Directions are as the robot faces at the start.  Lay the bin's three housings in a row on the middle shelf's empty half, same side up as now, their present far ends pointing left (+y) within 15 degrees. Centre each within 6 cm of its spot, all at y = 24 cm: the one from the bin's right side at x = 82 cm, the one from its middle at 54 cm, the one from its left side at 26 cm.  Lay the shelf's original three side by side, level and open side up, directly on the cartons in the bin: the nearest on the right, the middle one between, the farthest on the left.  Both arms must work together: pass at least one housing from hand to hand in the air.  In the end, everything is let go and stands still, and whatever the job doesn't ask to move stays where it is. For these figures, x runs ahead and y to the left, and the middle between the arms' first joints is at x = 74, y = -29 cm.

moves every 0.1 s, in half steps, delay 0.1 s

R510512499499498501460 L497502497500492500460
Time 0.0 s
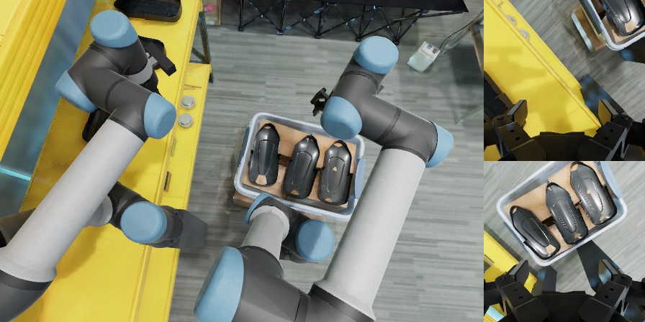C572 R569677332501600498567498426085 L443677348499600501568501427085

R520524500497496503460 L496504496500484500460
R542554497494490503460 L490510490500462500460
R557576497491488506471 L484514487500448500471
R579604495489484508487 L477520480500432500487
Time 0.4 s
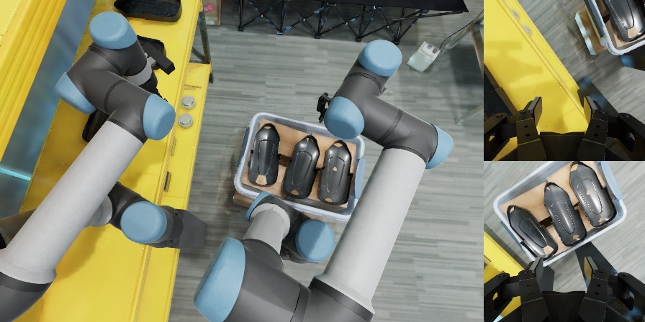C572 R573682332500600496570498428047 L442677347500600501578501437047

R588614495487482510500 L476522479500426500500
R595624493487480510500 L473524476499420499500
R593624492486480508500 L475524477499418499500
R593624492487480510500 L473524476499418499500
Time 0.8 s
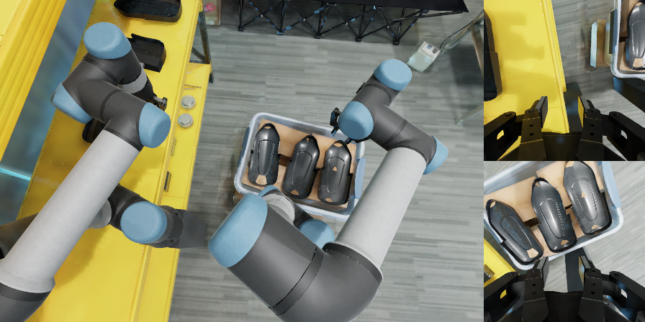C572 R591705332495599488579497438038 L438681343500600501599500485038

R593624492487478510500 L476524476500418500500
R592624493487478510500 L473524476500420500500
R592624493486480508500 L475524477499420501500
R592624490486480508500 L476522479497426500500
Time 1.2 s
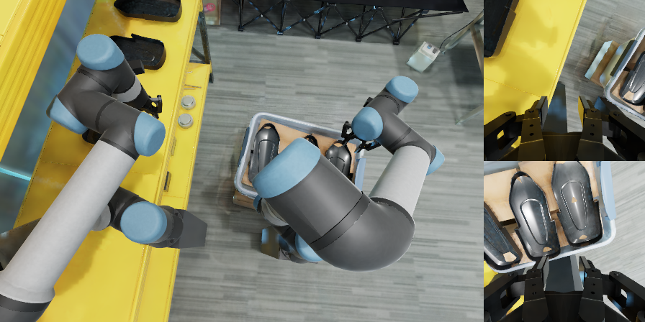C572 R608726331492598480586497450038 L433685339500600501594500535038

R592622490487480510500 L480522480499434499500
R593620492487480510500 L485516484499452499500
R595620493487480510500 L487514487500466500500
R586626488484480510500 L493508493499484501500
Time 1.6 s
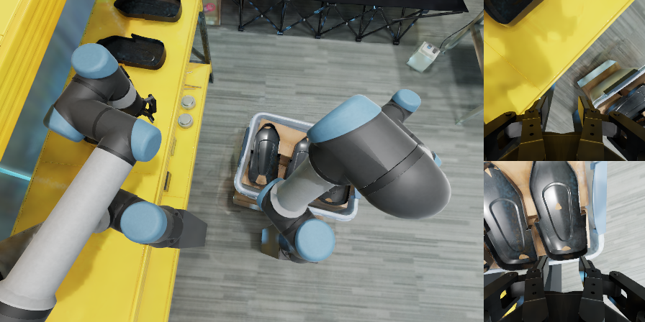C572 R626748330490595471592498461038 L431687337500600500577500564038

R578630485484478510500 L496506496499494501500
R550624476490486507500 L499504499
R527616470497494503500 L499504499
R503584469 L499504496
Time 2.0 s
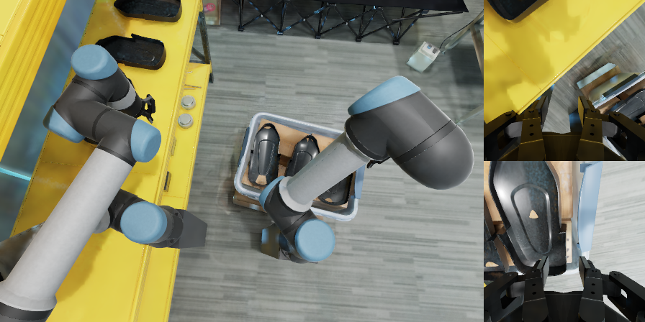C572 R636770327489593464595500470038 L430687337500600500575500566038

R496562476 L499504496
R494528486
R494514491
R497502494
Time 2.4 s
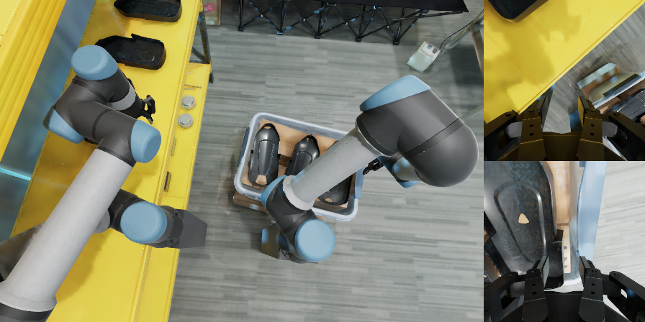C572 R636777325489593465595499470038 L430688336500600500575500566038

R497502494
R497502494
R496502496
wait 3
R497512494
R494526489
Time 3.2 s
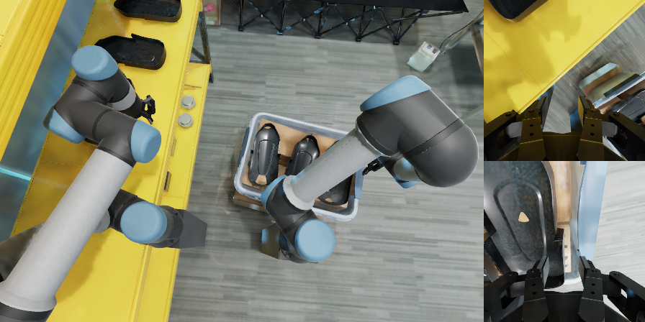C572 R636778324489593464595500470038 L430688336500600500575500566038

R489550477500498503500
R486568472
R487566473
R490554479
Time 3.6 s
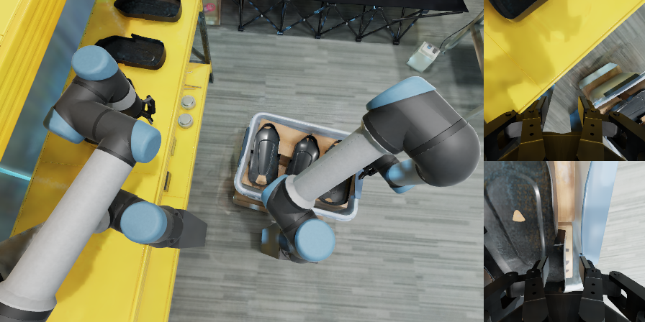C572 R634786320488593464596501471038 L430688336500600500575500566038

R494538486
R496532487
R497528489501500501462
R494526489501500501462
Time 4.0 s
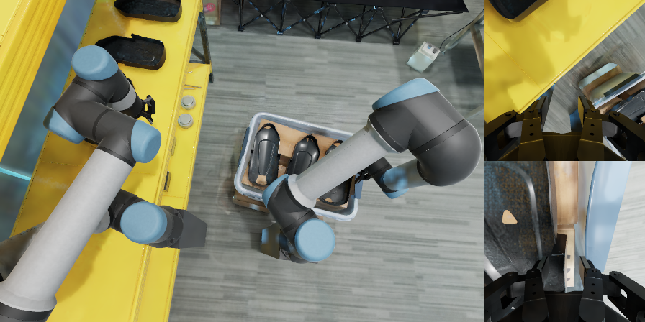C572 R633794317488593464596501471036 L430688336500600500575500566038

R496518493500500500464
R497508497500500500480
R500500500500500500495
R499500501500500500495
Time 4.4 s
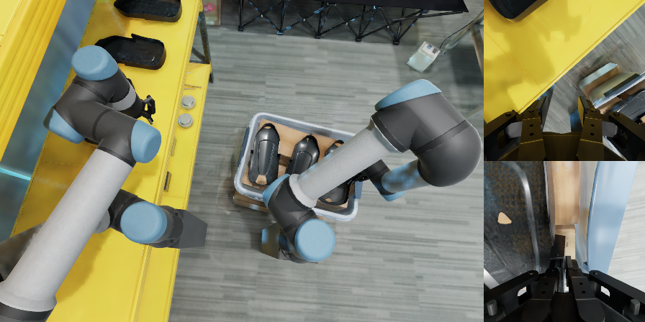C572 R633796316488593465596501471005 L430688336500600500575500566038

R499500501500500500495
hold
hold
R501484501
R501468501
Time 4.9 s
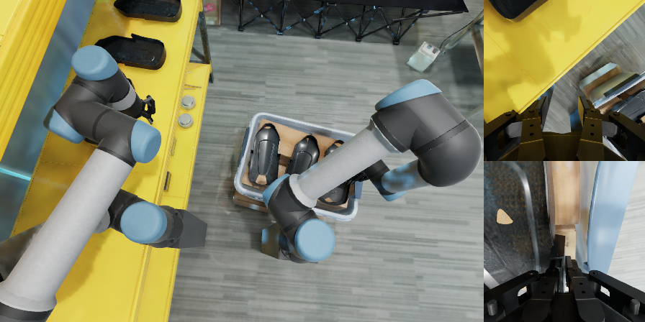C572 R633796316488593464596501471005 L430688336500600500575500566038

R501430501
R500402500
R489370506
R477358511
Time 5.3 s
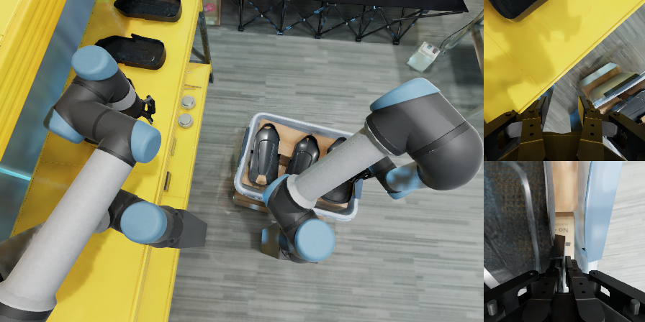C572 R632781316488593464596502471005 L430688336500600500575500566038

R445364524500492500495
R419376532500484500495
R390404542500478500495
R378420548501480499495
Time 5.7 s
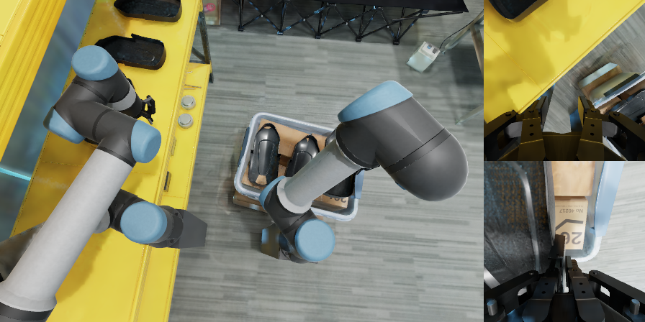C572 R620758321490592463598502478005 L430688336500600500575500566038

R368436552501480499495
R368436552501480499495
R367436550500478500495
R367436550500478500495
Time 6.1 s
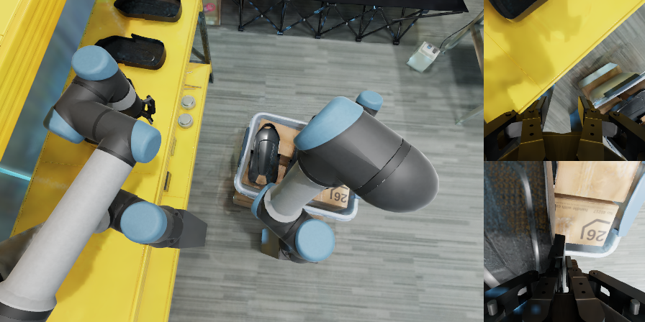C572 R596747330495593462600501490005 L430688336500600500575500566038

R367436553501478499495
R368436552501480499495
R367436553501480499495
R368436552500480500495
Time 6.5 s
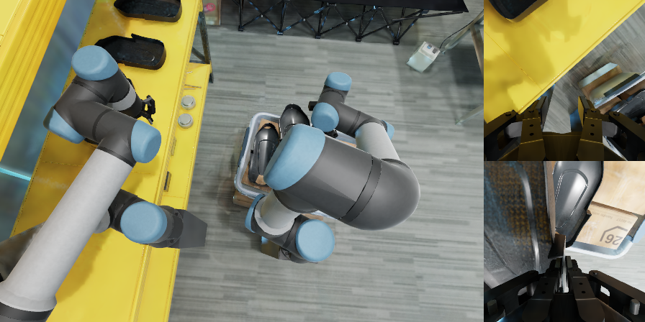C572 R575737338500593462600501502005 L430688336500600500575500566038

R367436553501478499495
R368436552501478499495
R364438550501478499495
R364440548500480500495
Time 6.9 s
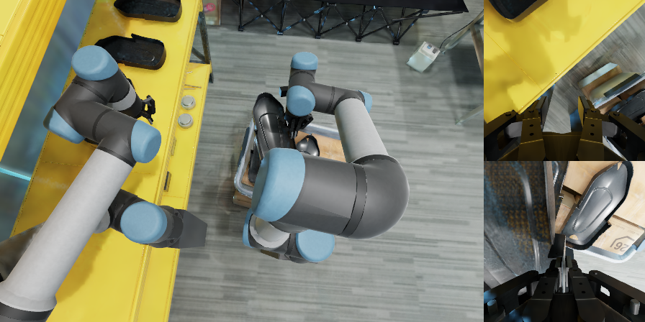C572 R548725348506593463599500517005 L430688336500600500575500566038

R360446543500480500495
R358450539501478501495
R353456533501478501495
R351458529500478500495
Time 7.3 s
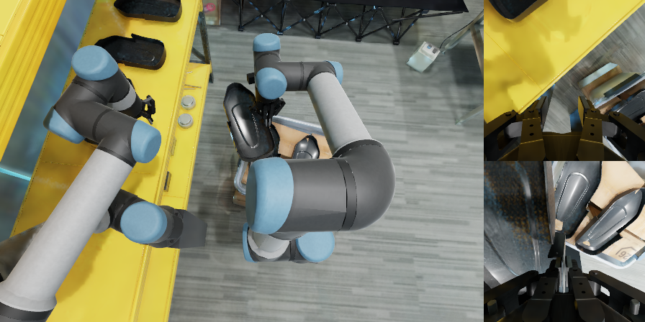C572 R523716355511593464595501530005 L430688336500600500575500566038

R349464523500478500495
R350470519500478500495
R347476514500478500495
R347478511500478500495
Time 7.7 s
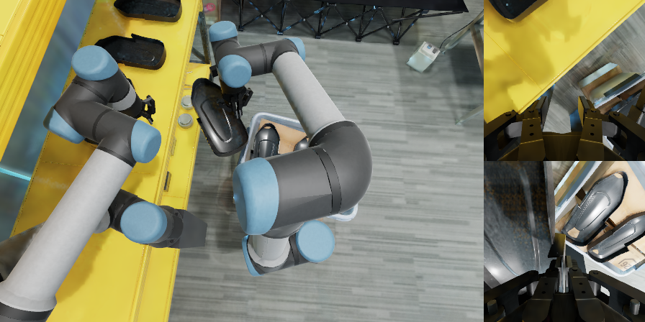C572 R496710359516593466591500542005 L430688336500600500575500566038

R344482505500478500495
R344486499500478500495
R357494495500482500495
R373496494500484500495
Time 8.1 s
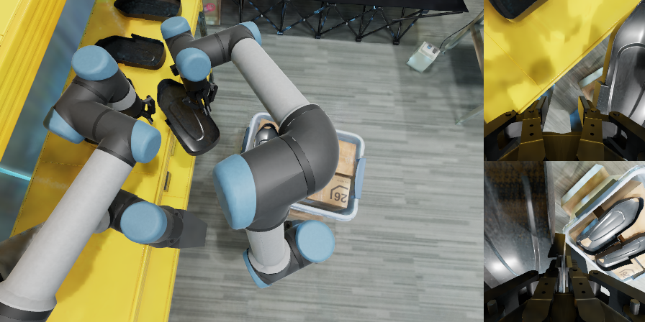C572 R469708360520593468584500554005 L430688336500600500575500566038

R410500494500488500495
R434500496500490500496
R469500497
R484498499
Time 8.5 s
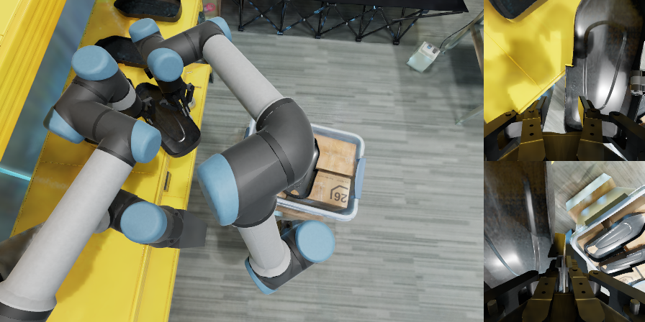C572 R457708359522593469581500559005 L430688336500600500575500566038

hold
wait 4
L499512501
L496526501501500499500
L493554501503500500500
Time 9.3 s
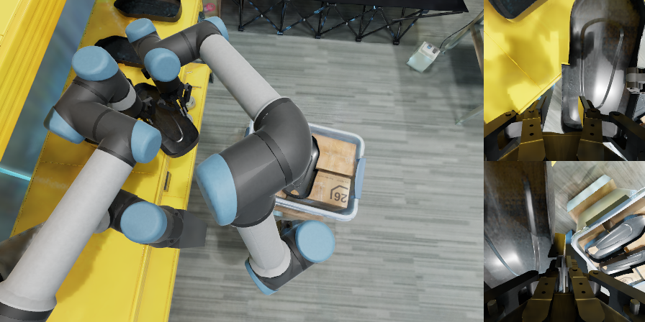C572 R456707359522593470580500559005 L430690336500600500575500566038

L493572501504500499500
L496570501
L499554501
L499538501
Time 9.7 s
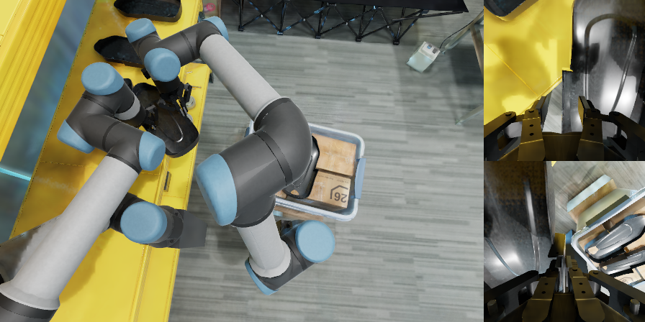C572 R456707359522593470580500559005 L429700337500600502575498566038

L499534501
L499530501500500500462
L500528500499500501462
L500518500499500501464
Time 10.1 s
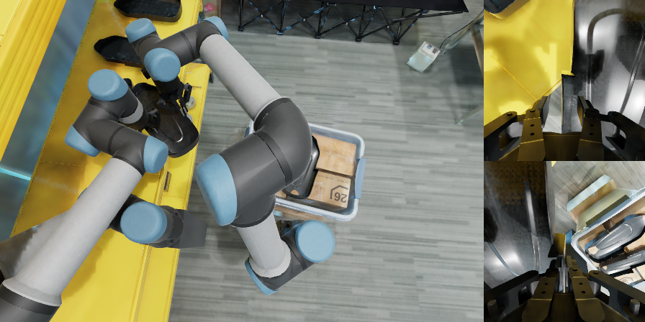C572 R456707359522593470580500559005 L429706337500600502575498566028

L500510500500500500480
L500502500500500500495
hold
hold
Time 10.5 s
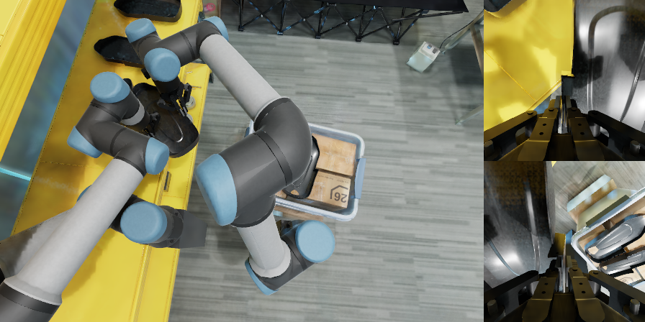C572 R456707359522593470580500559005 L429707337500600502575499566004

hold
hold
R501500501500500500533
R501500501500500500533
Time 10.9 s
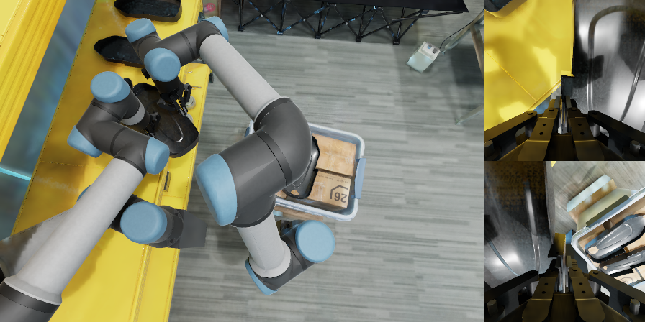C572 R456707359522593470580500559006 L429707337500600502575499566004

R500500500500500500533
R500500500500500500520
R497484506500500500507
R494468511
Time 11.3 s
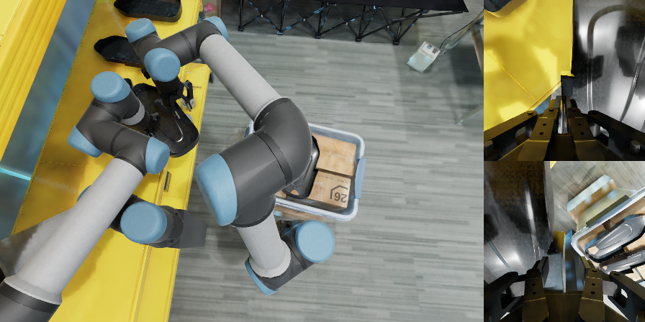C572 R456707359522593470580500559038 L429707337500600502575499566004

R499436521500502500500
R506418528500504500500
R564446521500514500500 L484502496500496500496
R617490508500522500500 L468504490500492500496
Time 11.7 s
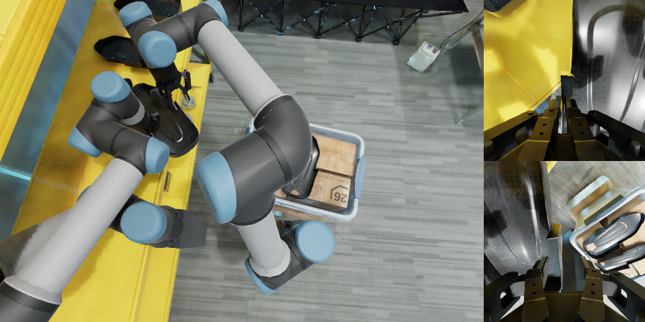C572 R457695363521593469582500557038 L429708337500600502575499566004

R660524496500528500500 L431510476500484500496
R657522496500528500500 L407512466500478500496
R654528494500528500500 L379516449500472500496
R653534489501530499500 L366516439500468500496
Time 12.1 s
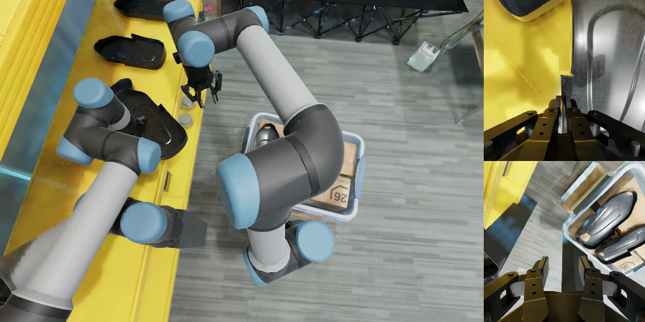C572 R485699362516592465591500542038 L413710331499600501566499575004

R650546484501530499500 L366518422499464499496
R649554479501530499500 L370518412499460499496
R640566474501528501500 L390518395499458499496
R637572471501528501500 L400518382500456500496
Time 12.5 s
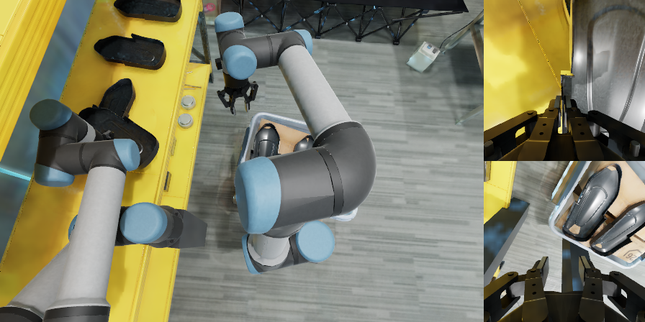C572 R511709359510593463597500525038 L390713316500600500546500589004

R632582465500526500500 L426516365500456500496
R629586462500526500500 L441514356500458500496
R620592459500524500500 L458524353500458500496
R619594458500526500500 L462538354500458500496
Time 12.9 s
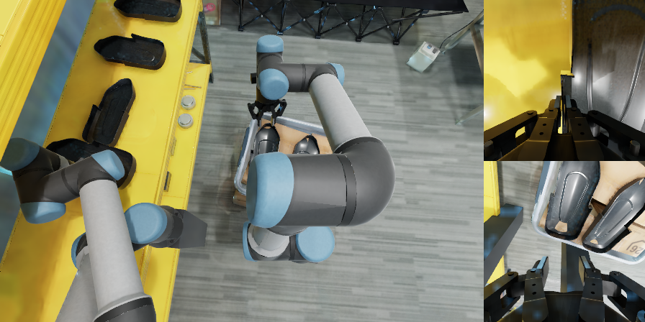C572 R534725352503593462600500509038 L378716291500600500520500598004

R616596458500526500500 L472568387500470500496
R618598457500526500500 L481586418500484500496
R615600457500526500500 L492582463
R616600455500526500500 L497562483
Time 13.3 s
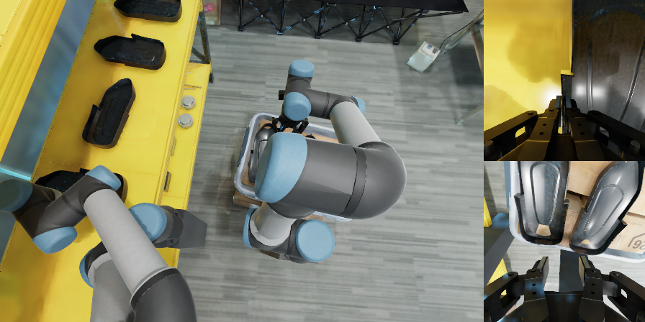C572 R555742345497593462600500493038 L374729274500600500506500600004

R616602455500528500500 L500530497
R616600455500526500500 L501514499
R615602454500526500500
R613600455500526500500
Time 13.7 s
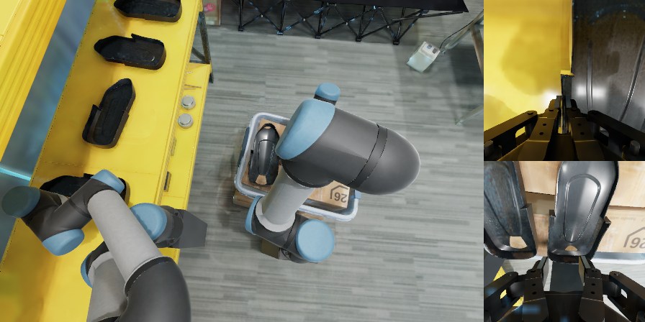C572 R576760338491593464597500477038 L374733274500600500506500600004

R603592457499526501500
R595584462497522500500
R567560471499516501500
R547544479500510500500
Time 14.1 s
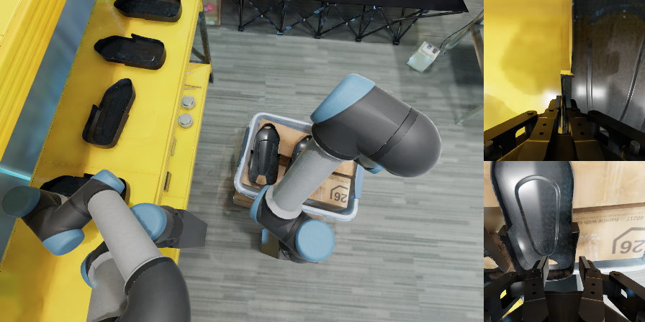C572 R592774332487593465593500464038 L374733274500600500506500600004

R520518489
R509510494
hold
hold
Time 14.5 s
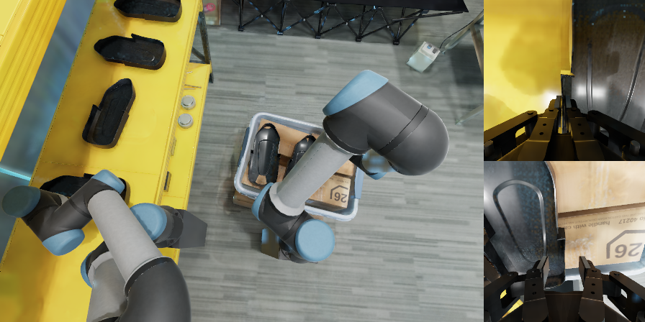C572 R596777330485593466592500461038 L374733274500600500506500600004

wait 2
R497512492500500503500 L500512500
R497524486501500504500 L500526500
R493550476503500508500 L500534500
R490566470504500510500 L500532500
R486566472503500508500 L500528500
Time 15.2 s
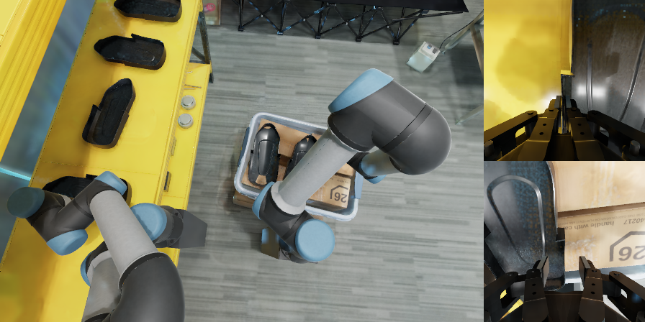C572 R595783328483593467592503462038 L374737274500600500506500600004

R489552477 L500526500
R490538484 L501514499500500500534
R493532487 L501506499500500500534
R493528490499500501462 L501500499499500499533
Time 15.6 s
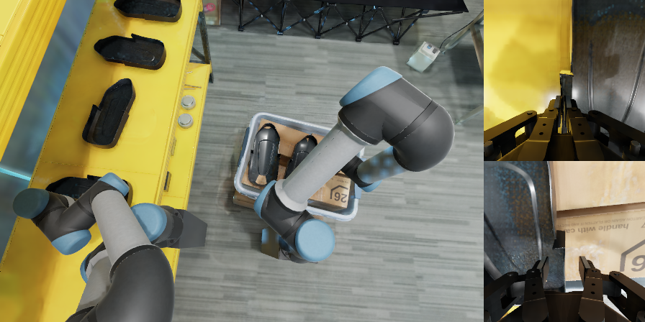C572 R593793324480592467592506462038 L374740274499600500506500600018

R493526490499500501462 L501502499499500499520
R496516493500500500464 L501502499499500499508
R499506496500500500480
hold
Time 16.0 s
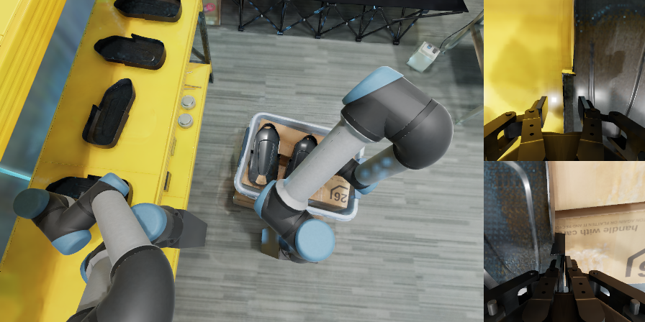C572 R592796322480592467592506462004 L374741274500600500506500600038

hold
hold
hold
R500484500 L499482501
R500466500 L499466501
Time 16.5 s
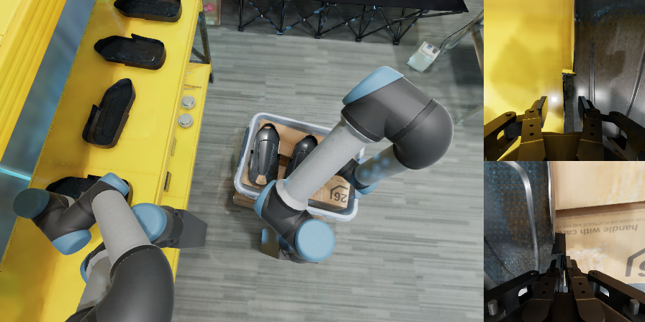C572 R592796322480592467592506462004 L374741274500600500506500600038

R501426501 L499426504
R501398501 L500402506
R490364507 L510380541501510501500
R476354513 L520384574501518501500
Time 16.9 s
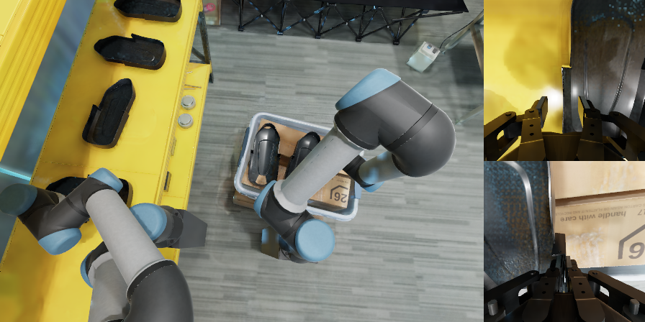C572 R592780322479592467592507462004 L374725275500600499507501600038

R446356528501490499496 L529402615501530501500
R425370538501480499496 L532420629501532501500
R399390552503472497496 L545434636500538500500
R388402558501470499496 L553436633500540500500
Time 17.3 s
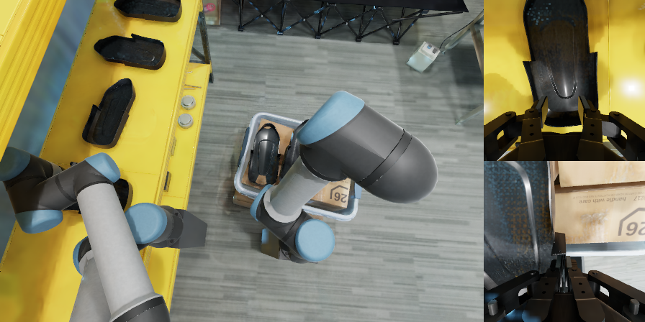C572 R583758327482592465595506468004 L379711294500600500524500597038

R378414562501470499496 L575440620500542500500
R378414562500470497496 L589442612501542499500
R378416562501472496496 L609446598500540500500
R377414563503472497496 L617450590500538500500
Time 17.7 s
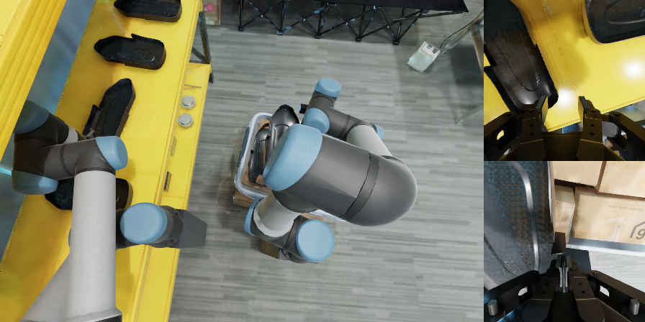C572 R559740339492592463599504489004 L395699318500600500551500586038

R374416560501472499496 L628454575500534500500
R373418559501470499496 L634456567501532499500
R368424555501470499496 L627464554500528500500
R365428549501470499496 L617470547500528500500
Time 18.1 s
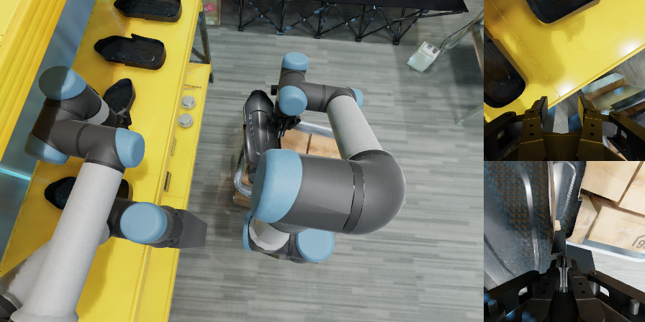C572 R540728348498593463600503504004 L416692329500600500566500575038

R358436542500470497496 L585478531500520500500
R354440538500468497496 L559484523500514500500
R350450531500468497496 L527492510
R349454526500468500496 L511496506
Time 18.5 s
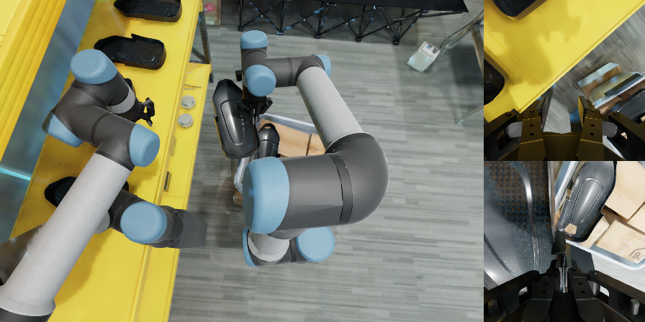C572 R515716356507593464597502523004 L430688335500600500575500566038

R346464518499470499496
R343468515499470499496
R340478506500470497496
R339484502501468499496
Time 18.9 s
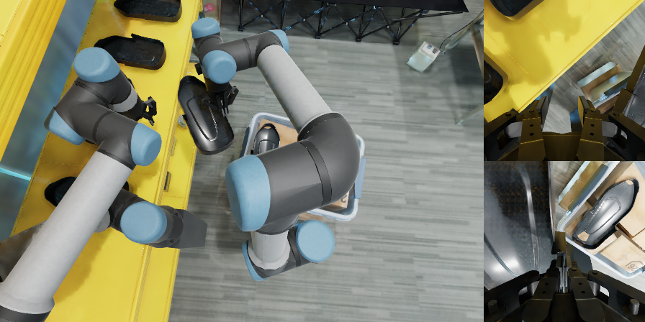C572 R484709360515593466590501543004 L431688335500600500575500566038

R352492495501472499497
R366494492500476497497
R404498491499482499497
R431500493499486499497
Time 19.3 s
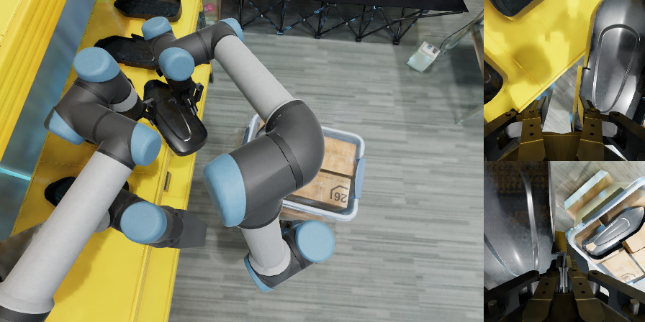C572 R462707359521593469583500556004 L431688335500600500575500566038

R467502496500494500497
R483502497
R497500497
hold
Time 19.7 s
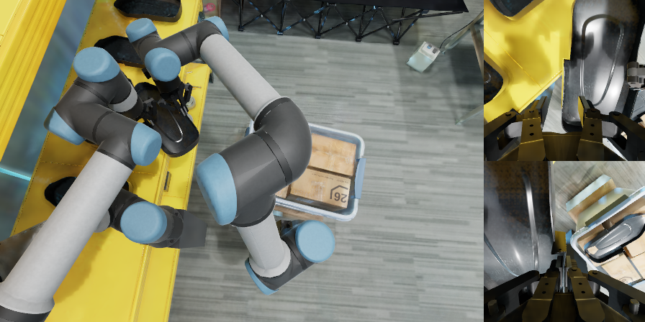C572 R456708359523593470581500559004 L431688335500600500575500566038

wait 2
L497514500
L496528501501502501500
L494556503
L494574506500504503500
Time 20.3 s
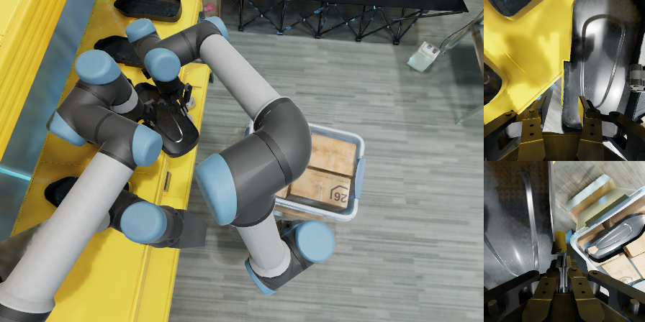C572 R456708359523593470581500559004 L431692336499600501576500566038

L496574501
L497560500
L499544499
L499538499
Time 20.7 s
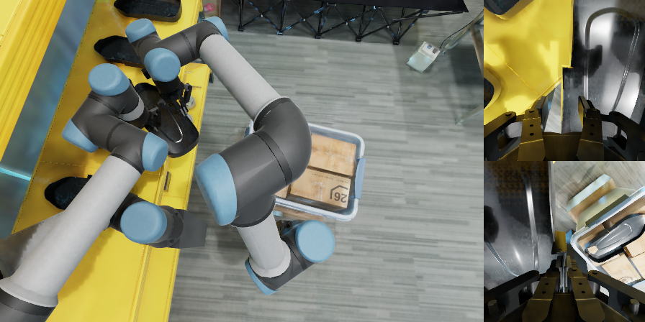C572 R456708359523593470581500559004 L430703336499600500576501565038

L499534499500500500462
L499532499500500500462
L499520499500500500464
L499510499500500500480
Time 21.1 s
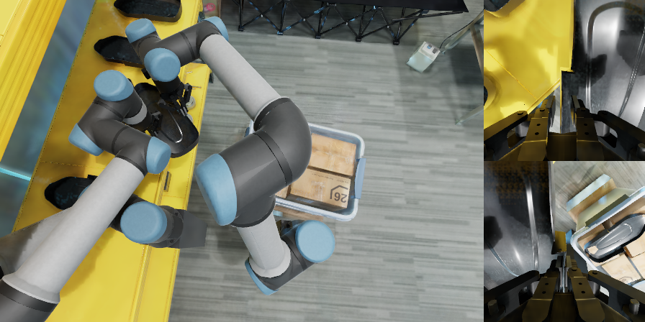C572 R456708359523593470581500559004 L430707336499600500576501565013

L499502499500500500495
hold
hold
R499502499500500500535
R499500499500500500535
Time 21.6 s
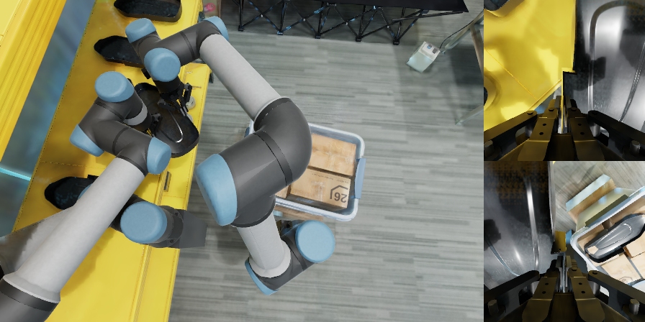C572 R456707359523593470581500559004 L430708336498600500576501565004

R500500500500500500534
R500500500500500500521
R497486506500500500508
R494472511
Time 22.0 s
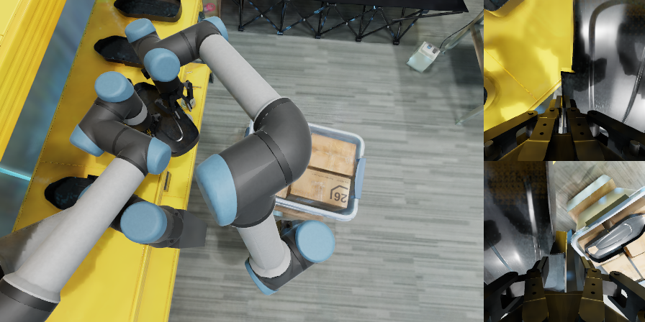C572 R456707359523593470581500559038 L430708336499600500576501565003

R497438523
R501420530500502500500
R556446523500512500500 L486502491500498500497
R612490510500522500500 L472504486500494500497
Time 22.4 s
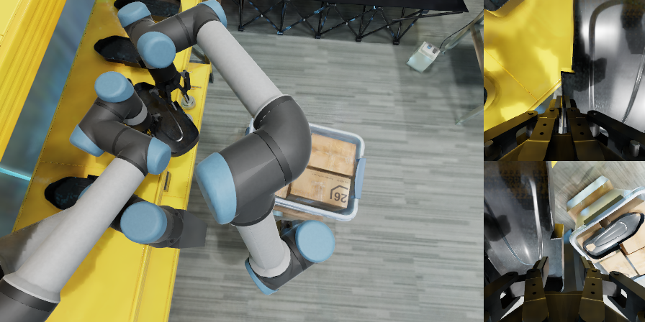C572 R456694363522593470581500558038 L430708336499600500576501565003

R654524499499528499500 L435508469500488500497
R654524499500526500500 L410510460500482500497
R653534498500528500500 L379512443500476500497
R651540496500528500500 L367514437500472500497
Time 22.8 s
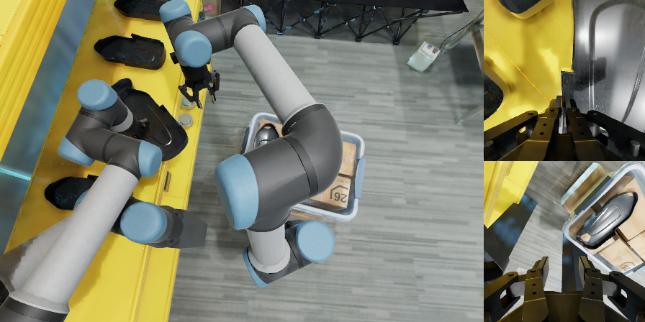C572 R480698362517593466589500545038 L418710331499600500571501571003

R644558492500530500500 L362514426500472500497
R639570489500530500500 L365514420500470500497
R626588485500530500500 L376514406499470499497
R619598483499528499500 L383514396499468499497
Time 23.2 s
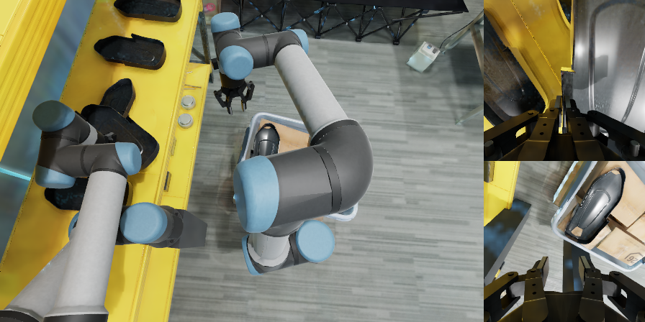C572 R508711360510593464597500526038 L390712315499600500554500584003

R606612482500526500500 L400514382499468499497
R600618479500526500500 L410514375500468500497
R591626478500526500500 L430512361500466500497
R586630476499524499500 L444510356501466499497
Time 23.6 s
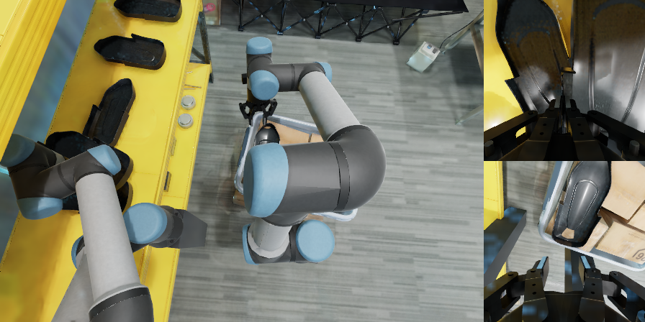C572 R526731356503593463599500510038 L374715293499600500536500593003

R581634476499524499500 L462510349501468499497
R579634475499526499500 L469510347500470497497
R579634475499526499500 L481508344499472499497
R579634475500526500500 L485506346499472499497
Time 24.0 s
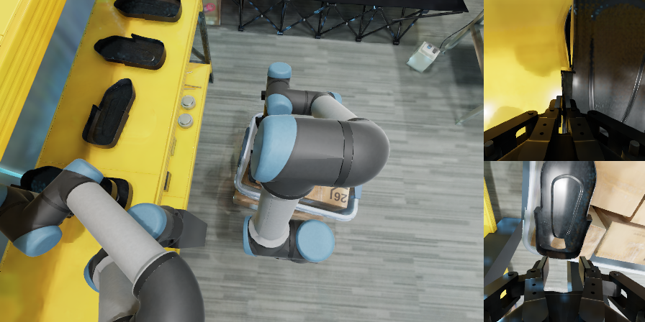C572 R538751353499593463600500497038 L368716269500600500520500598003

R572624476499524501500 L494504346500478500497
R564612476499522501500 L498506344500484500497
R547580482497516500500 L508504343500494500497
R535558485499510499500 L513502343
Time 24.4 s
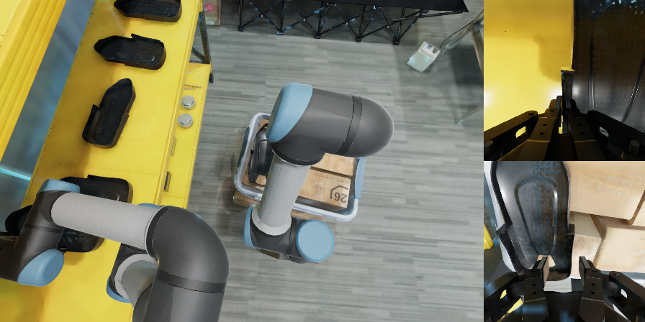C572 R551774349493593464598500482038 L367717237500600500506500600003

R517526492 L519510346
R507514493 L522520349
R501504496 L517552381
R503504497 L512574412
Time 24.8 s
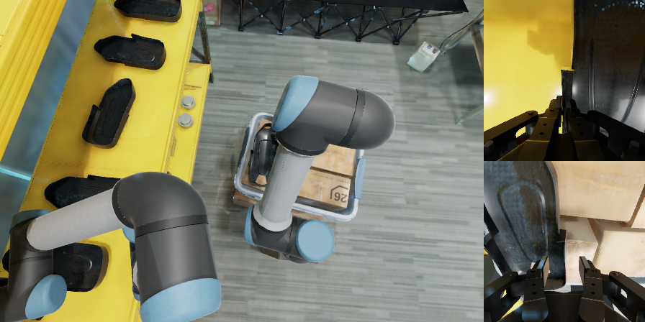C572 R553777348493593464598500480038 L371720214500600500507500600003

R503504497 L506576458
R503502497 L503558477
L500530497
L499514499
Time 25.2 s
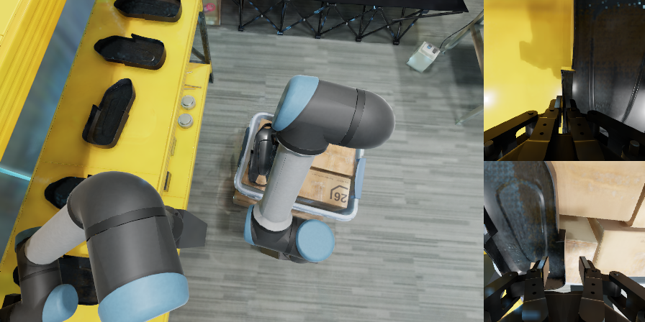C572 R553777348493593463598500480038 L372732205500600500507500600003

hold
hold
R499514493 L500514500
R496526487 L500528500
R494550475 L500536500
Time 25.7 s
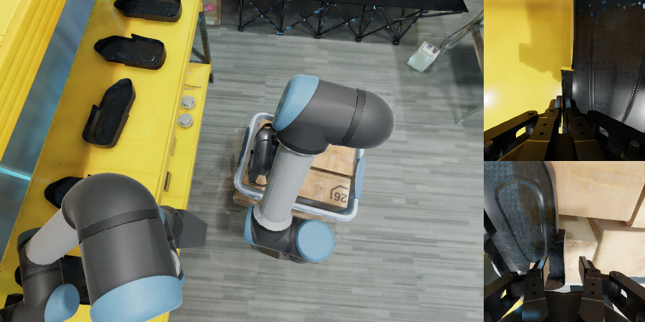C572 R553779347493593463598500480038 L372735205500600500507500600003

R492562469500498503500 L500534500
R493562470 L500528500
R494550477 L501526501
R496538484 L501514501500500500535
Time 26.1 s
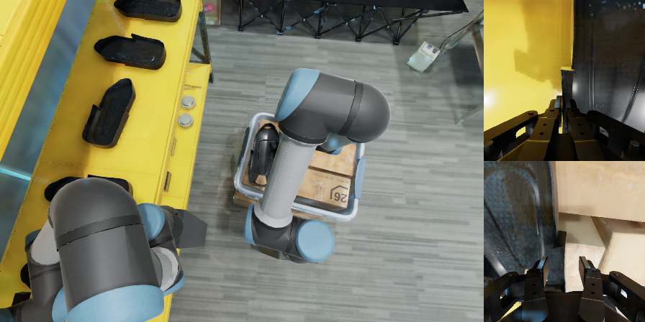C572 R552789342492593463598501481038 L372740205500600500507500600003

R497532486 L501506501500500500535
R497526489500500500462 L500500500500500500534
R497524489500500500462 L500502500500500500521
R497516494500500500464 L500502500500500500508
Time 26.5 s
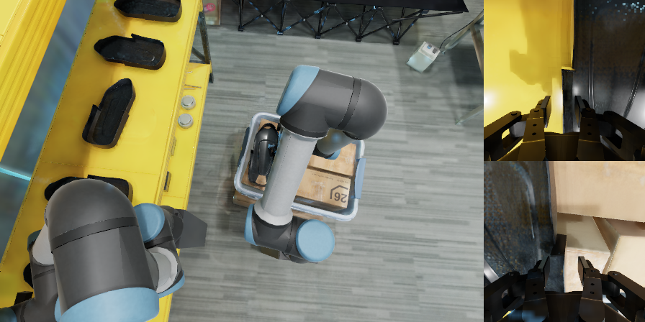C572 R551795340492593463598501481020 L372741205500600500507500600039

R500508497500500500480
R500500500500500500495
R500500500500500500495
R499500499500500500495
hold
R500484500 L500484500
R499468501 L500468500
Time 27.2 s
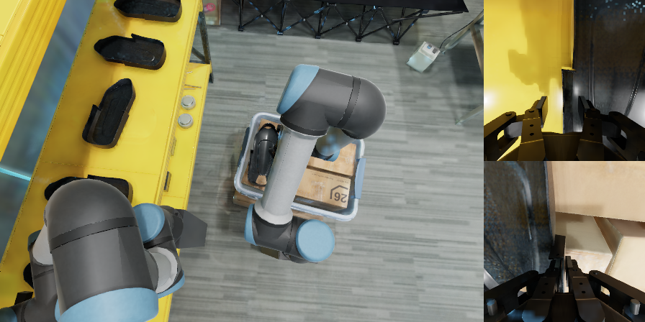C572 R551795340492593463598501481005 L372740205500600500507500600038

R499430501 L499428501
R499404501 L497400506
R494370506 L486390548501506504500
R487358510 L477404588503512508500
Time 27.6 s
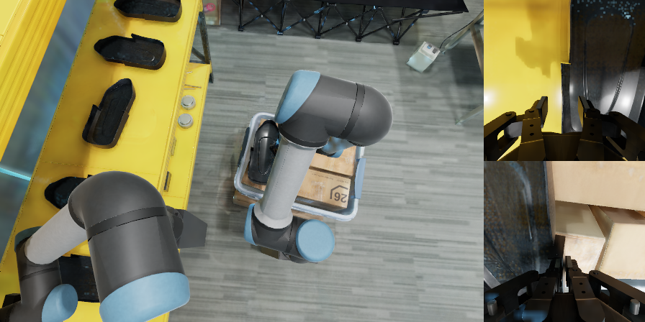C572 R551783340492592463598501480005 L372728207500600500507500600038

R469350520501492499495 L468438630506518511500
R456354527501484499495 L467460643506518514500
R436364538501476499495 L467478654506520514500
R426372545500474500495 L473478654506520514500
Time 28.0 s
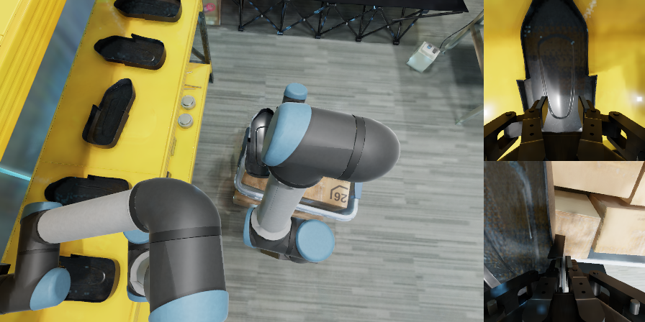C572 R544754343495592462599500488005 L366717232493600504518497598038

R415378551500472500495 L484478654507522513500
R415378551503470500496 L497476656508522514500
R406382548503468500496 L511472656508522514500
R401388545503466500496 L519470653507520513500
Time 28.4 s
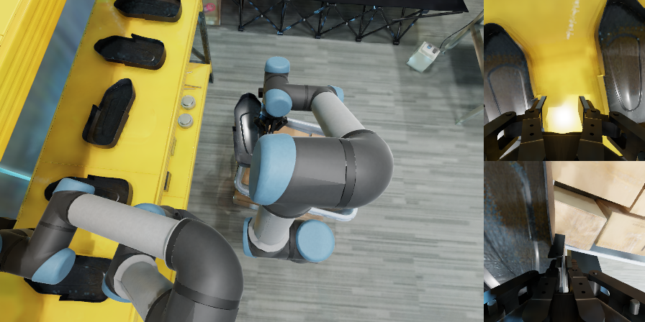C572 R531736351501592462600500504005 L365714256486599509530495595038

R387400539500464500496 L532468649506518511500
R380410532500464500496 L539468647504518513500
R368426524500466500496 L553466644506520514500
R363436521503468500496 L560466640507520513500
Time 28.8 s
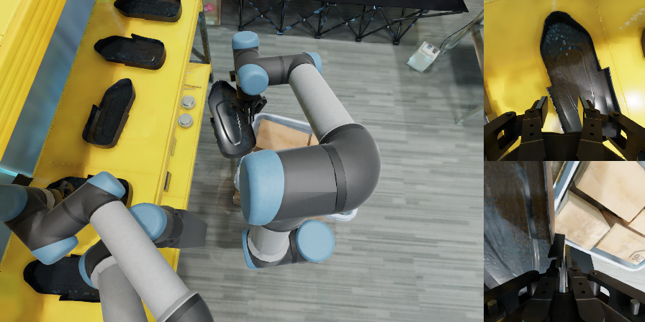C572 R511718358509592463597500525004 L370708283480597514542495591038

R354452512501468501496 L576464630508522514500
R350460508500468500496 L584462625508522514500
R347474499500470500496 L601460614508522514500
R346480498500472500496 L610460605508522514500
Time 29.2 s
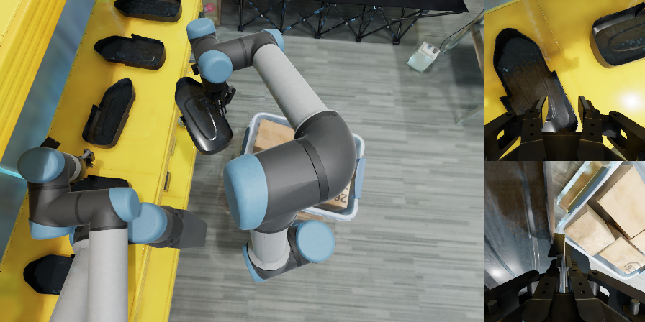C572 R486710360516593466590500544004 L384702307474594521554496584038

R361490494500476500496 L624460588508522514500
R374494492500478500496 L631462578508522514500
R411498493500484500496 L643464561508520511500
R435498494500488500496 L645466553507520510500
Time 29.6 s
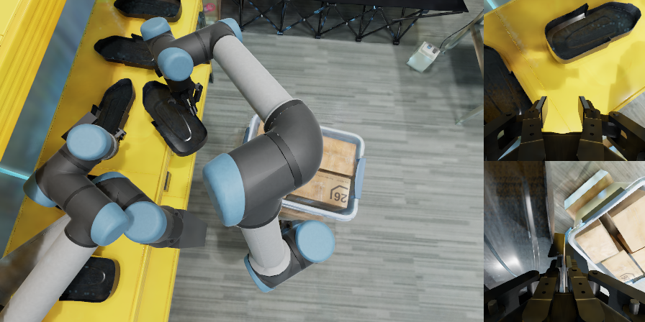C572 R460708359522593469582500558004 L409695324469590530566498575038

R469498497 L637470539507518510500
R483500497 L623474533506516509500
L589482522504510507500
L562486514504508504500
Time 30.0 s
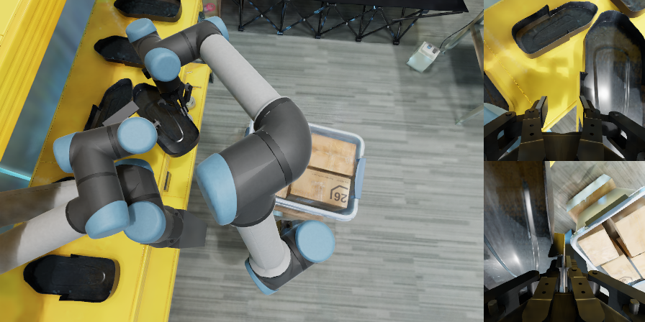C572 R456708359523593470581500559004 L432691330467587536574500567038

L528492506
L514494503
L501496501
hold
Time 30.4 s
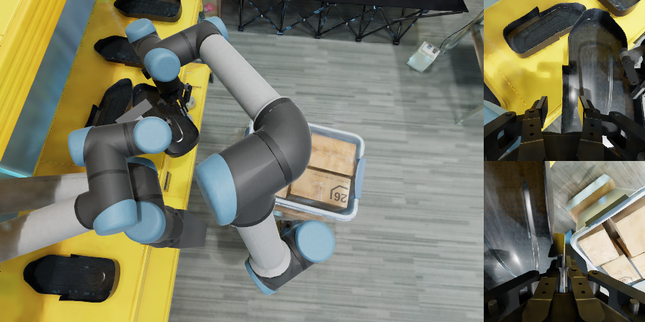C572 R456708359523593470580500559004 L435690331467586538575500566038

hold
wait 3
L494512506
L489522511
L476546521500500497500
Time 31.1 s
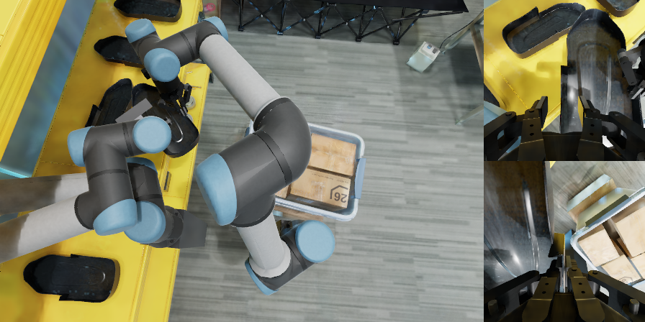C572 R456708359523593470580500559004 L435692332467586538575499566038

L469560528
L470562527
L479550521
L486538514
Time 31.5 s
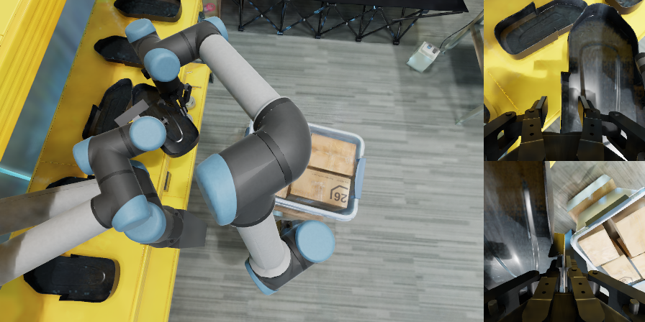C572 R456708359523593470580500559004 L430701336468587538575498566038

L486534511
L489528508500500500462
L489528508499500501462
L493518504499500501465
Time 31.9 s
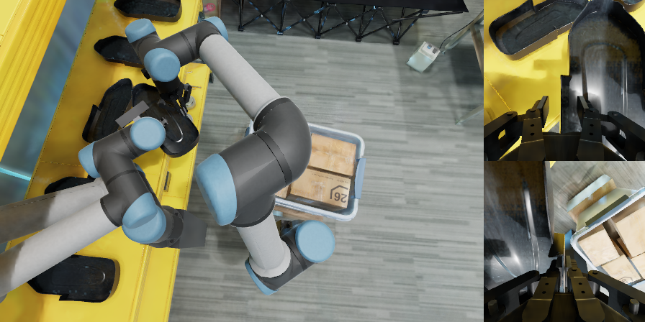C572 R456708359523593470580500559004 L428706338469587539575498566020

L496510501499500501480
L499504499500500500495
hold
hold
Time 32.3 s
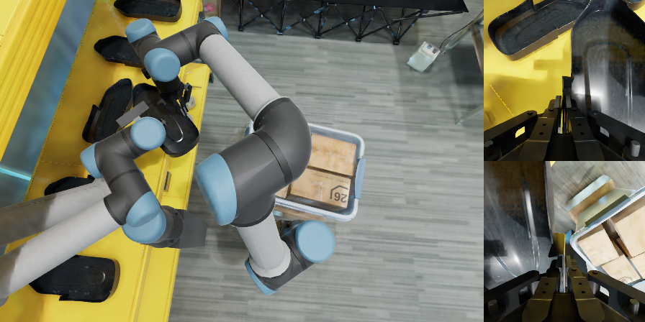C572 R456708359523593470580500559004 L428707338468587538575499566004

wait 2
R499498499500500500535
R499498499500500500535
R499498499500500500534
R500498500500500500521
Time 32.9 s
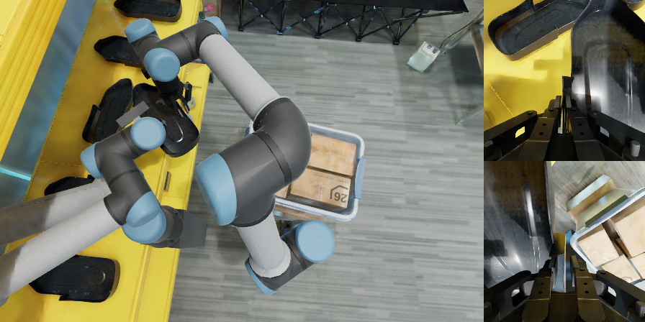C572 R456708359523593470580500559024 L428707338468587538575499566004

R499484504500500500508
R494472508
R489446517
R484432524
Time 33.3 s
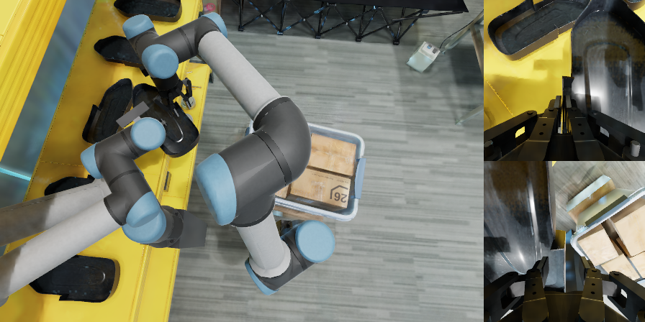C572 R455704360523593470580500559038 L428707338468587538575499566004

R469432534501506501500 L484502496500496500496
R456446538503512500500 L467502493500490500496
R439480544506524500500 L427508483500480500496
R432506545506530500500 L398510474500472500496
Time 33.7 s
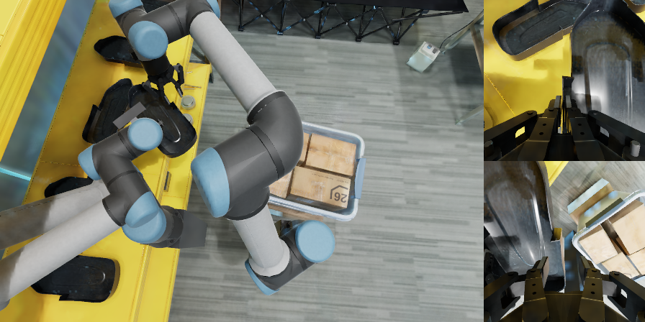C572 R449693366521593470583499555038 L424707338467587537572498569004

R425526541507540501500 L364516466499462501496
R425528535510544501500 L352516464499458501496
R425534524511546500500 L342518460499456501496
R422538518510544501500 L343516456499458501496
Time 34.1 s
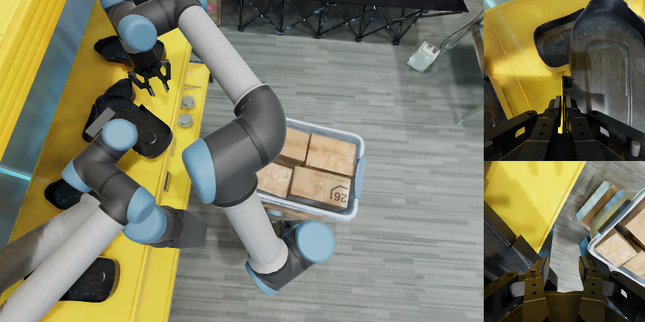C572 R435696372513595471594498534038 L401710332459587528555499584004

R421542508508540500500 L347516446499456501496
R421542503507536501500 L350518437499454501496
R422544495508532500500 L359518423499452501496
R422544493507530501500 L365518412499450501496
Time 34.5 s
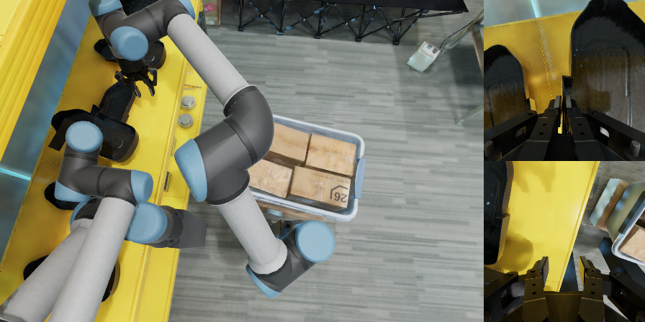C572 R420704374504597474600497507038 L370713321452587514526499597004

R422546490507530501500 L377516396497460500496
R424546488506528500500 L384516386499472499496
R425548487506526500500 L401512375499488499496
R425550487506524500500 L411512365
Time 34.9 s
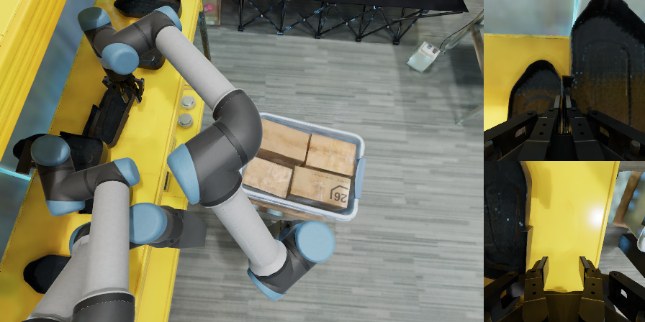C572 R406712371500598478599498489038 L349716301450587503506499600004

R427548486507526501500 L433510355
R428548484507526501500 L444512350
R442538484506524500500 L462510346
R455532489503518500500 L471510343
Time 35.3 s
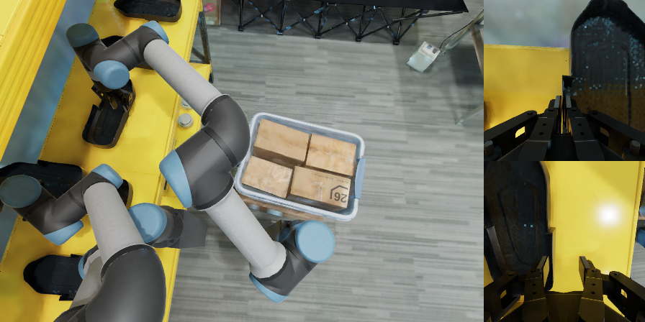C572 R394719369496598482597499476038 L339717278450587503506500600004

R479516496501510499500 L488508340
R492508500 L498508339
L515506342
L525506343
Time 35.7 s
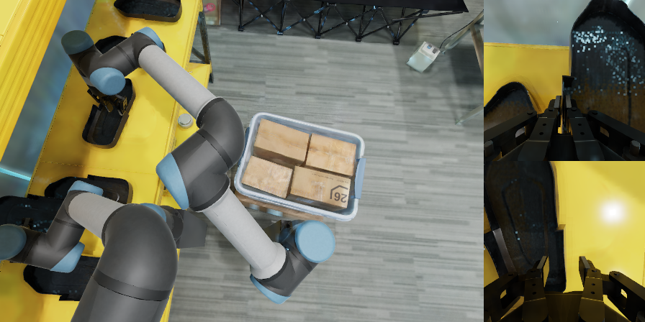C572 R390721368495598483595499470038 L337719246450587503506500600004

L543504347
L554502350
L573502360
L583502365
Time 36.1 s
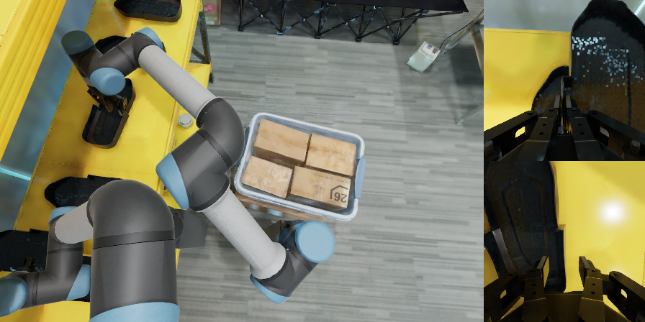C572 R390722368495598483595499470038 L345719222451587503506500600004

L597502373
L602502376
L605502379
L602504379
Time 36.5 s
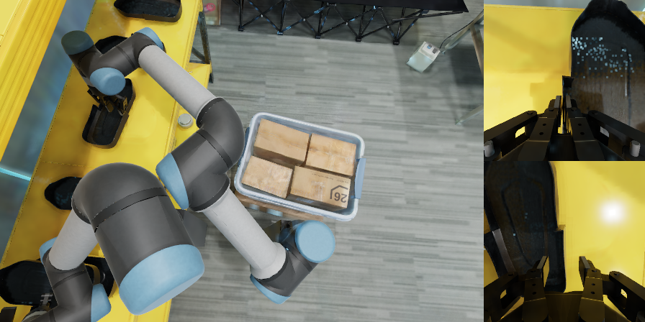C572 R390722368495598483595499470038 L363720199450587503506500600004

L597506373
L592508369
L581512360
L573514357
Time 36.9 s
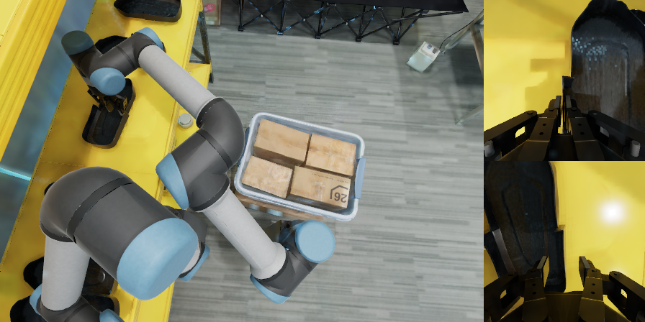C572 R390722368495598483595499470038 L382722174450587503506500600004

L559518352
L551520347
L518528350
L488532354
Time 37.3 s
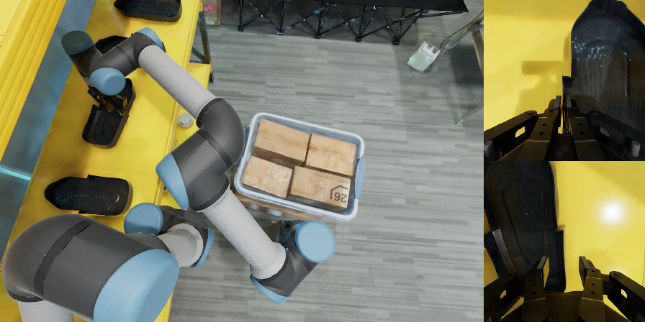C572 R390722368495598483595499470038 L391724150450587503506500600004

L421530404
L379528449
L357522492
L367520500
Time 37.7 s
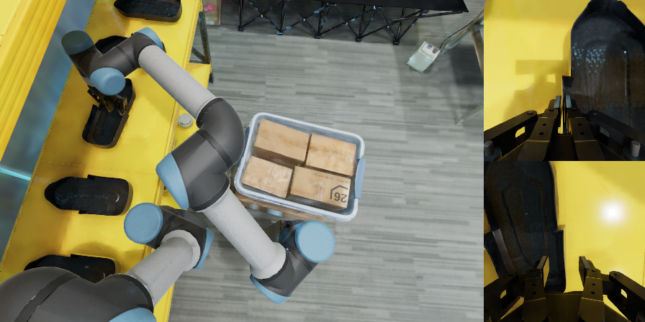C572 R390722368495598483595499470038 L377730134450587503506500600004

L402512504
L429510503
L467506498
L484504499
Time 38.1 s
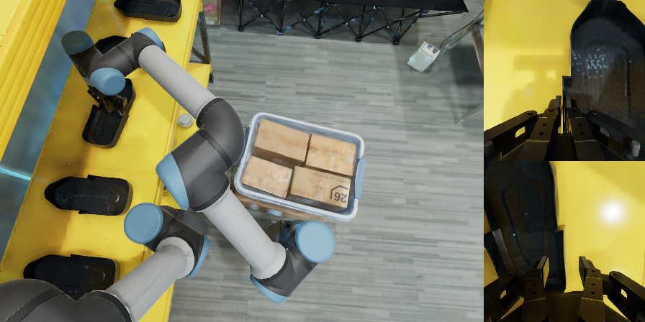C572 R390722368495598483595499470038 L360732135450587503506500600004

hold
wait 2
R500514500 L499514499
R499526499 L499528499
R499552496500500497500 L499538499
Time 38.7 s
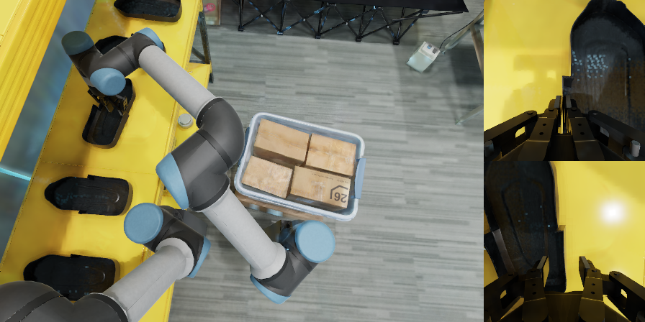C572 R390724368495598483595499470038 L359734135450587503506500600004

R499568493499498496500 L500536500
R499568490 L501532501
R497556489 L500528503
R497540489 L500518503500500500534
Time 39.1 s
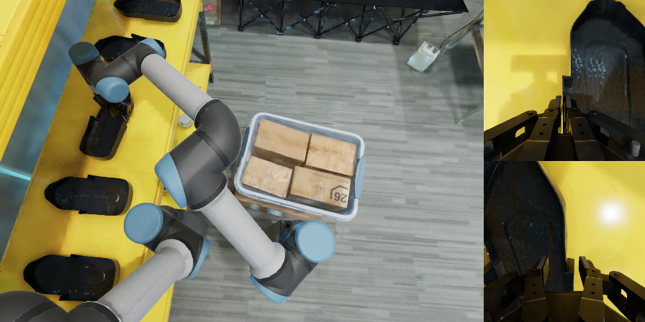C572 R390733367497598483595498470038 L359738134450587503506500600004

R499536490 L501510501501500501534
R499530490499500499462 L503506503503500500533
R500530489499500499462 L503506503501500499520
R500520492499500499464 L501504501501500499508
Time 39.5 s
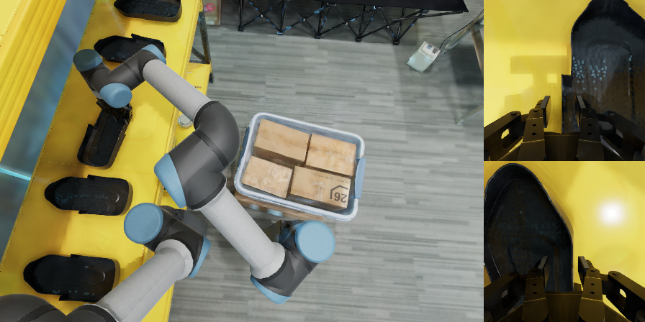C572 R389739366497598483595497470020 L359740135450586503506500600038

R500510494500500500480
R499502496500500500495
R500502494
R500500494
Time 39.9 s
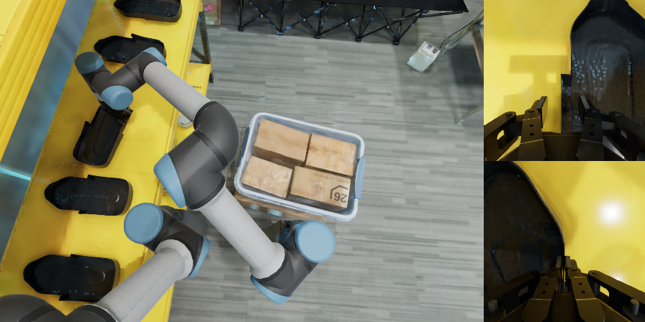C572 R389741366497598483595497470004 L359740135450586503506499600038

R499500496
R500498497
hold
hold
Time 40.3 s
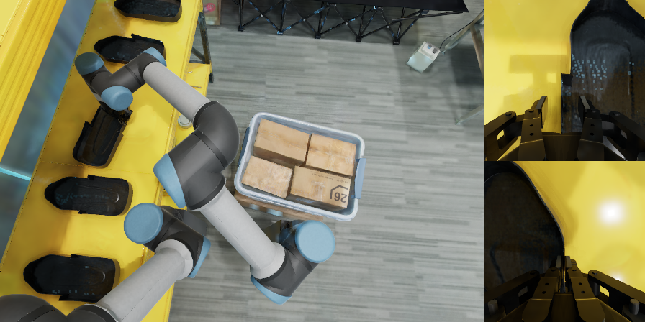C572 R389741365498598483595497470004 L359740135450587503506499600038

hold
hold
R499496501500500500535
R499496501500500500535
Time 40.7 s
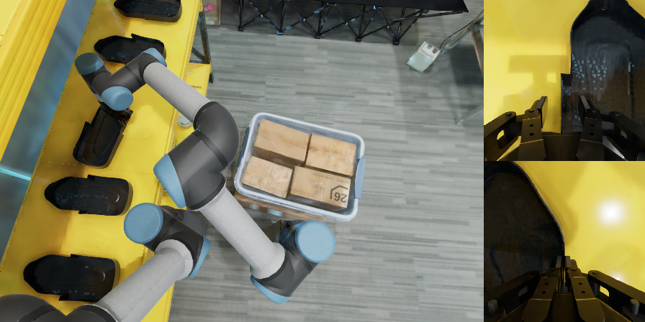C572 R389741365498598483595497470005 L359740135450587503506499600038

R500496500500500500533
R500502500500500500521
R500488503500500500508
R500474506
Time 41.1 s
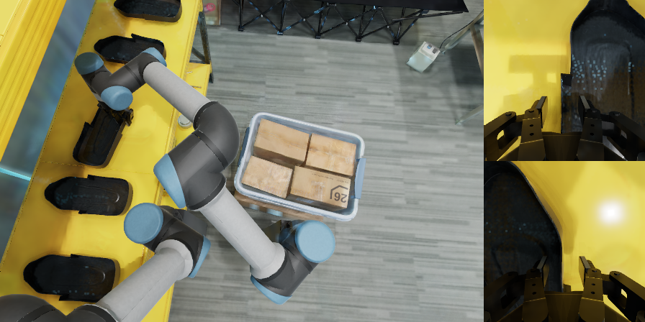C572 R389740366497598483595497470038 L359740135450587504506499600038

R501444507
R501422507
R496420476
R492432443500500503500
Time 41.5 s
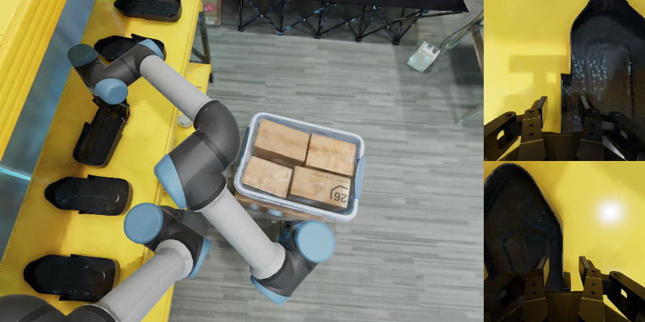C572 R389729365498598482595497470038 L359740135450587504506499600038

R486454418
R485464417501502504500
R488480433
R492484449
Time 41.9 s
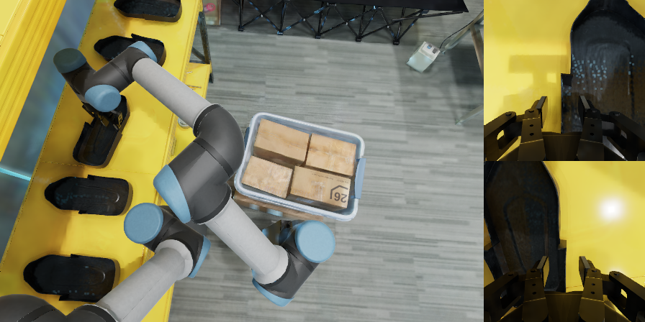C572 R387722351496598483595499470038 L359740135450587503506499600038

R496492476
R499496490
hold
hold
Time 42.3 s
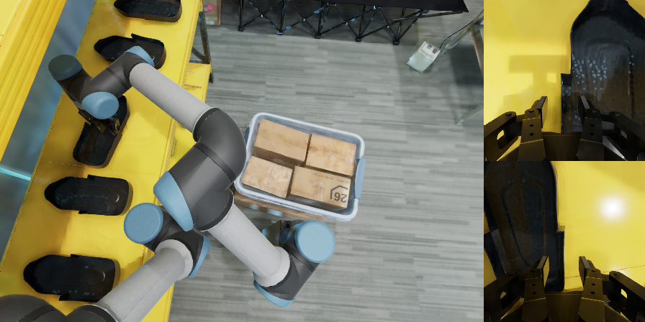C572 R386721348496598483595499470038 L359740135450587503506499600038

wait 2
R500514497
R500526497500502503500
R499552493
R497570492501504504500
R497570492
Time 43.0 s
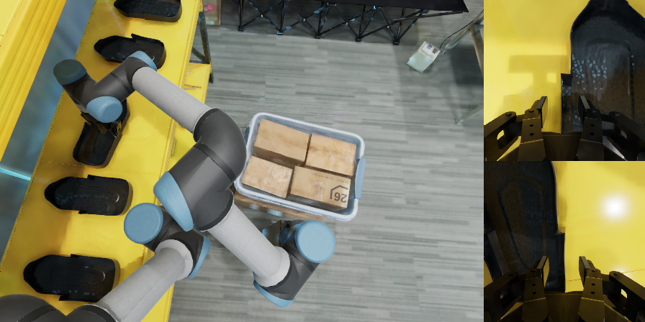C572 R386728347494598484595501469038 L359740135450587503506499600038

R499560490
R497546492
R499542490
R499536493499500499462
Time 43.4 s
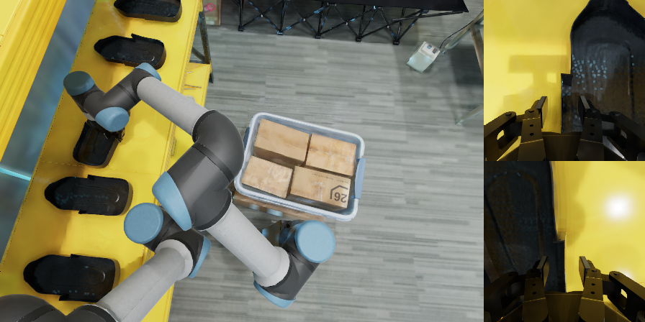C572 R385736346493598484595502468038 L359740135450587503506499600038

R499536493499500499462
R499526496499500499464
R500518494499500499480
R501510496
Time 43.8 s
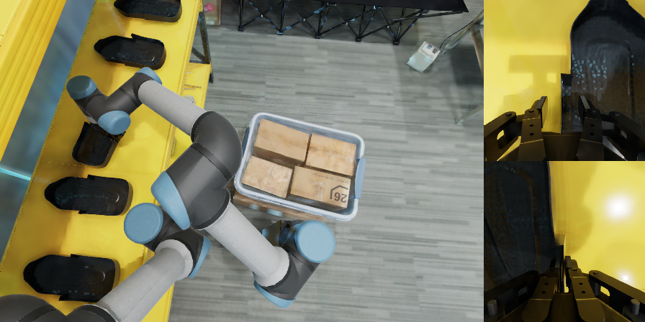C572 R385740345493598484595502468005 L359740135450587503506499600038

R501510496
R500508497
R500508497
R500506497
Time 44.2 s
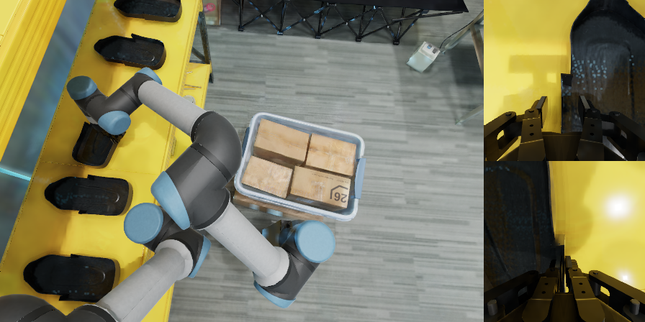C572 R385740345493598484595501468005 L359740135450587503506499600038

R500504497
hold
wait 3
R500484500 L500484500
R500468500 L500466500
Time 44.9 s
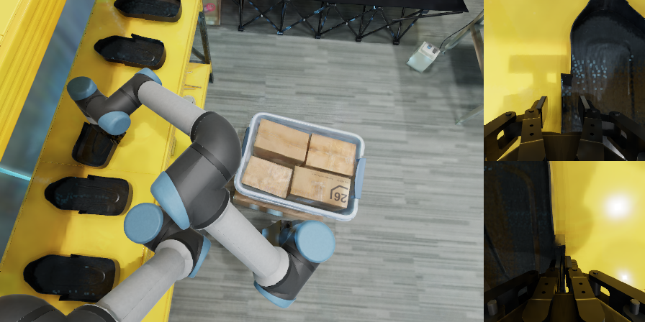C572 R385740345493598483595501468005 L359740135450587504506499600038

R507424501 L489428508
R511390503 L479404515
R561390513 L435420545499502499500
R607418523 L398456568
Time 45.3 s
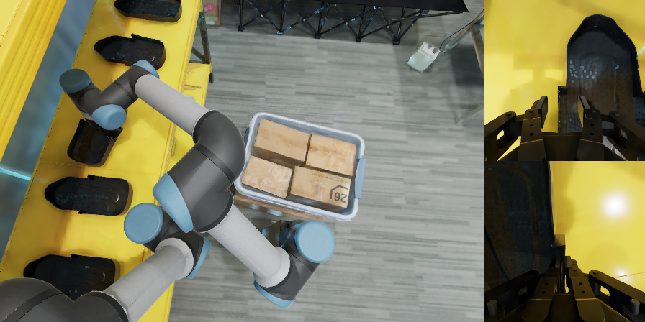C572 R388727344494598483595500468005 L356727137450587504506499600038

R651456530501500499496 L367490590499502496500
R657476530 L368496591
R661492529 L371498597499502496500
R663492530 L374498600499502496500
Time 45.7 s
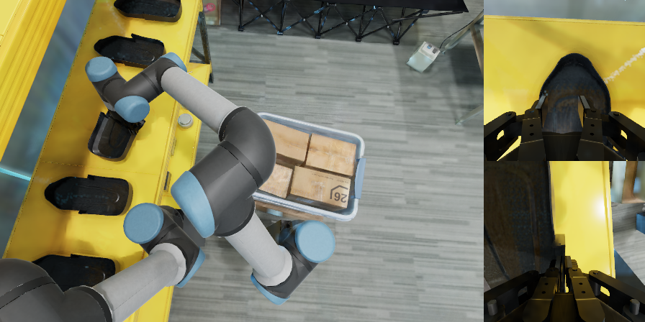C572 R412723348496598482595498468005 L335726151452588504507499600038

R661492532503500500496 L382498611
R663492530 L391500617499502496500
R663494530501500499496 L402500628
R664494529 L408498631499502496500
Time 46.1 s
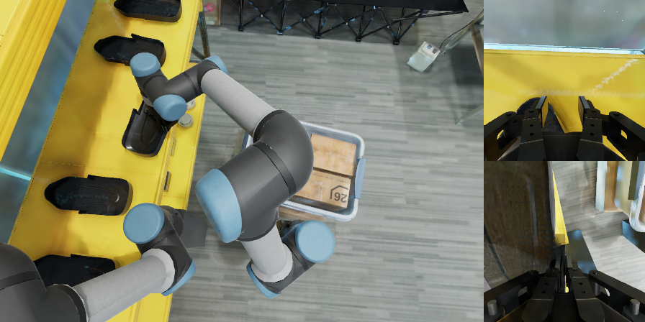C572 R444724352496598482595498468005 L312727173455589504508500600038

R664496529501502499496 L422496640
R664496526 L427496643499502496500
R664500520501500499496 L439496648
R664502518501500499496 L441496651499502496500
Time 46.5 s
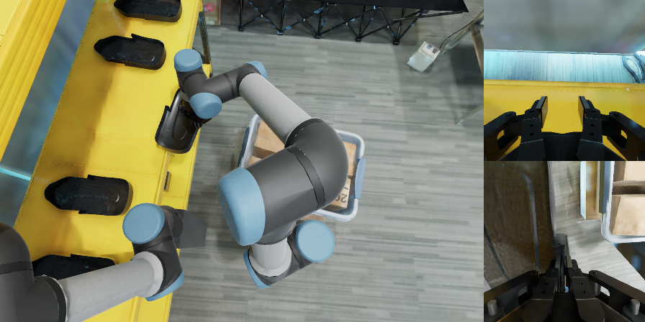C572 R473725356497598482595497468005 L298727198458591504509500600038

R664508509 L453496654
R664510506503500497496 L457496655499502496500
R664512498 L467496657
R663514496501500496496 L474496658499502496500
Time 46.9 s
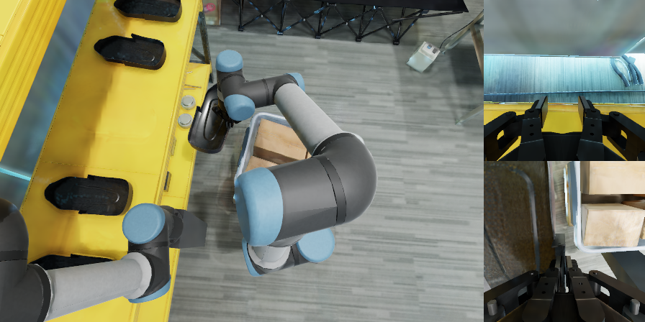C572 R502728356499598481595495469005 L290727226460592503510501600038

R663518488 L484498660
R663522485 L488498661500502494500
R661524478 L498498660
R661526475 L505496661501502496500
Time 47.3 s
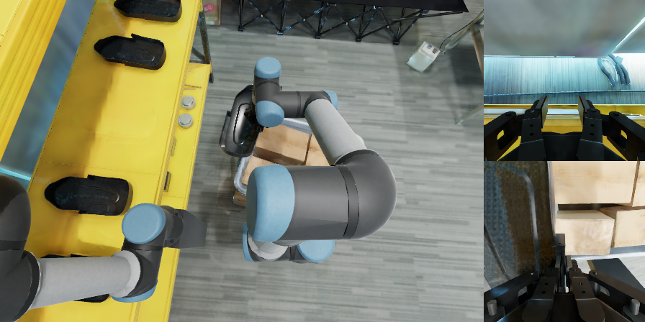C572 R531733353500598481595494468005 L287727254463593504511500599038

R660530468 L514496661500502497500
R656532464 L518496660
R654534457 L525496658499502496500
R654536454 L531496659
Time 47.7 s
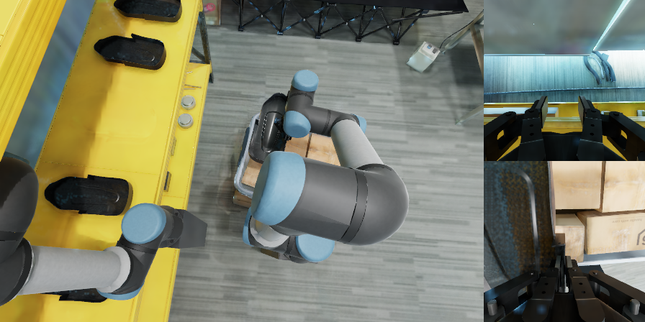C572 R558740346499598481595495468005 L290727283465594504512500599038

R652540448 L538496657500502497500
R650540447 L542496656500502497500
R649542445 L548494653
R650542444 L550494653499502496500
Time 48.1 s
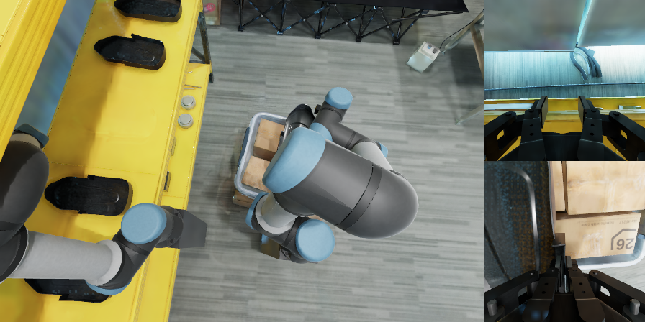C572 R581746338499598482595495468005 L296727307467594504513501599038

R649544443 L556494650
R649544443 L559494650500502494500
R646550443 L565494647
R646554443 L566496649501502496500
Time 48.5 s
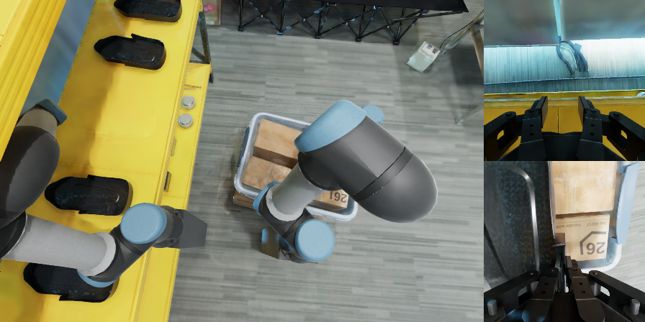C572 R610756326499598482595495468005 L307726337470595504514501599038

R630578450 L572496646500502497500
R618598457 L573496645
R578618471 L579496642499502496500
R555618479 L579496642
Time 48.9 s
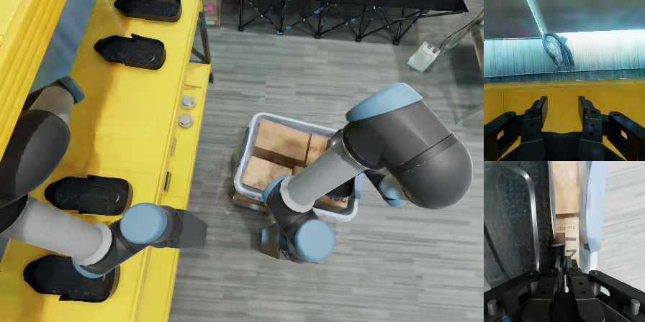C572 R631773318499598482595495468005 L320725363472596504515500599038

R525592492 L582496639499502496500
R517564494 L583496637
R508526500 L587494636499502496500
R508510500 L587494636
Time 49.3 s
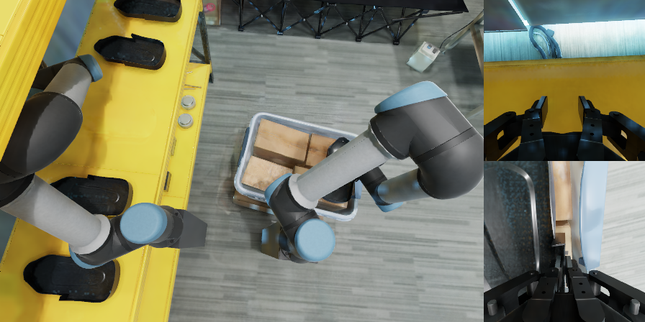C572 R633786317499598482595495468005 L333725384474597503515501599038

R508498500 L590494633501502496500
R508496500 L591496632
R508496500 L593496630500502494500
R508496500 L594496632
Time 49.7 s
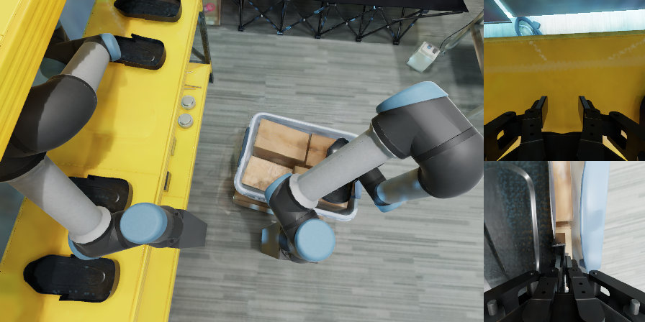C572 R633787317499598482595495468005 L348724408476597504516500599038

R506498500 L594494632499502496500
R504498501 L594494632500502497500
L594496632499502496500
L596496630
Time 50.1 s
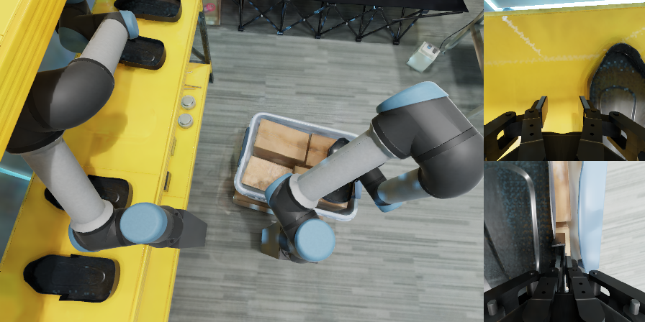C572 R634787317500598482595495468005 L366722435479598503518500598038

L596496630500502494500
L597496632
L589498621
L583498609500502497500
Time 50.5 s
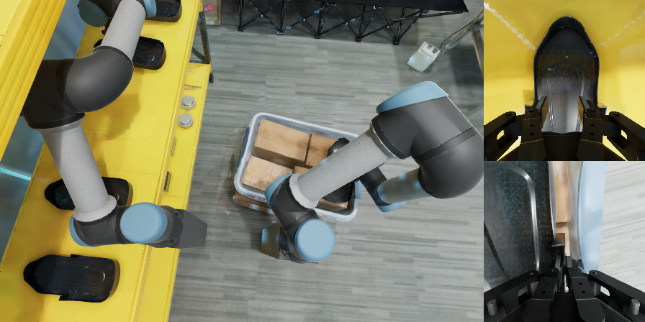C572 R634787317500598482595495468005 L381722455481598503518500598038

L559498577
L542498554
L521502524
L513502513
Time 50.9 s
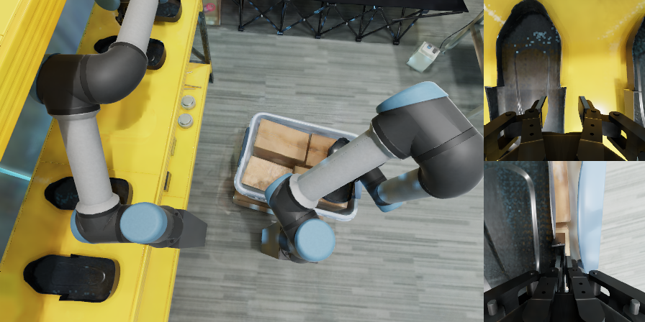C572 R634787317500598482595495468005 L391721469483598504519500598038

L504502501
L504500501
L504502501
L504502501
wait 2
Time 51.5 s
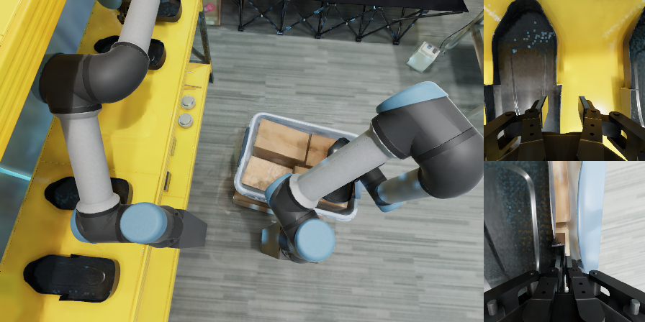C572 R634787317500598482595495468005 L391721470483598504519500598038

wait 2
R500514500 L510510496500502500500
R500528500 L520520492500506500500
R499536499 L527548487500510500500
R499536499 L528564486501512499500
R499530499 L516566490501508499500
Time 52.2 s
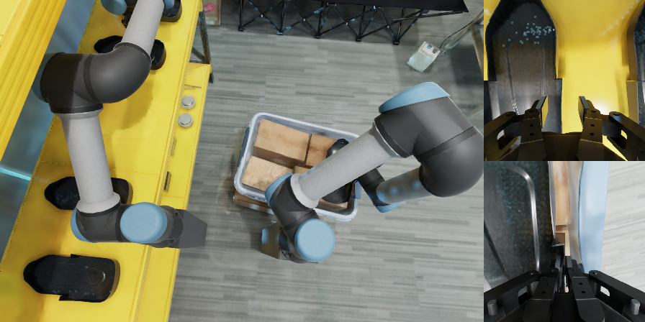C572 R634792317500598482595494468005 L395729468483598504524500597038

R499528499 L504554496
R499516499499498501534 L494538500
R499510499499498501534 L493536499
R499504499499500501533 L493530499500500500462
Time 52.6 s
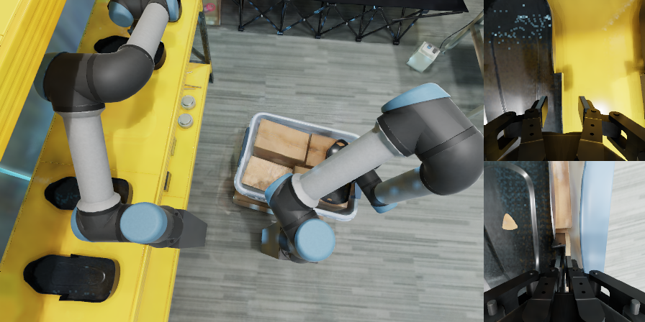C572 R634795317500598482595494469018 L396738468483598505525499597038

R496502499501500501520 L493530499500500500462
R496502499501500501507 L494520497500500500464
R497502500 L494510497497500500480
L494502497497498500495
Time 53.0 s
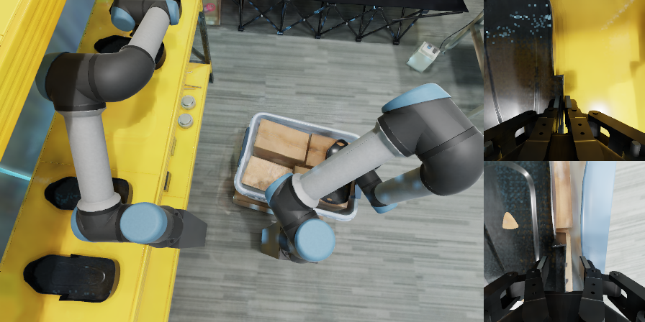C572 R634795317499598482595495469038 L396741468483598505525499597005

L494502497
L494502497
L496502499
L497500497
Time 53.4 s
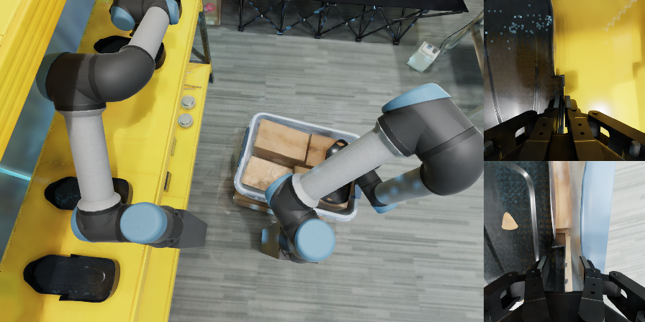C572 R634795317499598482595495469038 L395741468483598504525500597005

hold
hold
hold
hold
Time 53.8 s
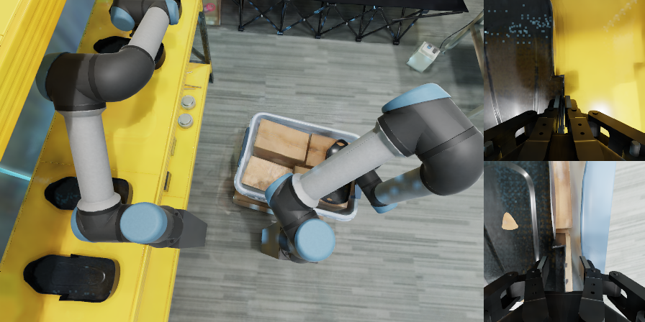C572 R634795317499598482595495469038 L395742468483598504525500597005

R499484499 L500480500
R499468499 L500464500
R503428497 L504422499
R507400496 L511392497
R538390465499512499500 L557396475503490500496
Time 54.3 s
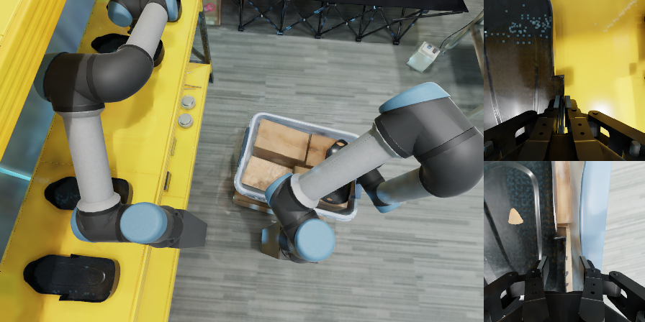C572 R634785317499598482595495469038 L395731467483599503524501597005

R568402435499524499500 L601426454503478500496
R599432404500536500500 L639466435503468500496
R609450397501538499500 L645484433503468500496
R615464392501540499500 L647500430501468501496
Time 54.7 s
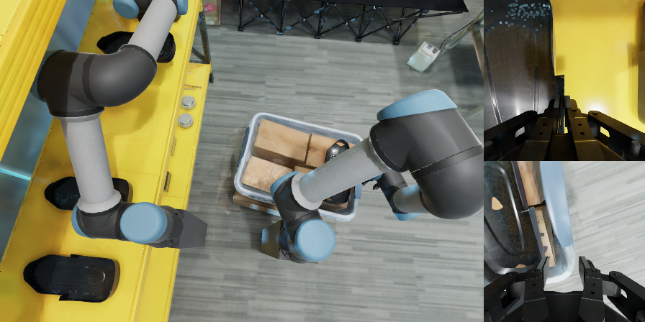C572 R645772305496598482589495455038 L412723459483598502511500599005

R612464392500540497500 L646502428500470500496
R604466400499536499500 L647502430500468500496
R594470410499534499500 L647504427501468499496
R568476435500524500500 L647504427503468500496
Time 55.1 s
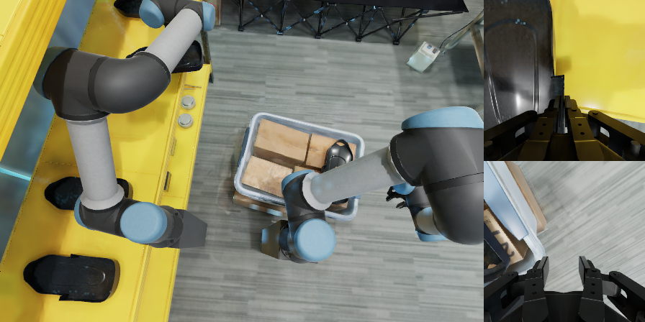C572 R666766285492598483575495434038 L441725444482598498488500599005

R550484454501518499500 L646506426500470500496
R523492477501508499500 L645510424500470500496
R513496490 L643512423500470500496
R503498497 L643518420503470500496
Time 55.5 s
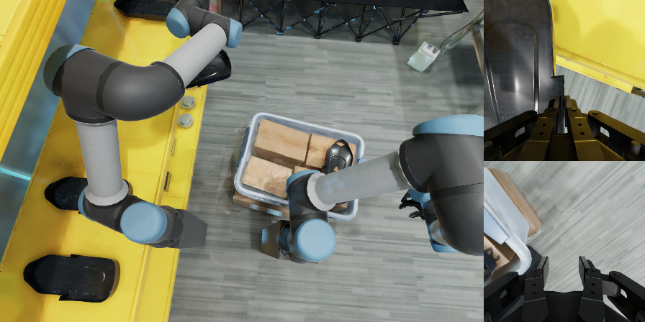C572 R672764279491598485570495428038 L467727430483598494469500595005

R504496499 L642520419501470499496
R503498497 L639526416501468499496
L637528414500468500496
L633534413500468500496
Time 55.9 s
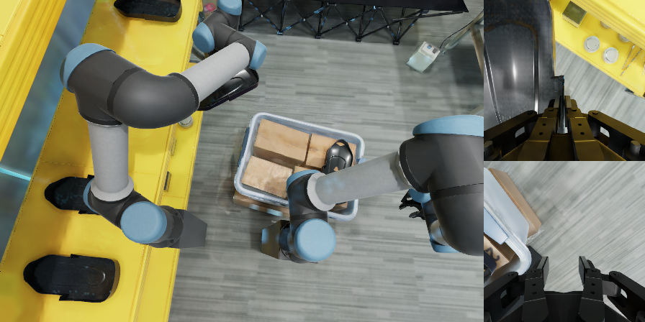C572 R672764279491598485569495428038 L491732416484598492451500587005

L632538411500468500496
L628548407500466500496
L626552406500466500496
L622558404500466500496
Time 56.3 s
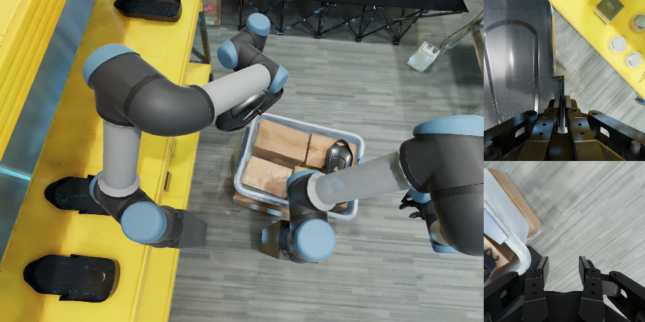C572 R672764279491598485569495428038 L514740400486598489434499575005

L619562404500468500496
L615568400500468500496
L612570400500468500496
L611570399500468500496
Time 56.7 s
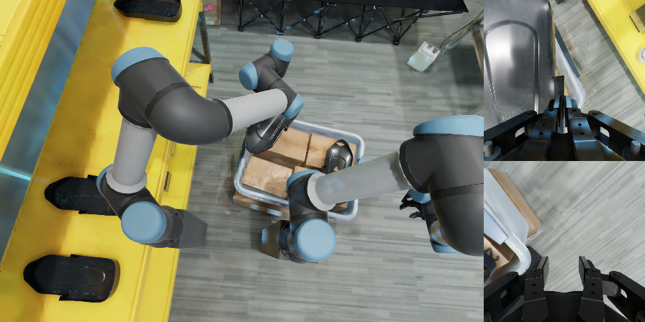C572 R672764279491598485569495428038 L535751383489598486420499559005

L612572400500468500496
L611574399500468500496
L609578400499468501496
L594596413499472501496
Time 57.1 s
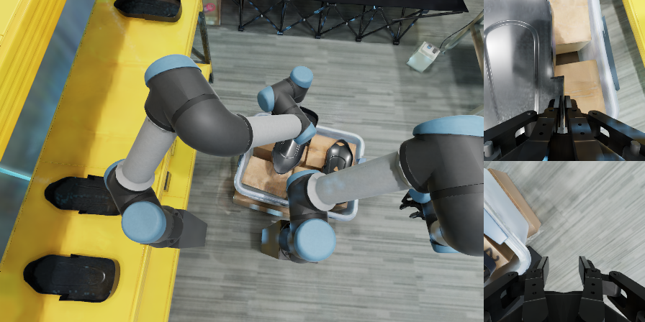C572 R672764279491598485569495428038 L554763365492598485409499542005

L582616424500474500496
L551626452500486500496
L533626470500494500496
L511596489
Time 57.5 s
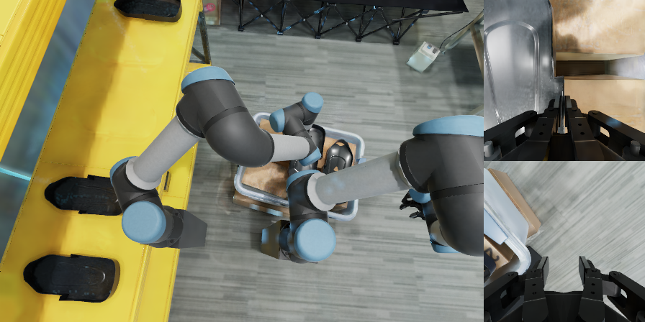C572 R672764279491598485569495428038 L565784356493598483405499531005

L507568493
L503538497
L504530499
L504516499499500499534
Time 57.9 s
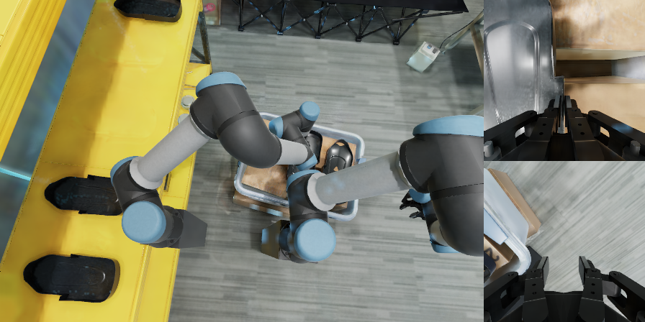C572 R672764279491598485569495428038 L565793355493598484405499531005

L504508499499500499534
L504502499500500500533
L504502499501500499520
L504502499500500500507
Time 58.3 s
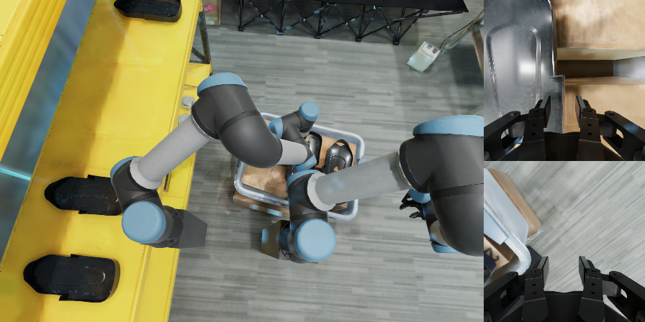C572 R672764279491598485569495428038 L565795355494598483405499531035

hold
hold
hold
hold
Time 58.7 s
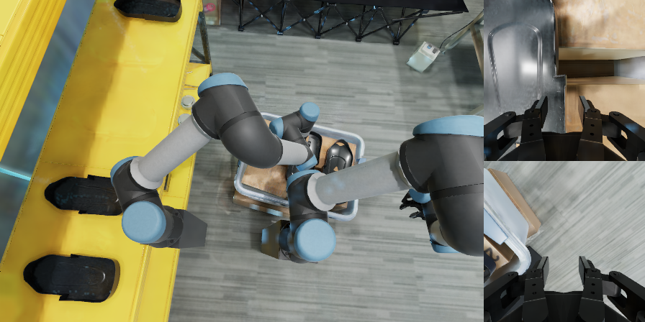C572 R672764279491598485569495428038 L566795355494598483405499531038

L500484503
L500468506
L499426513
L497398520
L457382531506510500500
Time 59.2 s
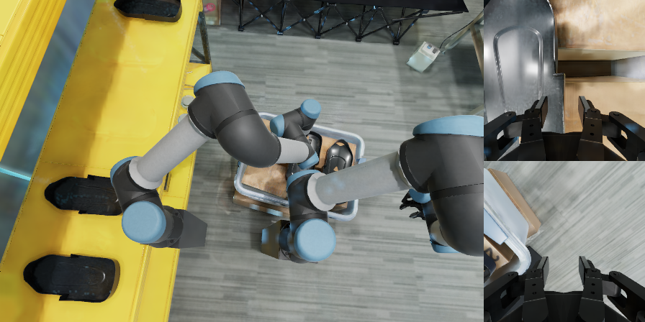C572 R672764279491598485569495428038 L566788356493598483405499531038

L419388538508518500500
L382400543511524500500
L375410545511524500500
L367418545511524500500
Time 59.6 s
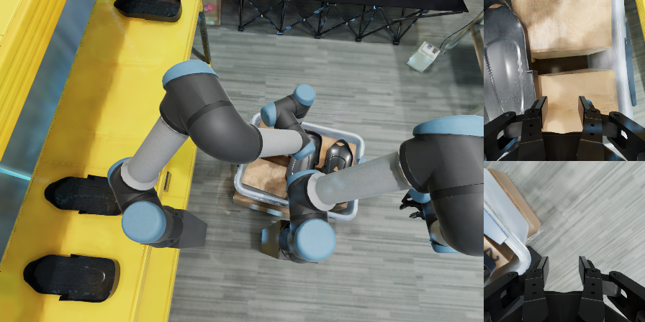C572 R672764279491598485569495428038 L548768363491599489410496543038

L368418543511526500500
L365416543511526500500
L368416543511526500500
L365420549511524500500
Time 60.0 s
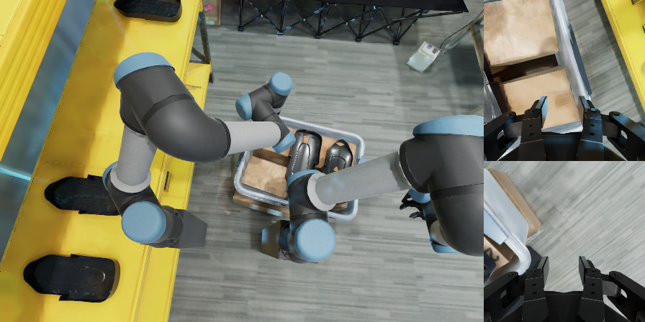C572 R672764279491598485569495428038 L527756370489599497417493555038

L368424552511524500500
L367426559513526501500
L370428562513526501500
L370432570513526501500
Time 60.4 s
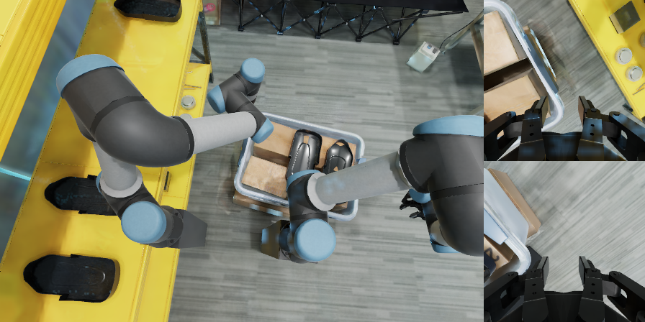C572 R672764279491598485569495428038 L500741381489599507428487568038

L372436573511526500500
L372440582511526500500
L374442583513526501500
L377446589513524501500
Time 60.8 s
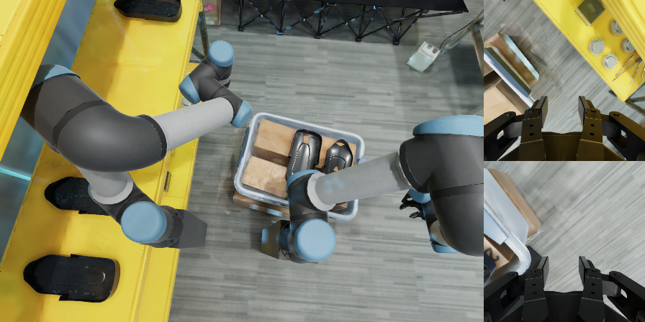C572 R672764279491598485569495428038 L481732393490599514438483577038

L378446593513526501500
L382450600511524500500
L384454604511526500500
L389458607511524500500
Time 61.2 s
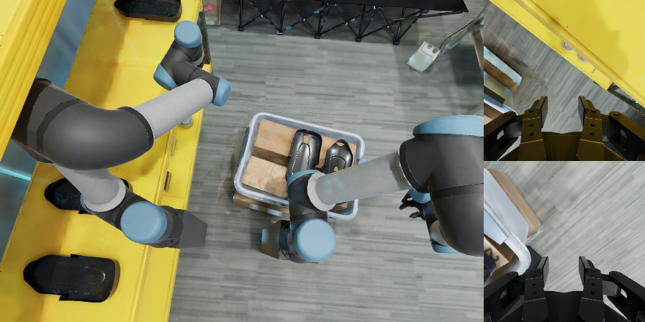C572 R672764279491598485569495428038 L459723409492597522451477584038

L388460608511526503500
L389462610511524503500
L388464611511524503500
L389464610511524500500
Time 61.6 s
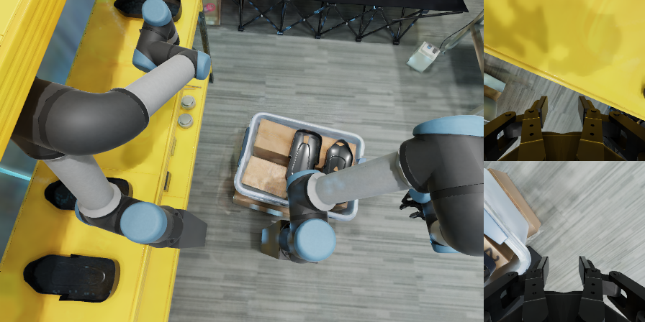C572 R672764279491598485569495428038 L436716431495595531467469589038

L389464610511526500500
L388464608511526500500
L389464610511526500500
L398466599510522501500
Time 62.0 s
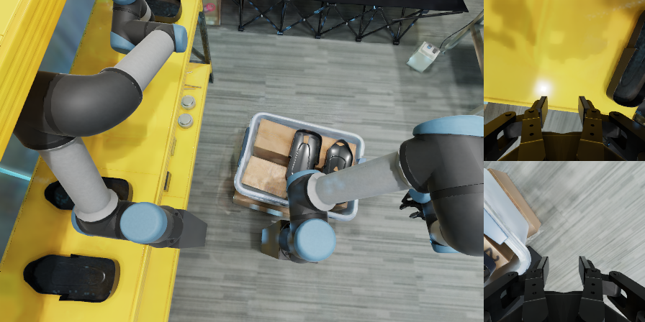C572 R672764279491598485569495428038 L419710448500593537480464591038

L406470590510520501500
L433478563507514501500
L452484545504510501500
L480492520
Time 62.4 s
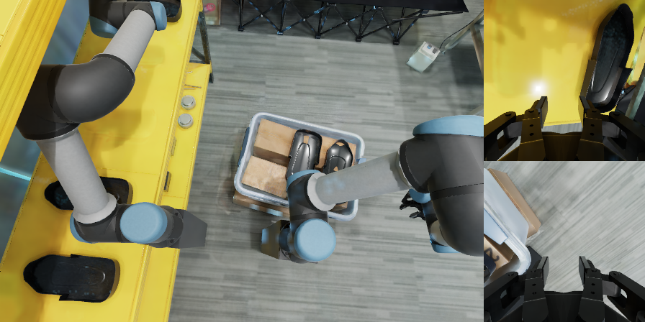C572 R672764279491598485569495428038 L404705464504591542491459591038

L490496510
hold
hold
L499506513497502500500
L500512523
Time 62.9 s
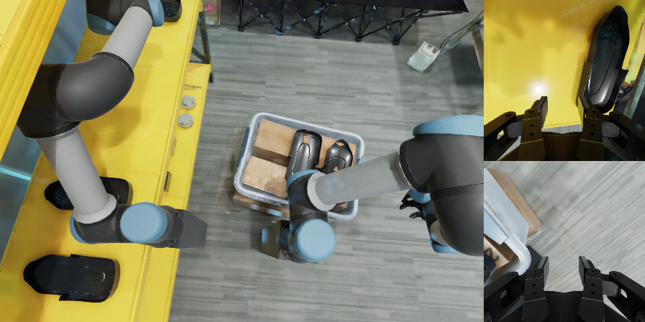C572 R672764279491598485569495428038 L402705465504591542492459591038

L501528552492506503500
L504538569489508506500
L505552599484512507500
L508560610482512507500
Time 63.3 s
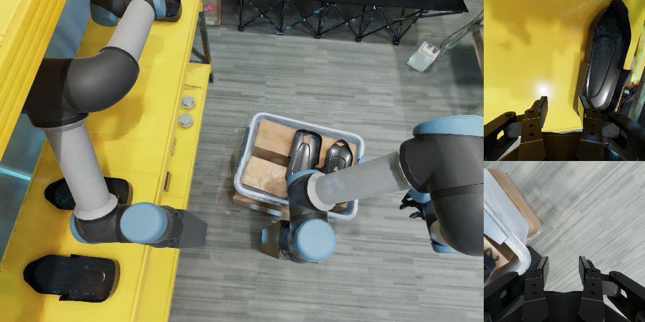C572 R672764279491598485569495428038 L402710475503593537496464593038

L507558609482512507500
L507554595483512506500
L505536565490508504500
L505526548493506504500
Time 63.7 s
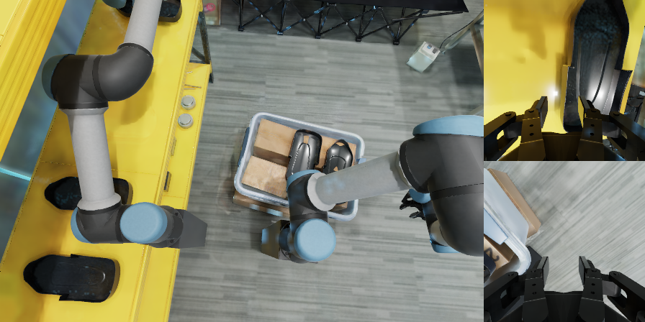C572 R672764279491598485569495428038 L403721494502597526505474597038

L504512521
L504506510
L504502499
hold
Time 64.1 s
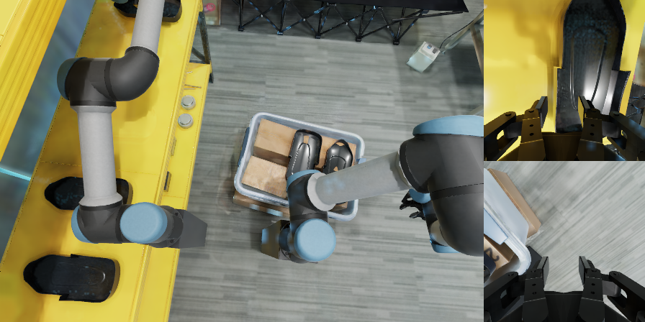C572 R672764279491598485569495428038 L404723497501597524506476597038

L503496500
L503496500
L501496501
L501494501
L500496500
hold
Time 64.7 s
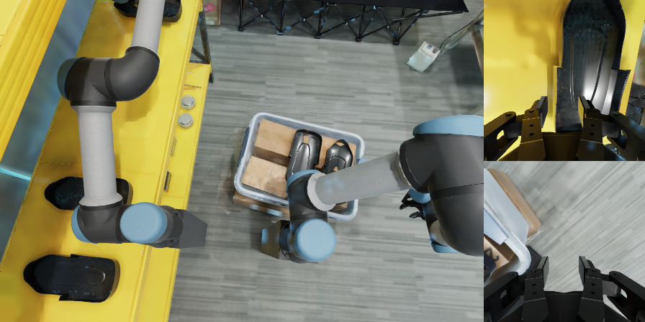C572 R672764279491598485569495428038 L404722497501597524506476597038

hold
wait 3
L500512503
L501526507
L501556513
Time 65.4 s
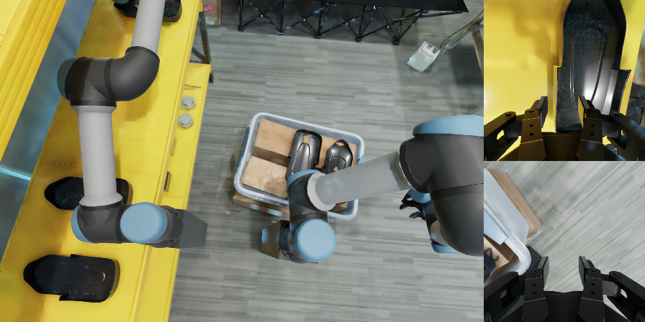C572 R672764279491598485569495428038 L404723497501597524506476597038

L501578516
L500580511
L501566507
L500550503
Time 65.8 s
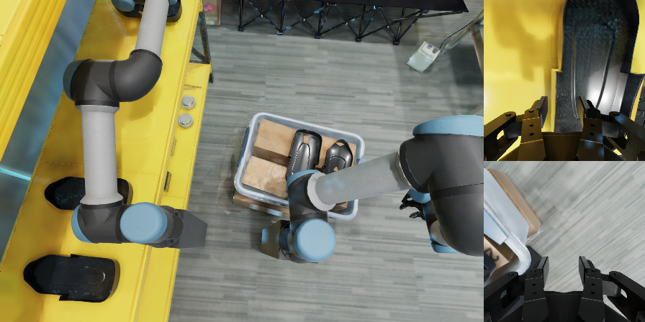C572 R672764279491598485569495428038 L404734500501597525506475597038

L500546503
L500544500499500499462
L500544500499500499462
L500534500499500499464
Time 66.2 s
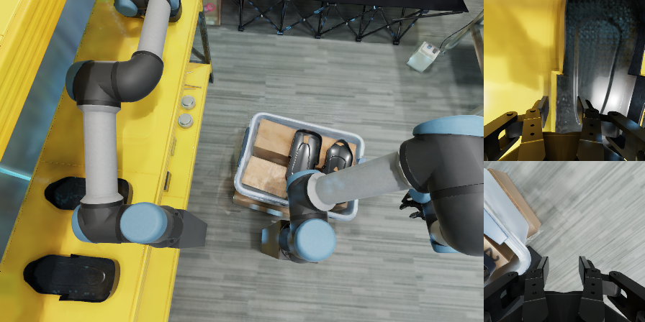C572 R672764279491598485569495428038 L404740500502597525506475597020

L499524499497500500480
L499514499497500500495
L499512499
L499512499
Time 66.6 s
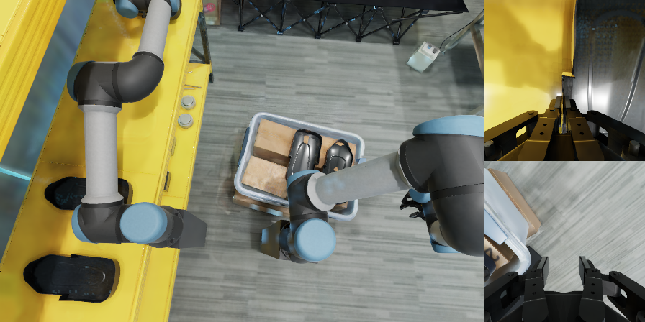C572 R672764279491598485569495428038 L404741500501597524506476597003

L499512499
L499508499
L499504499
hold
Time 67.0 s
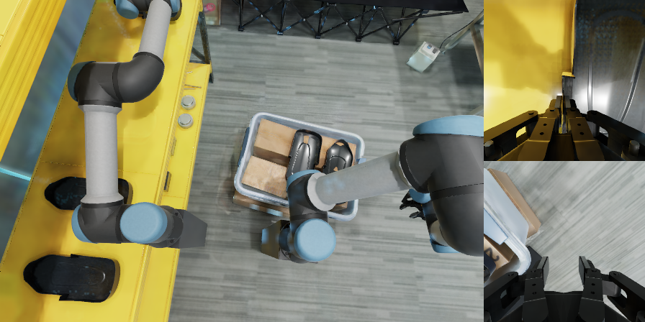C572 R672764279491598485569495428038 L404742500502597524506476597003

hold
hold
hold
L500484492
L501468484
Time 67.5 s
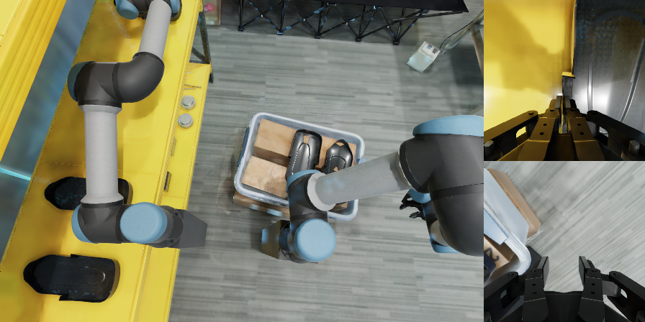C572 R672764279491598485569495428038 L404743500502597524506476597003

L506432463
L510404448
L540398418501508501497
L567410403500518503497
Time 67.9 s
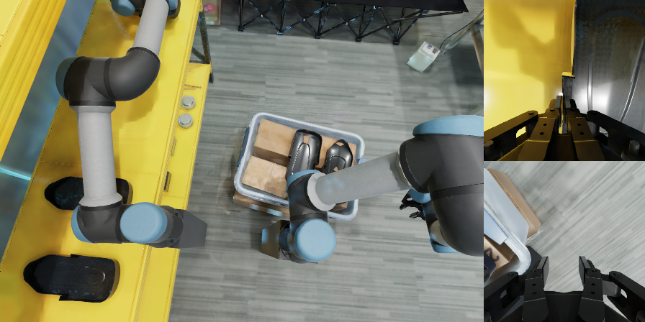C572 R672764279491598485569495428038 L406730491502597523507477597003

L602448393499532504497
L615474394499538504497
L626498394497542506497
L626498394497540506497
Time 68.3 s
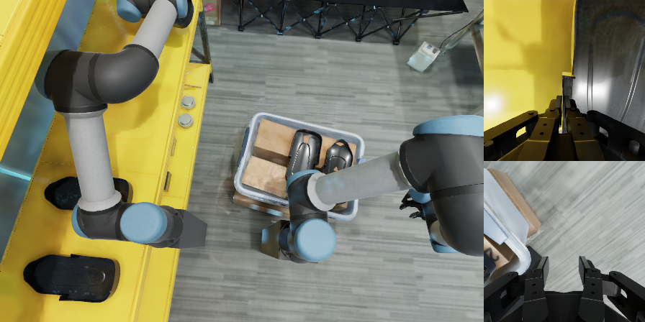C572 R672764279491598485569495428038 L422725474503598521525479594003

L626498394497540506497
L623498394499540504497
L623498394499540504497
L625498393499538504497
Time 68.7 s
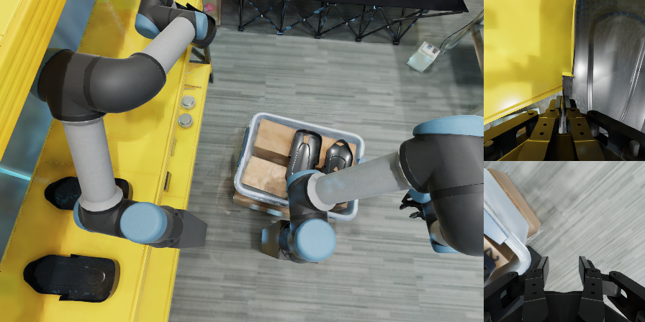C572 R672764279491598485569495428038 L447726452506598517551482584003

L623502392497536506497
L622504390497536506497
L621510389497538506497
L616514387497538503497
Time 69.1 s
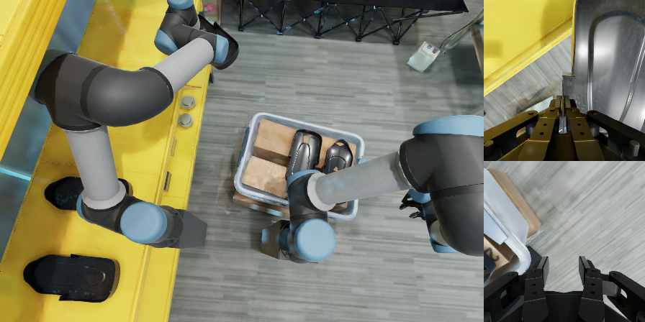C572 R672764279491598485569495428038 L469728432506599514570486571003

L612520386497540503497
L609524383499540504497
L605532379497542506497
L601538377497542506497
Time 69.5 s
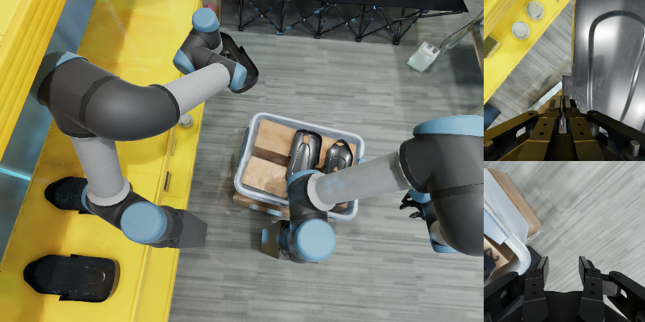C572 R672764279491598485569495428038 L486732414506599511583489554003

L592546377497546506497
L587552374497548506497
L577564373496550507497
L570570372494550506497
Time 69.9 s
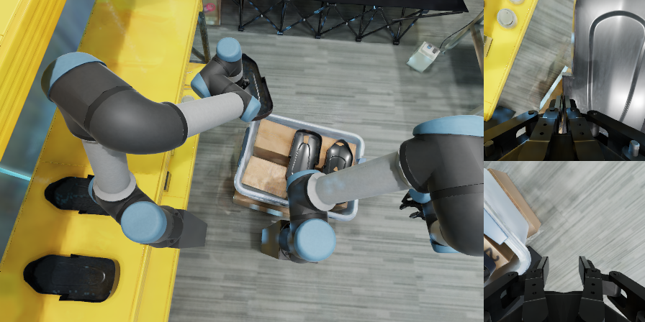C572 R672764279491598485569495428038 L502741392505600506596493529003

L560578373496546504497
L554584373496544504497
L550592374497542506497
L550594374496542507497
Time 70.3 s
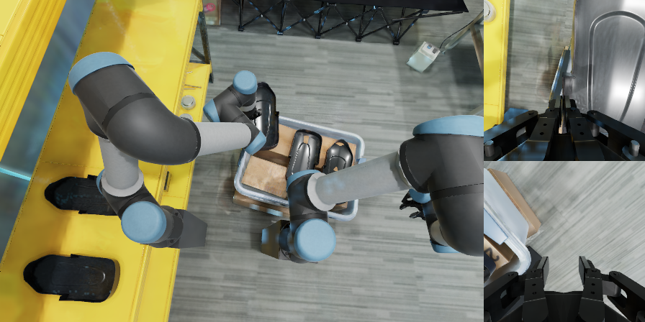C572 R672764279491598485569495428038 L514757366503600502600497497003

L541612391497536506497
L536626408497532506497
L521634442499518501497
L513626465499508501497
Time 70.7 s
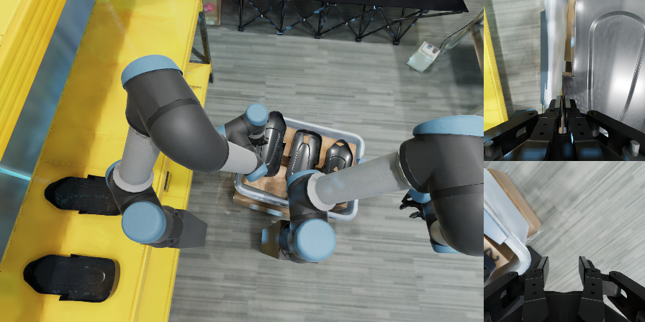C572 R672764279491598485569495428038 L521778349500600500597500477003

L501596487
L501570493
L501540499
L501532499
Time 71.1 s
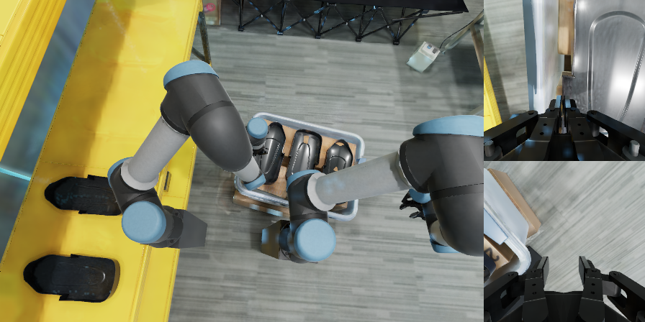C572 R672764279491598485569495428038 L521792348500600500597500477003

L501516499500500500535
L501506499500500500535
L501500499500500500534
L501500499500500500521
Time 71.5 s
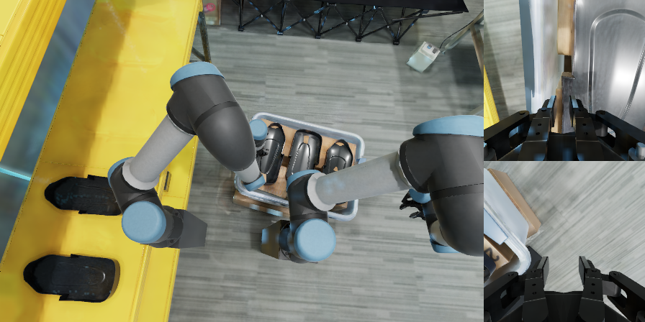C572 R672764279491598485569495428038 L521795348500600500597500477023

L501500499500500500508
hold
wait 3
L500482500
L500462500
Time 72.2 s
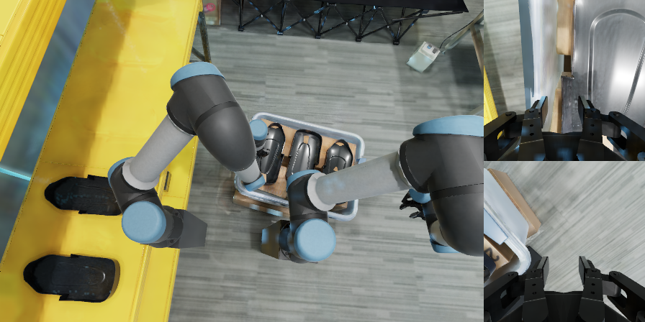C572 R672764279491598485569495428038 L521795348500600500597500477038

L500418508
L501386516
L505378551
L510394581
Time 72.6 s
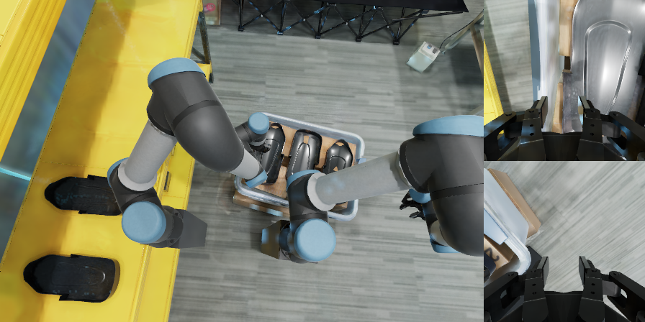C572 R672764279491598485569495428038 L521780350500600500597500477038

L510430583
L507452561
L501478530
L501488516
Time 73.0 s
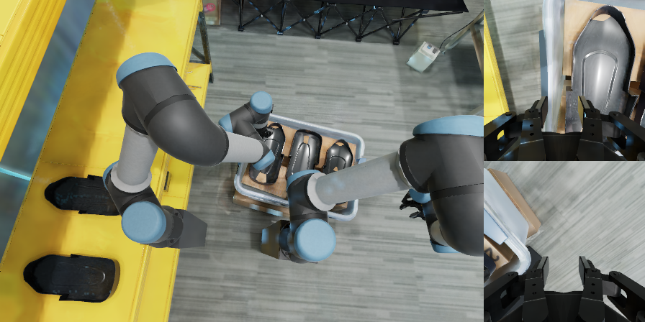C572 R672764279491598485569495428038 L523768362500600500597500477038

L500494503
L500496503
L500496503
hold
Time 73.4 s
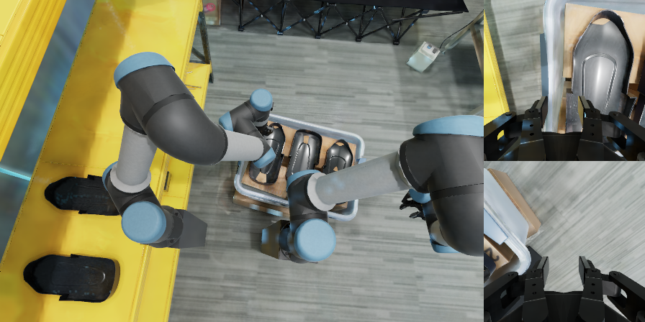C572 R672764279491598485569495428038 L523768362500600500597500477038

hold
hold
hold
hold
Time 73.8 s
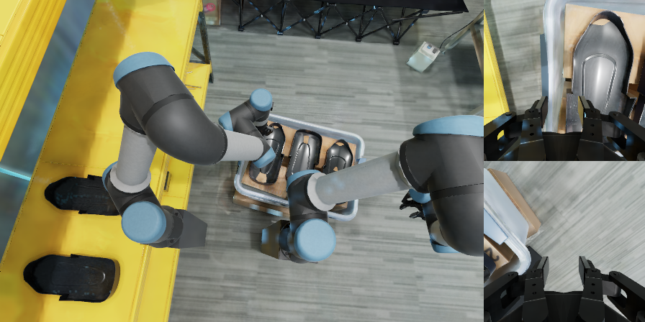C572 R672764279491598485569495428038 L523767363500600500597500477038

hold
hold
hold
hold
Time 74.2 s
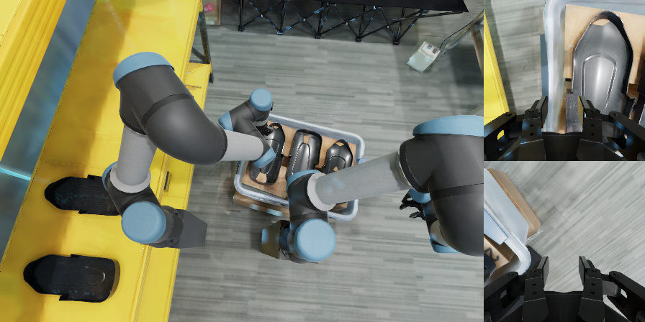C572 R672764279491598485569495428038 L523767363500600500597500477038

done
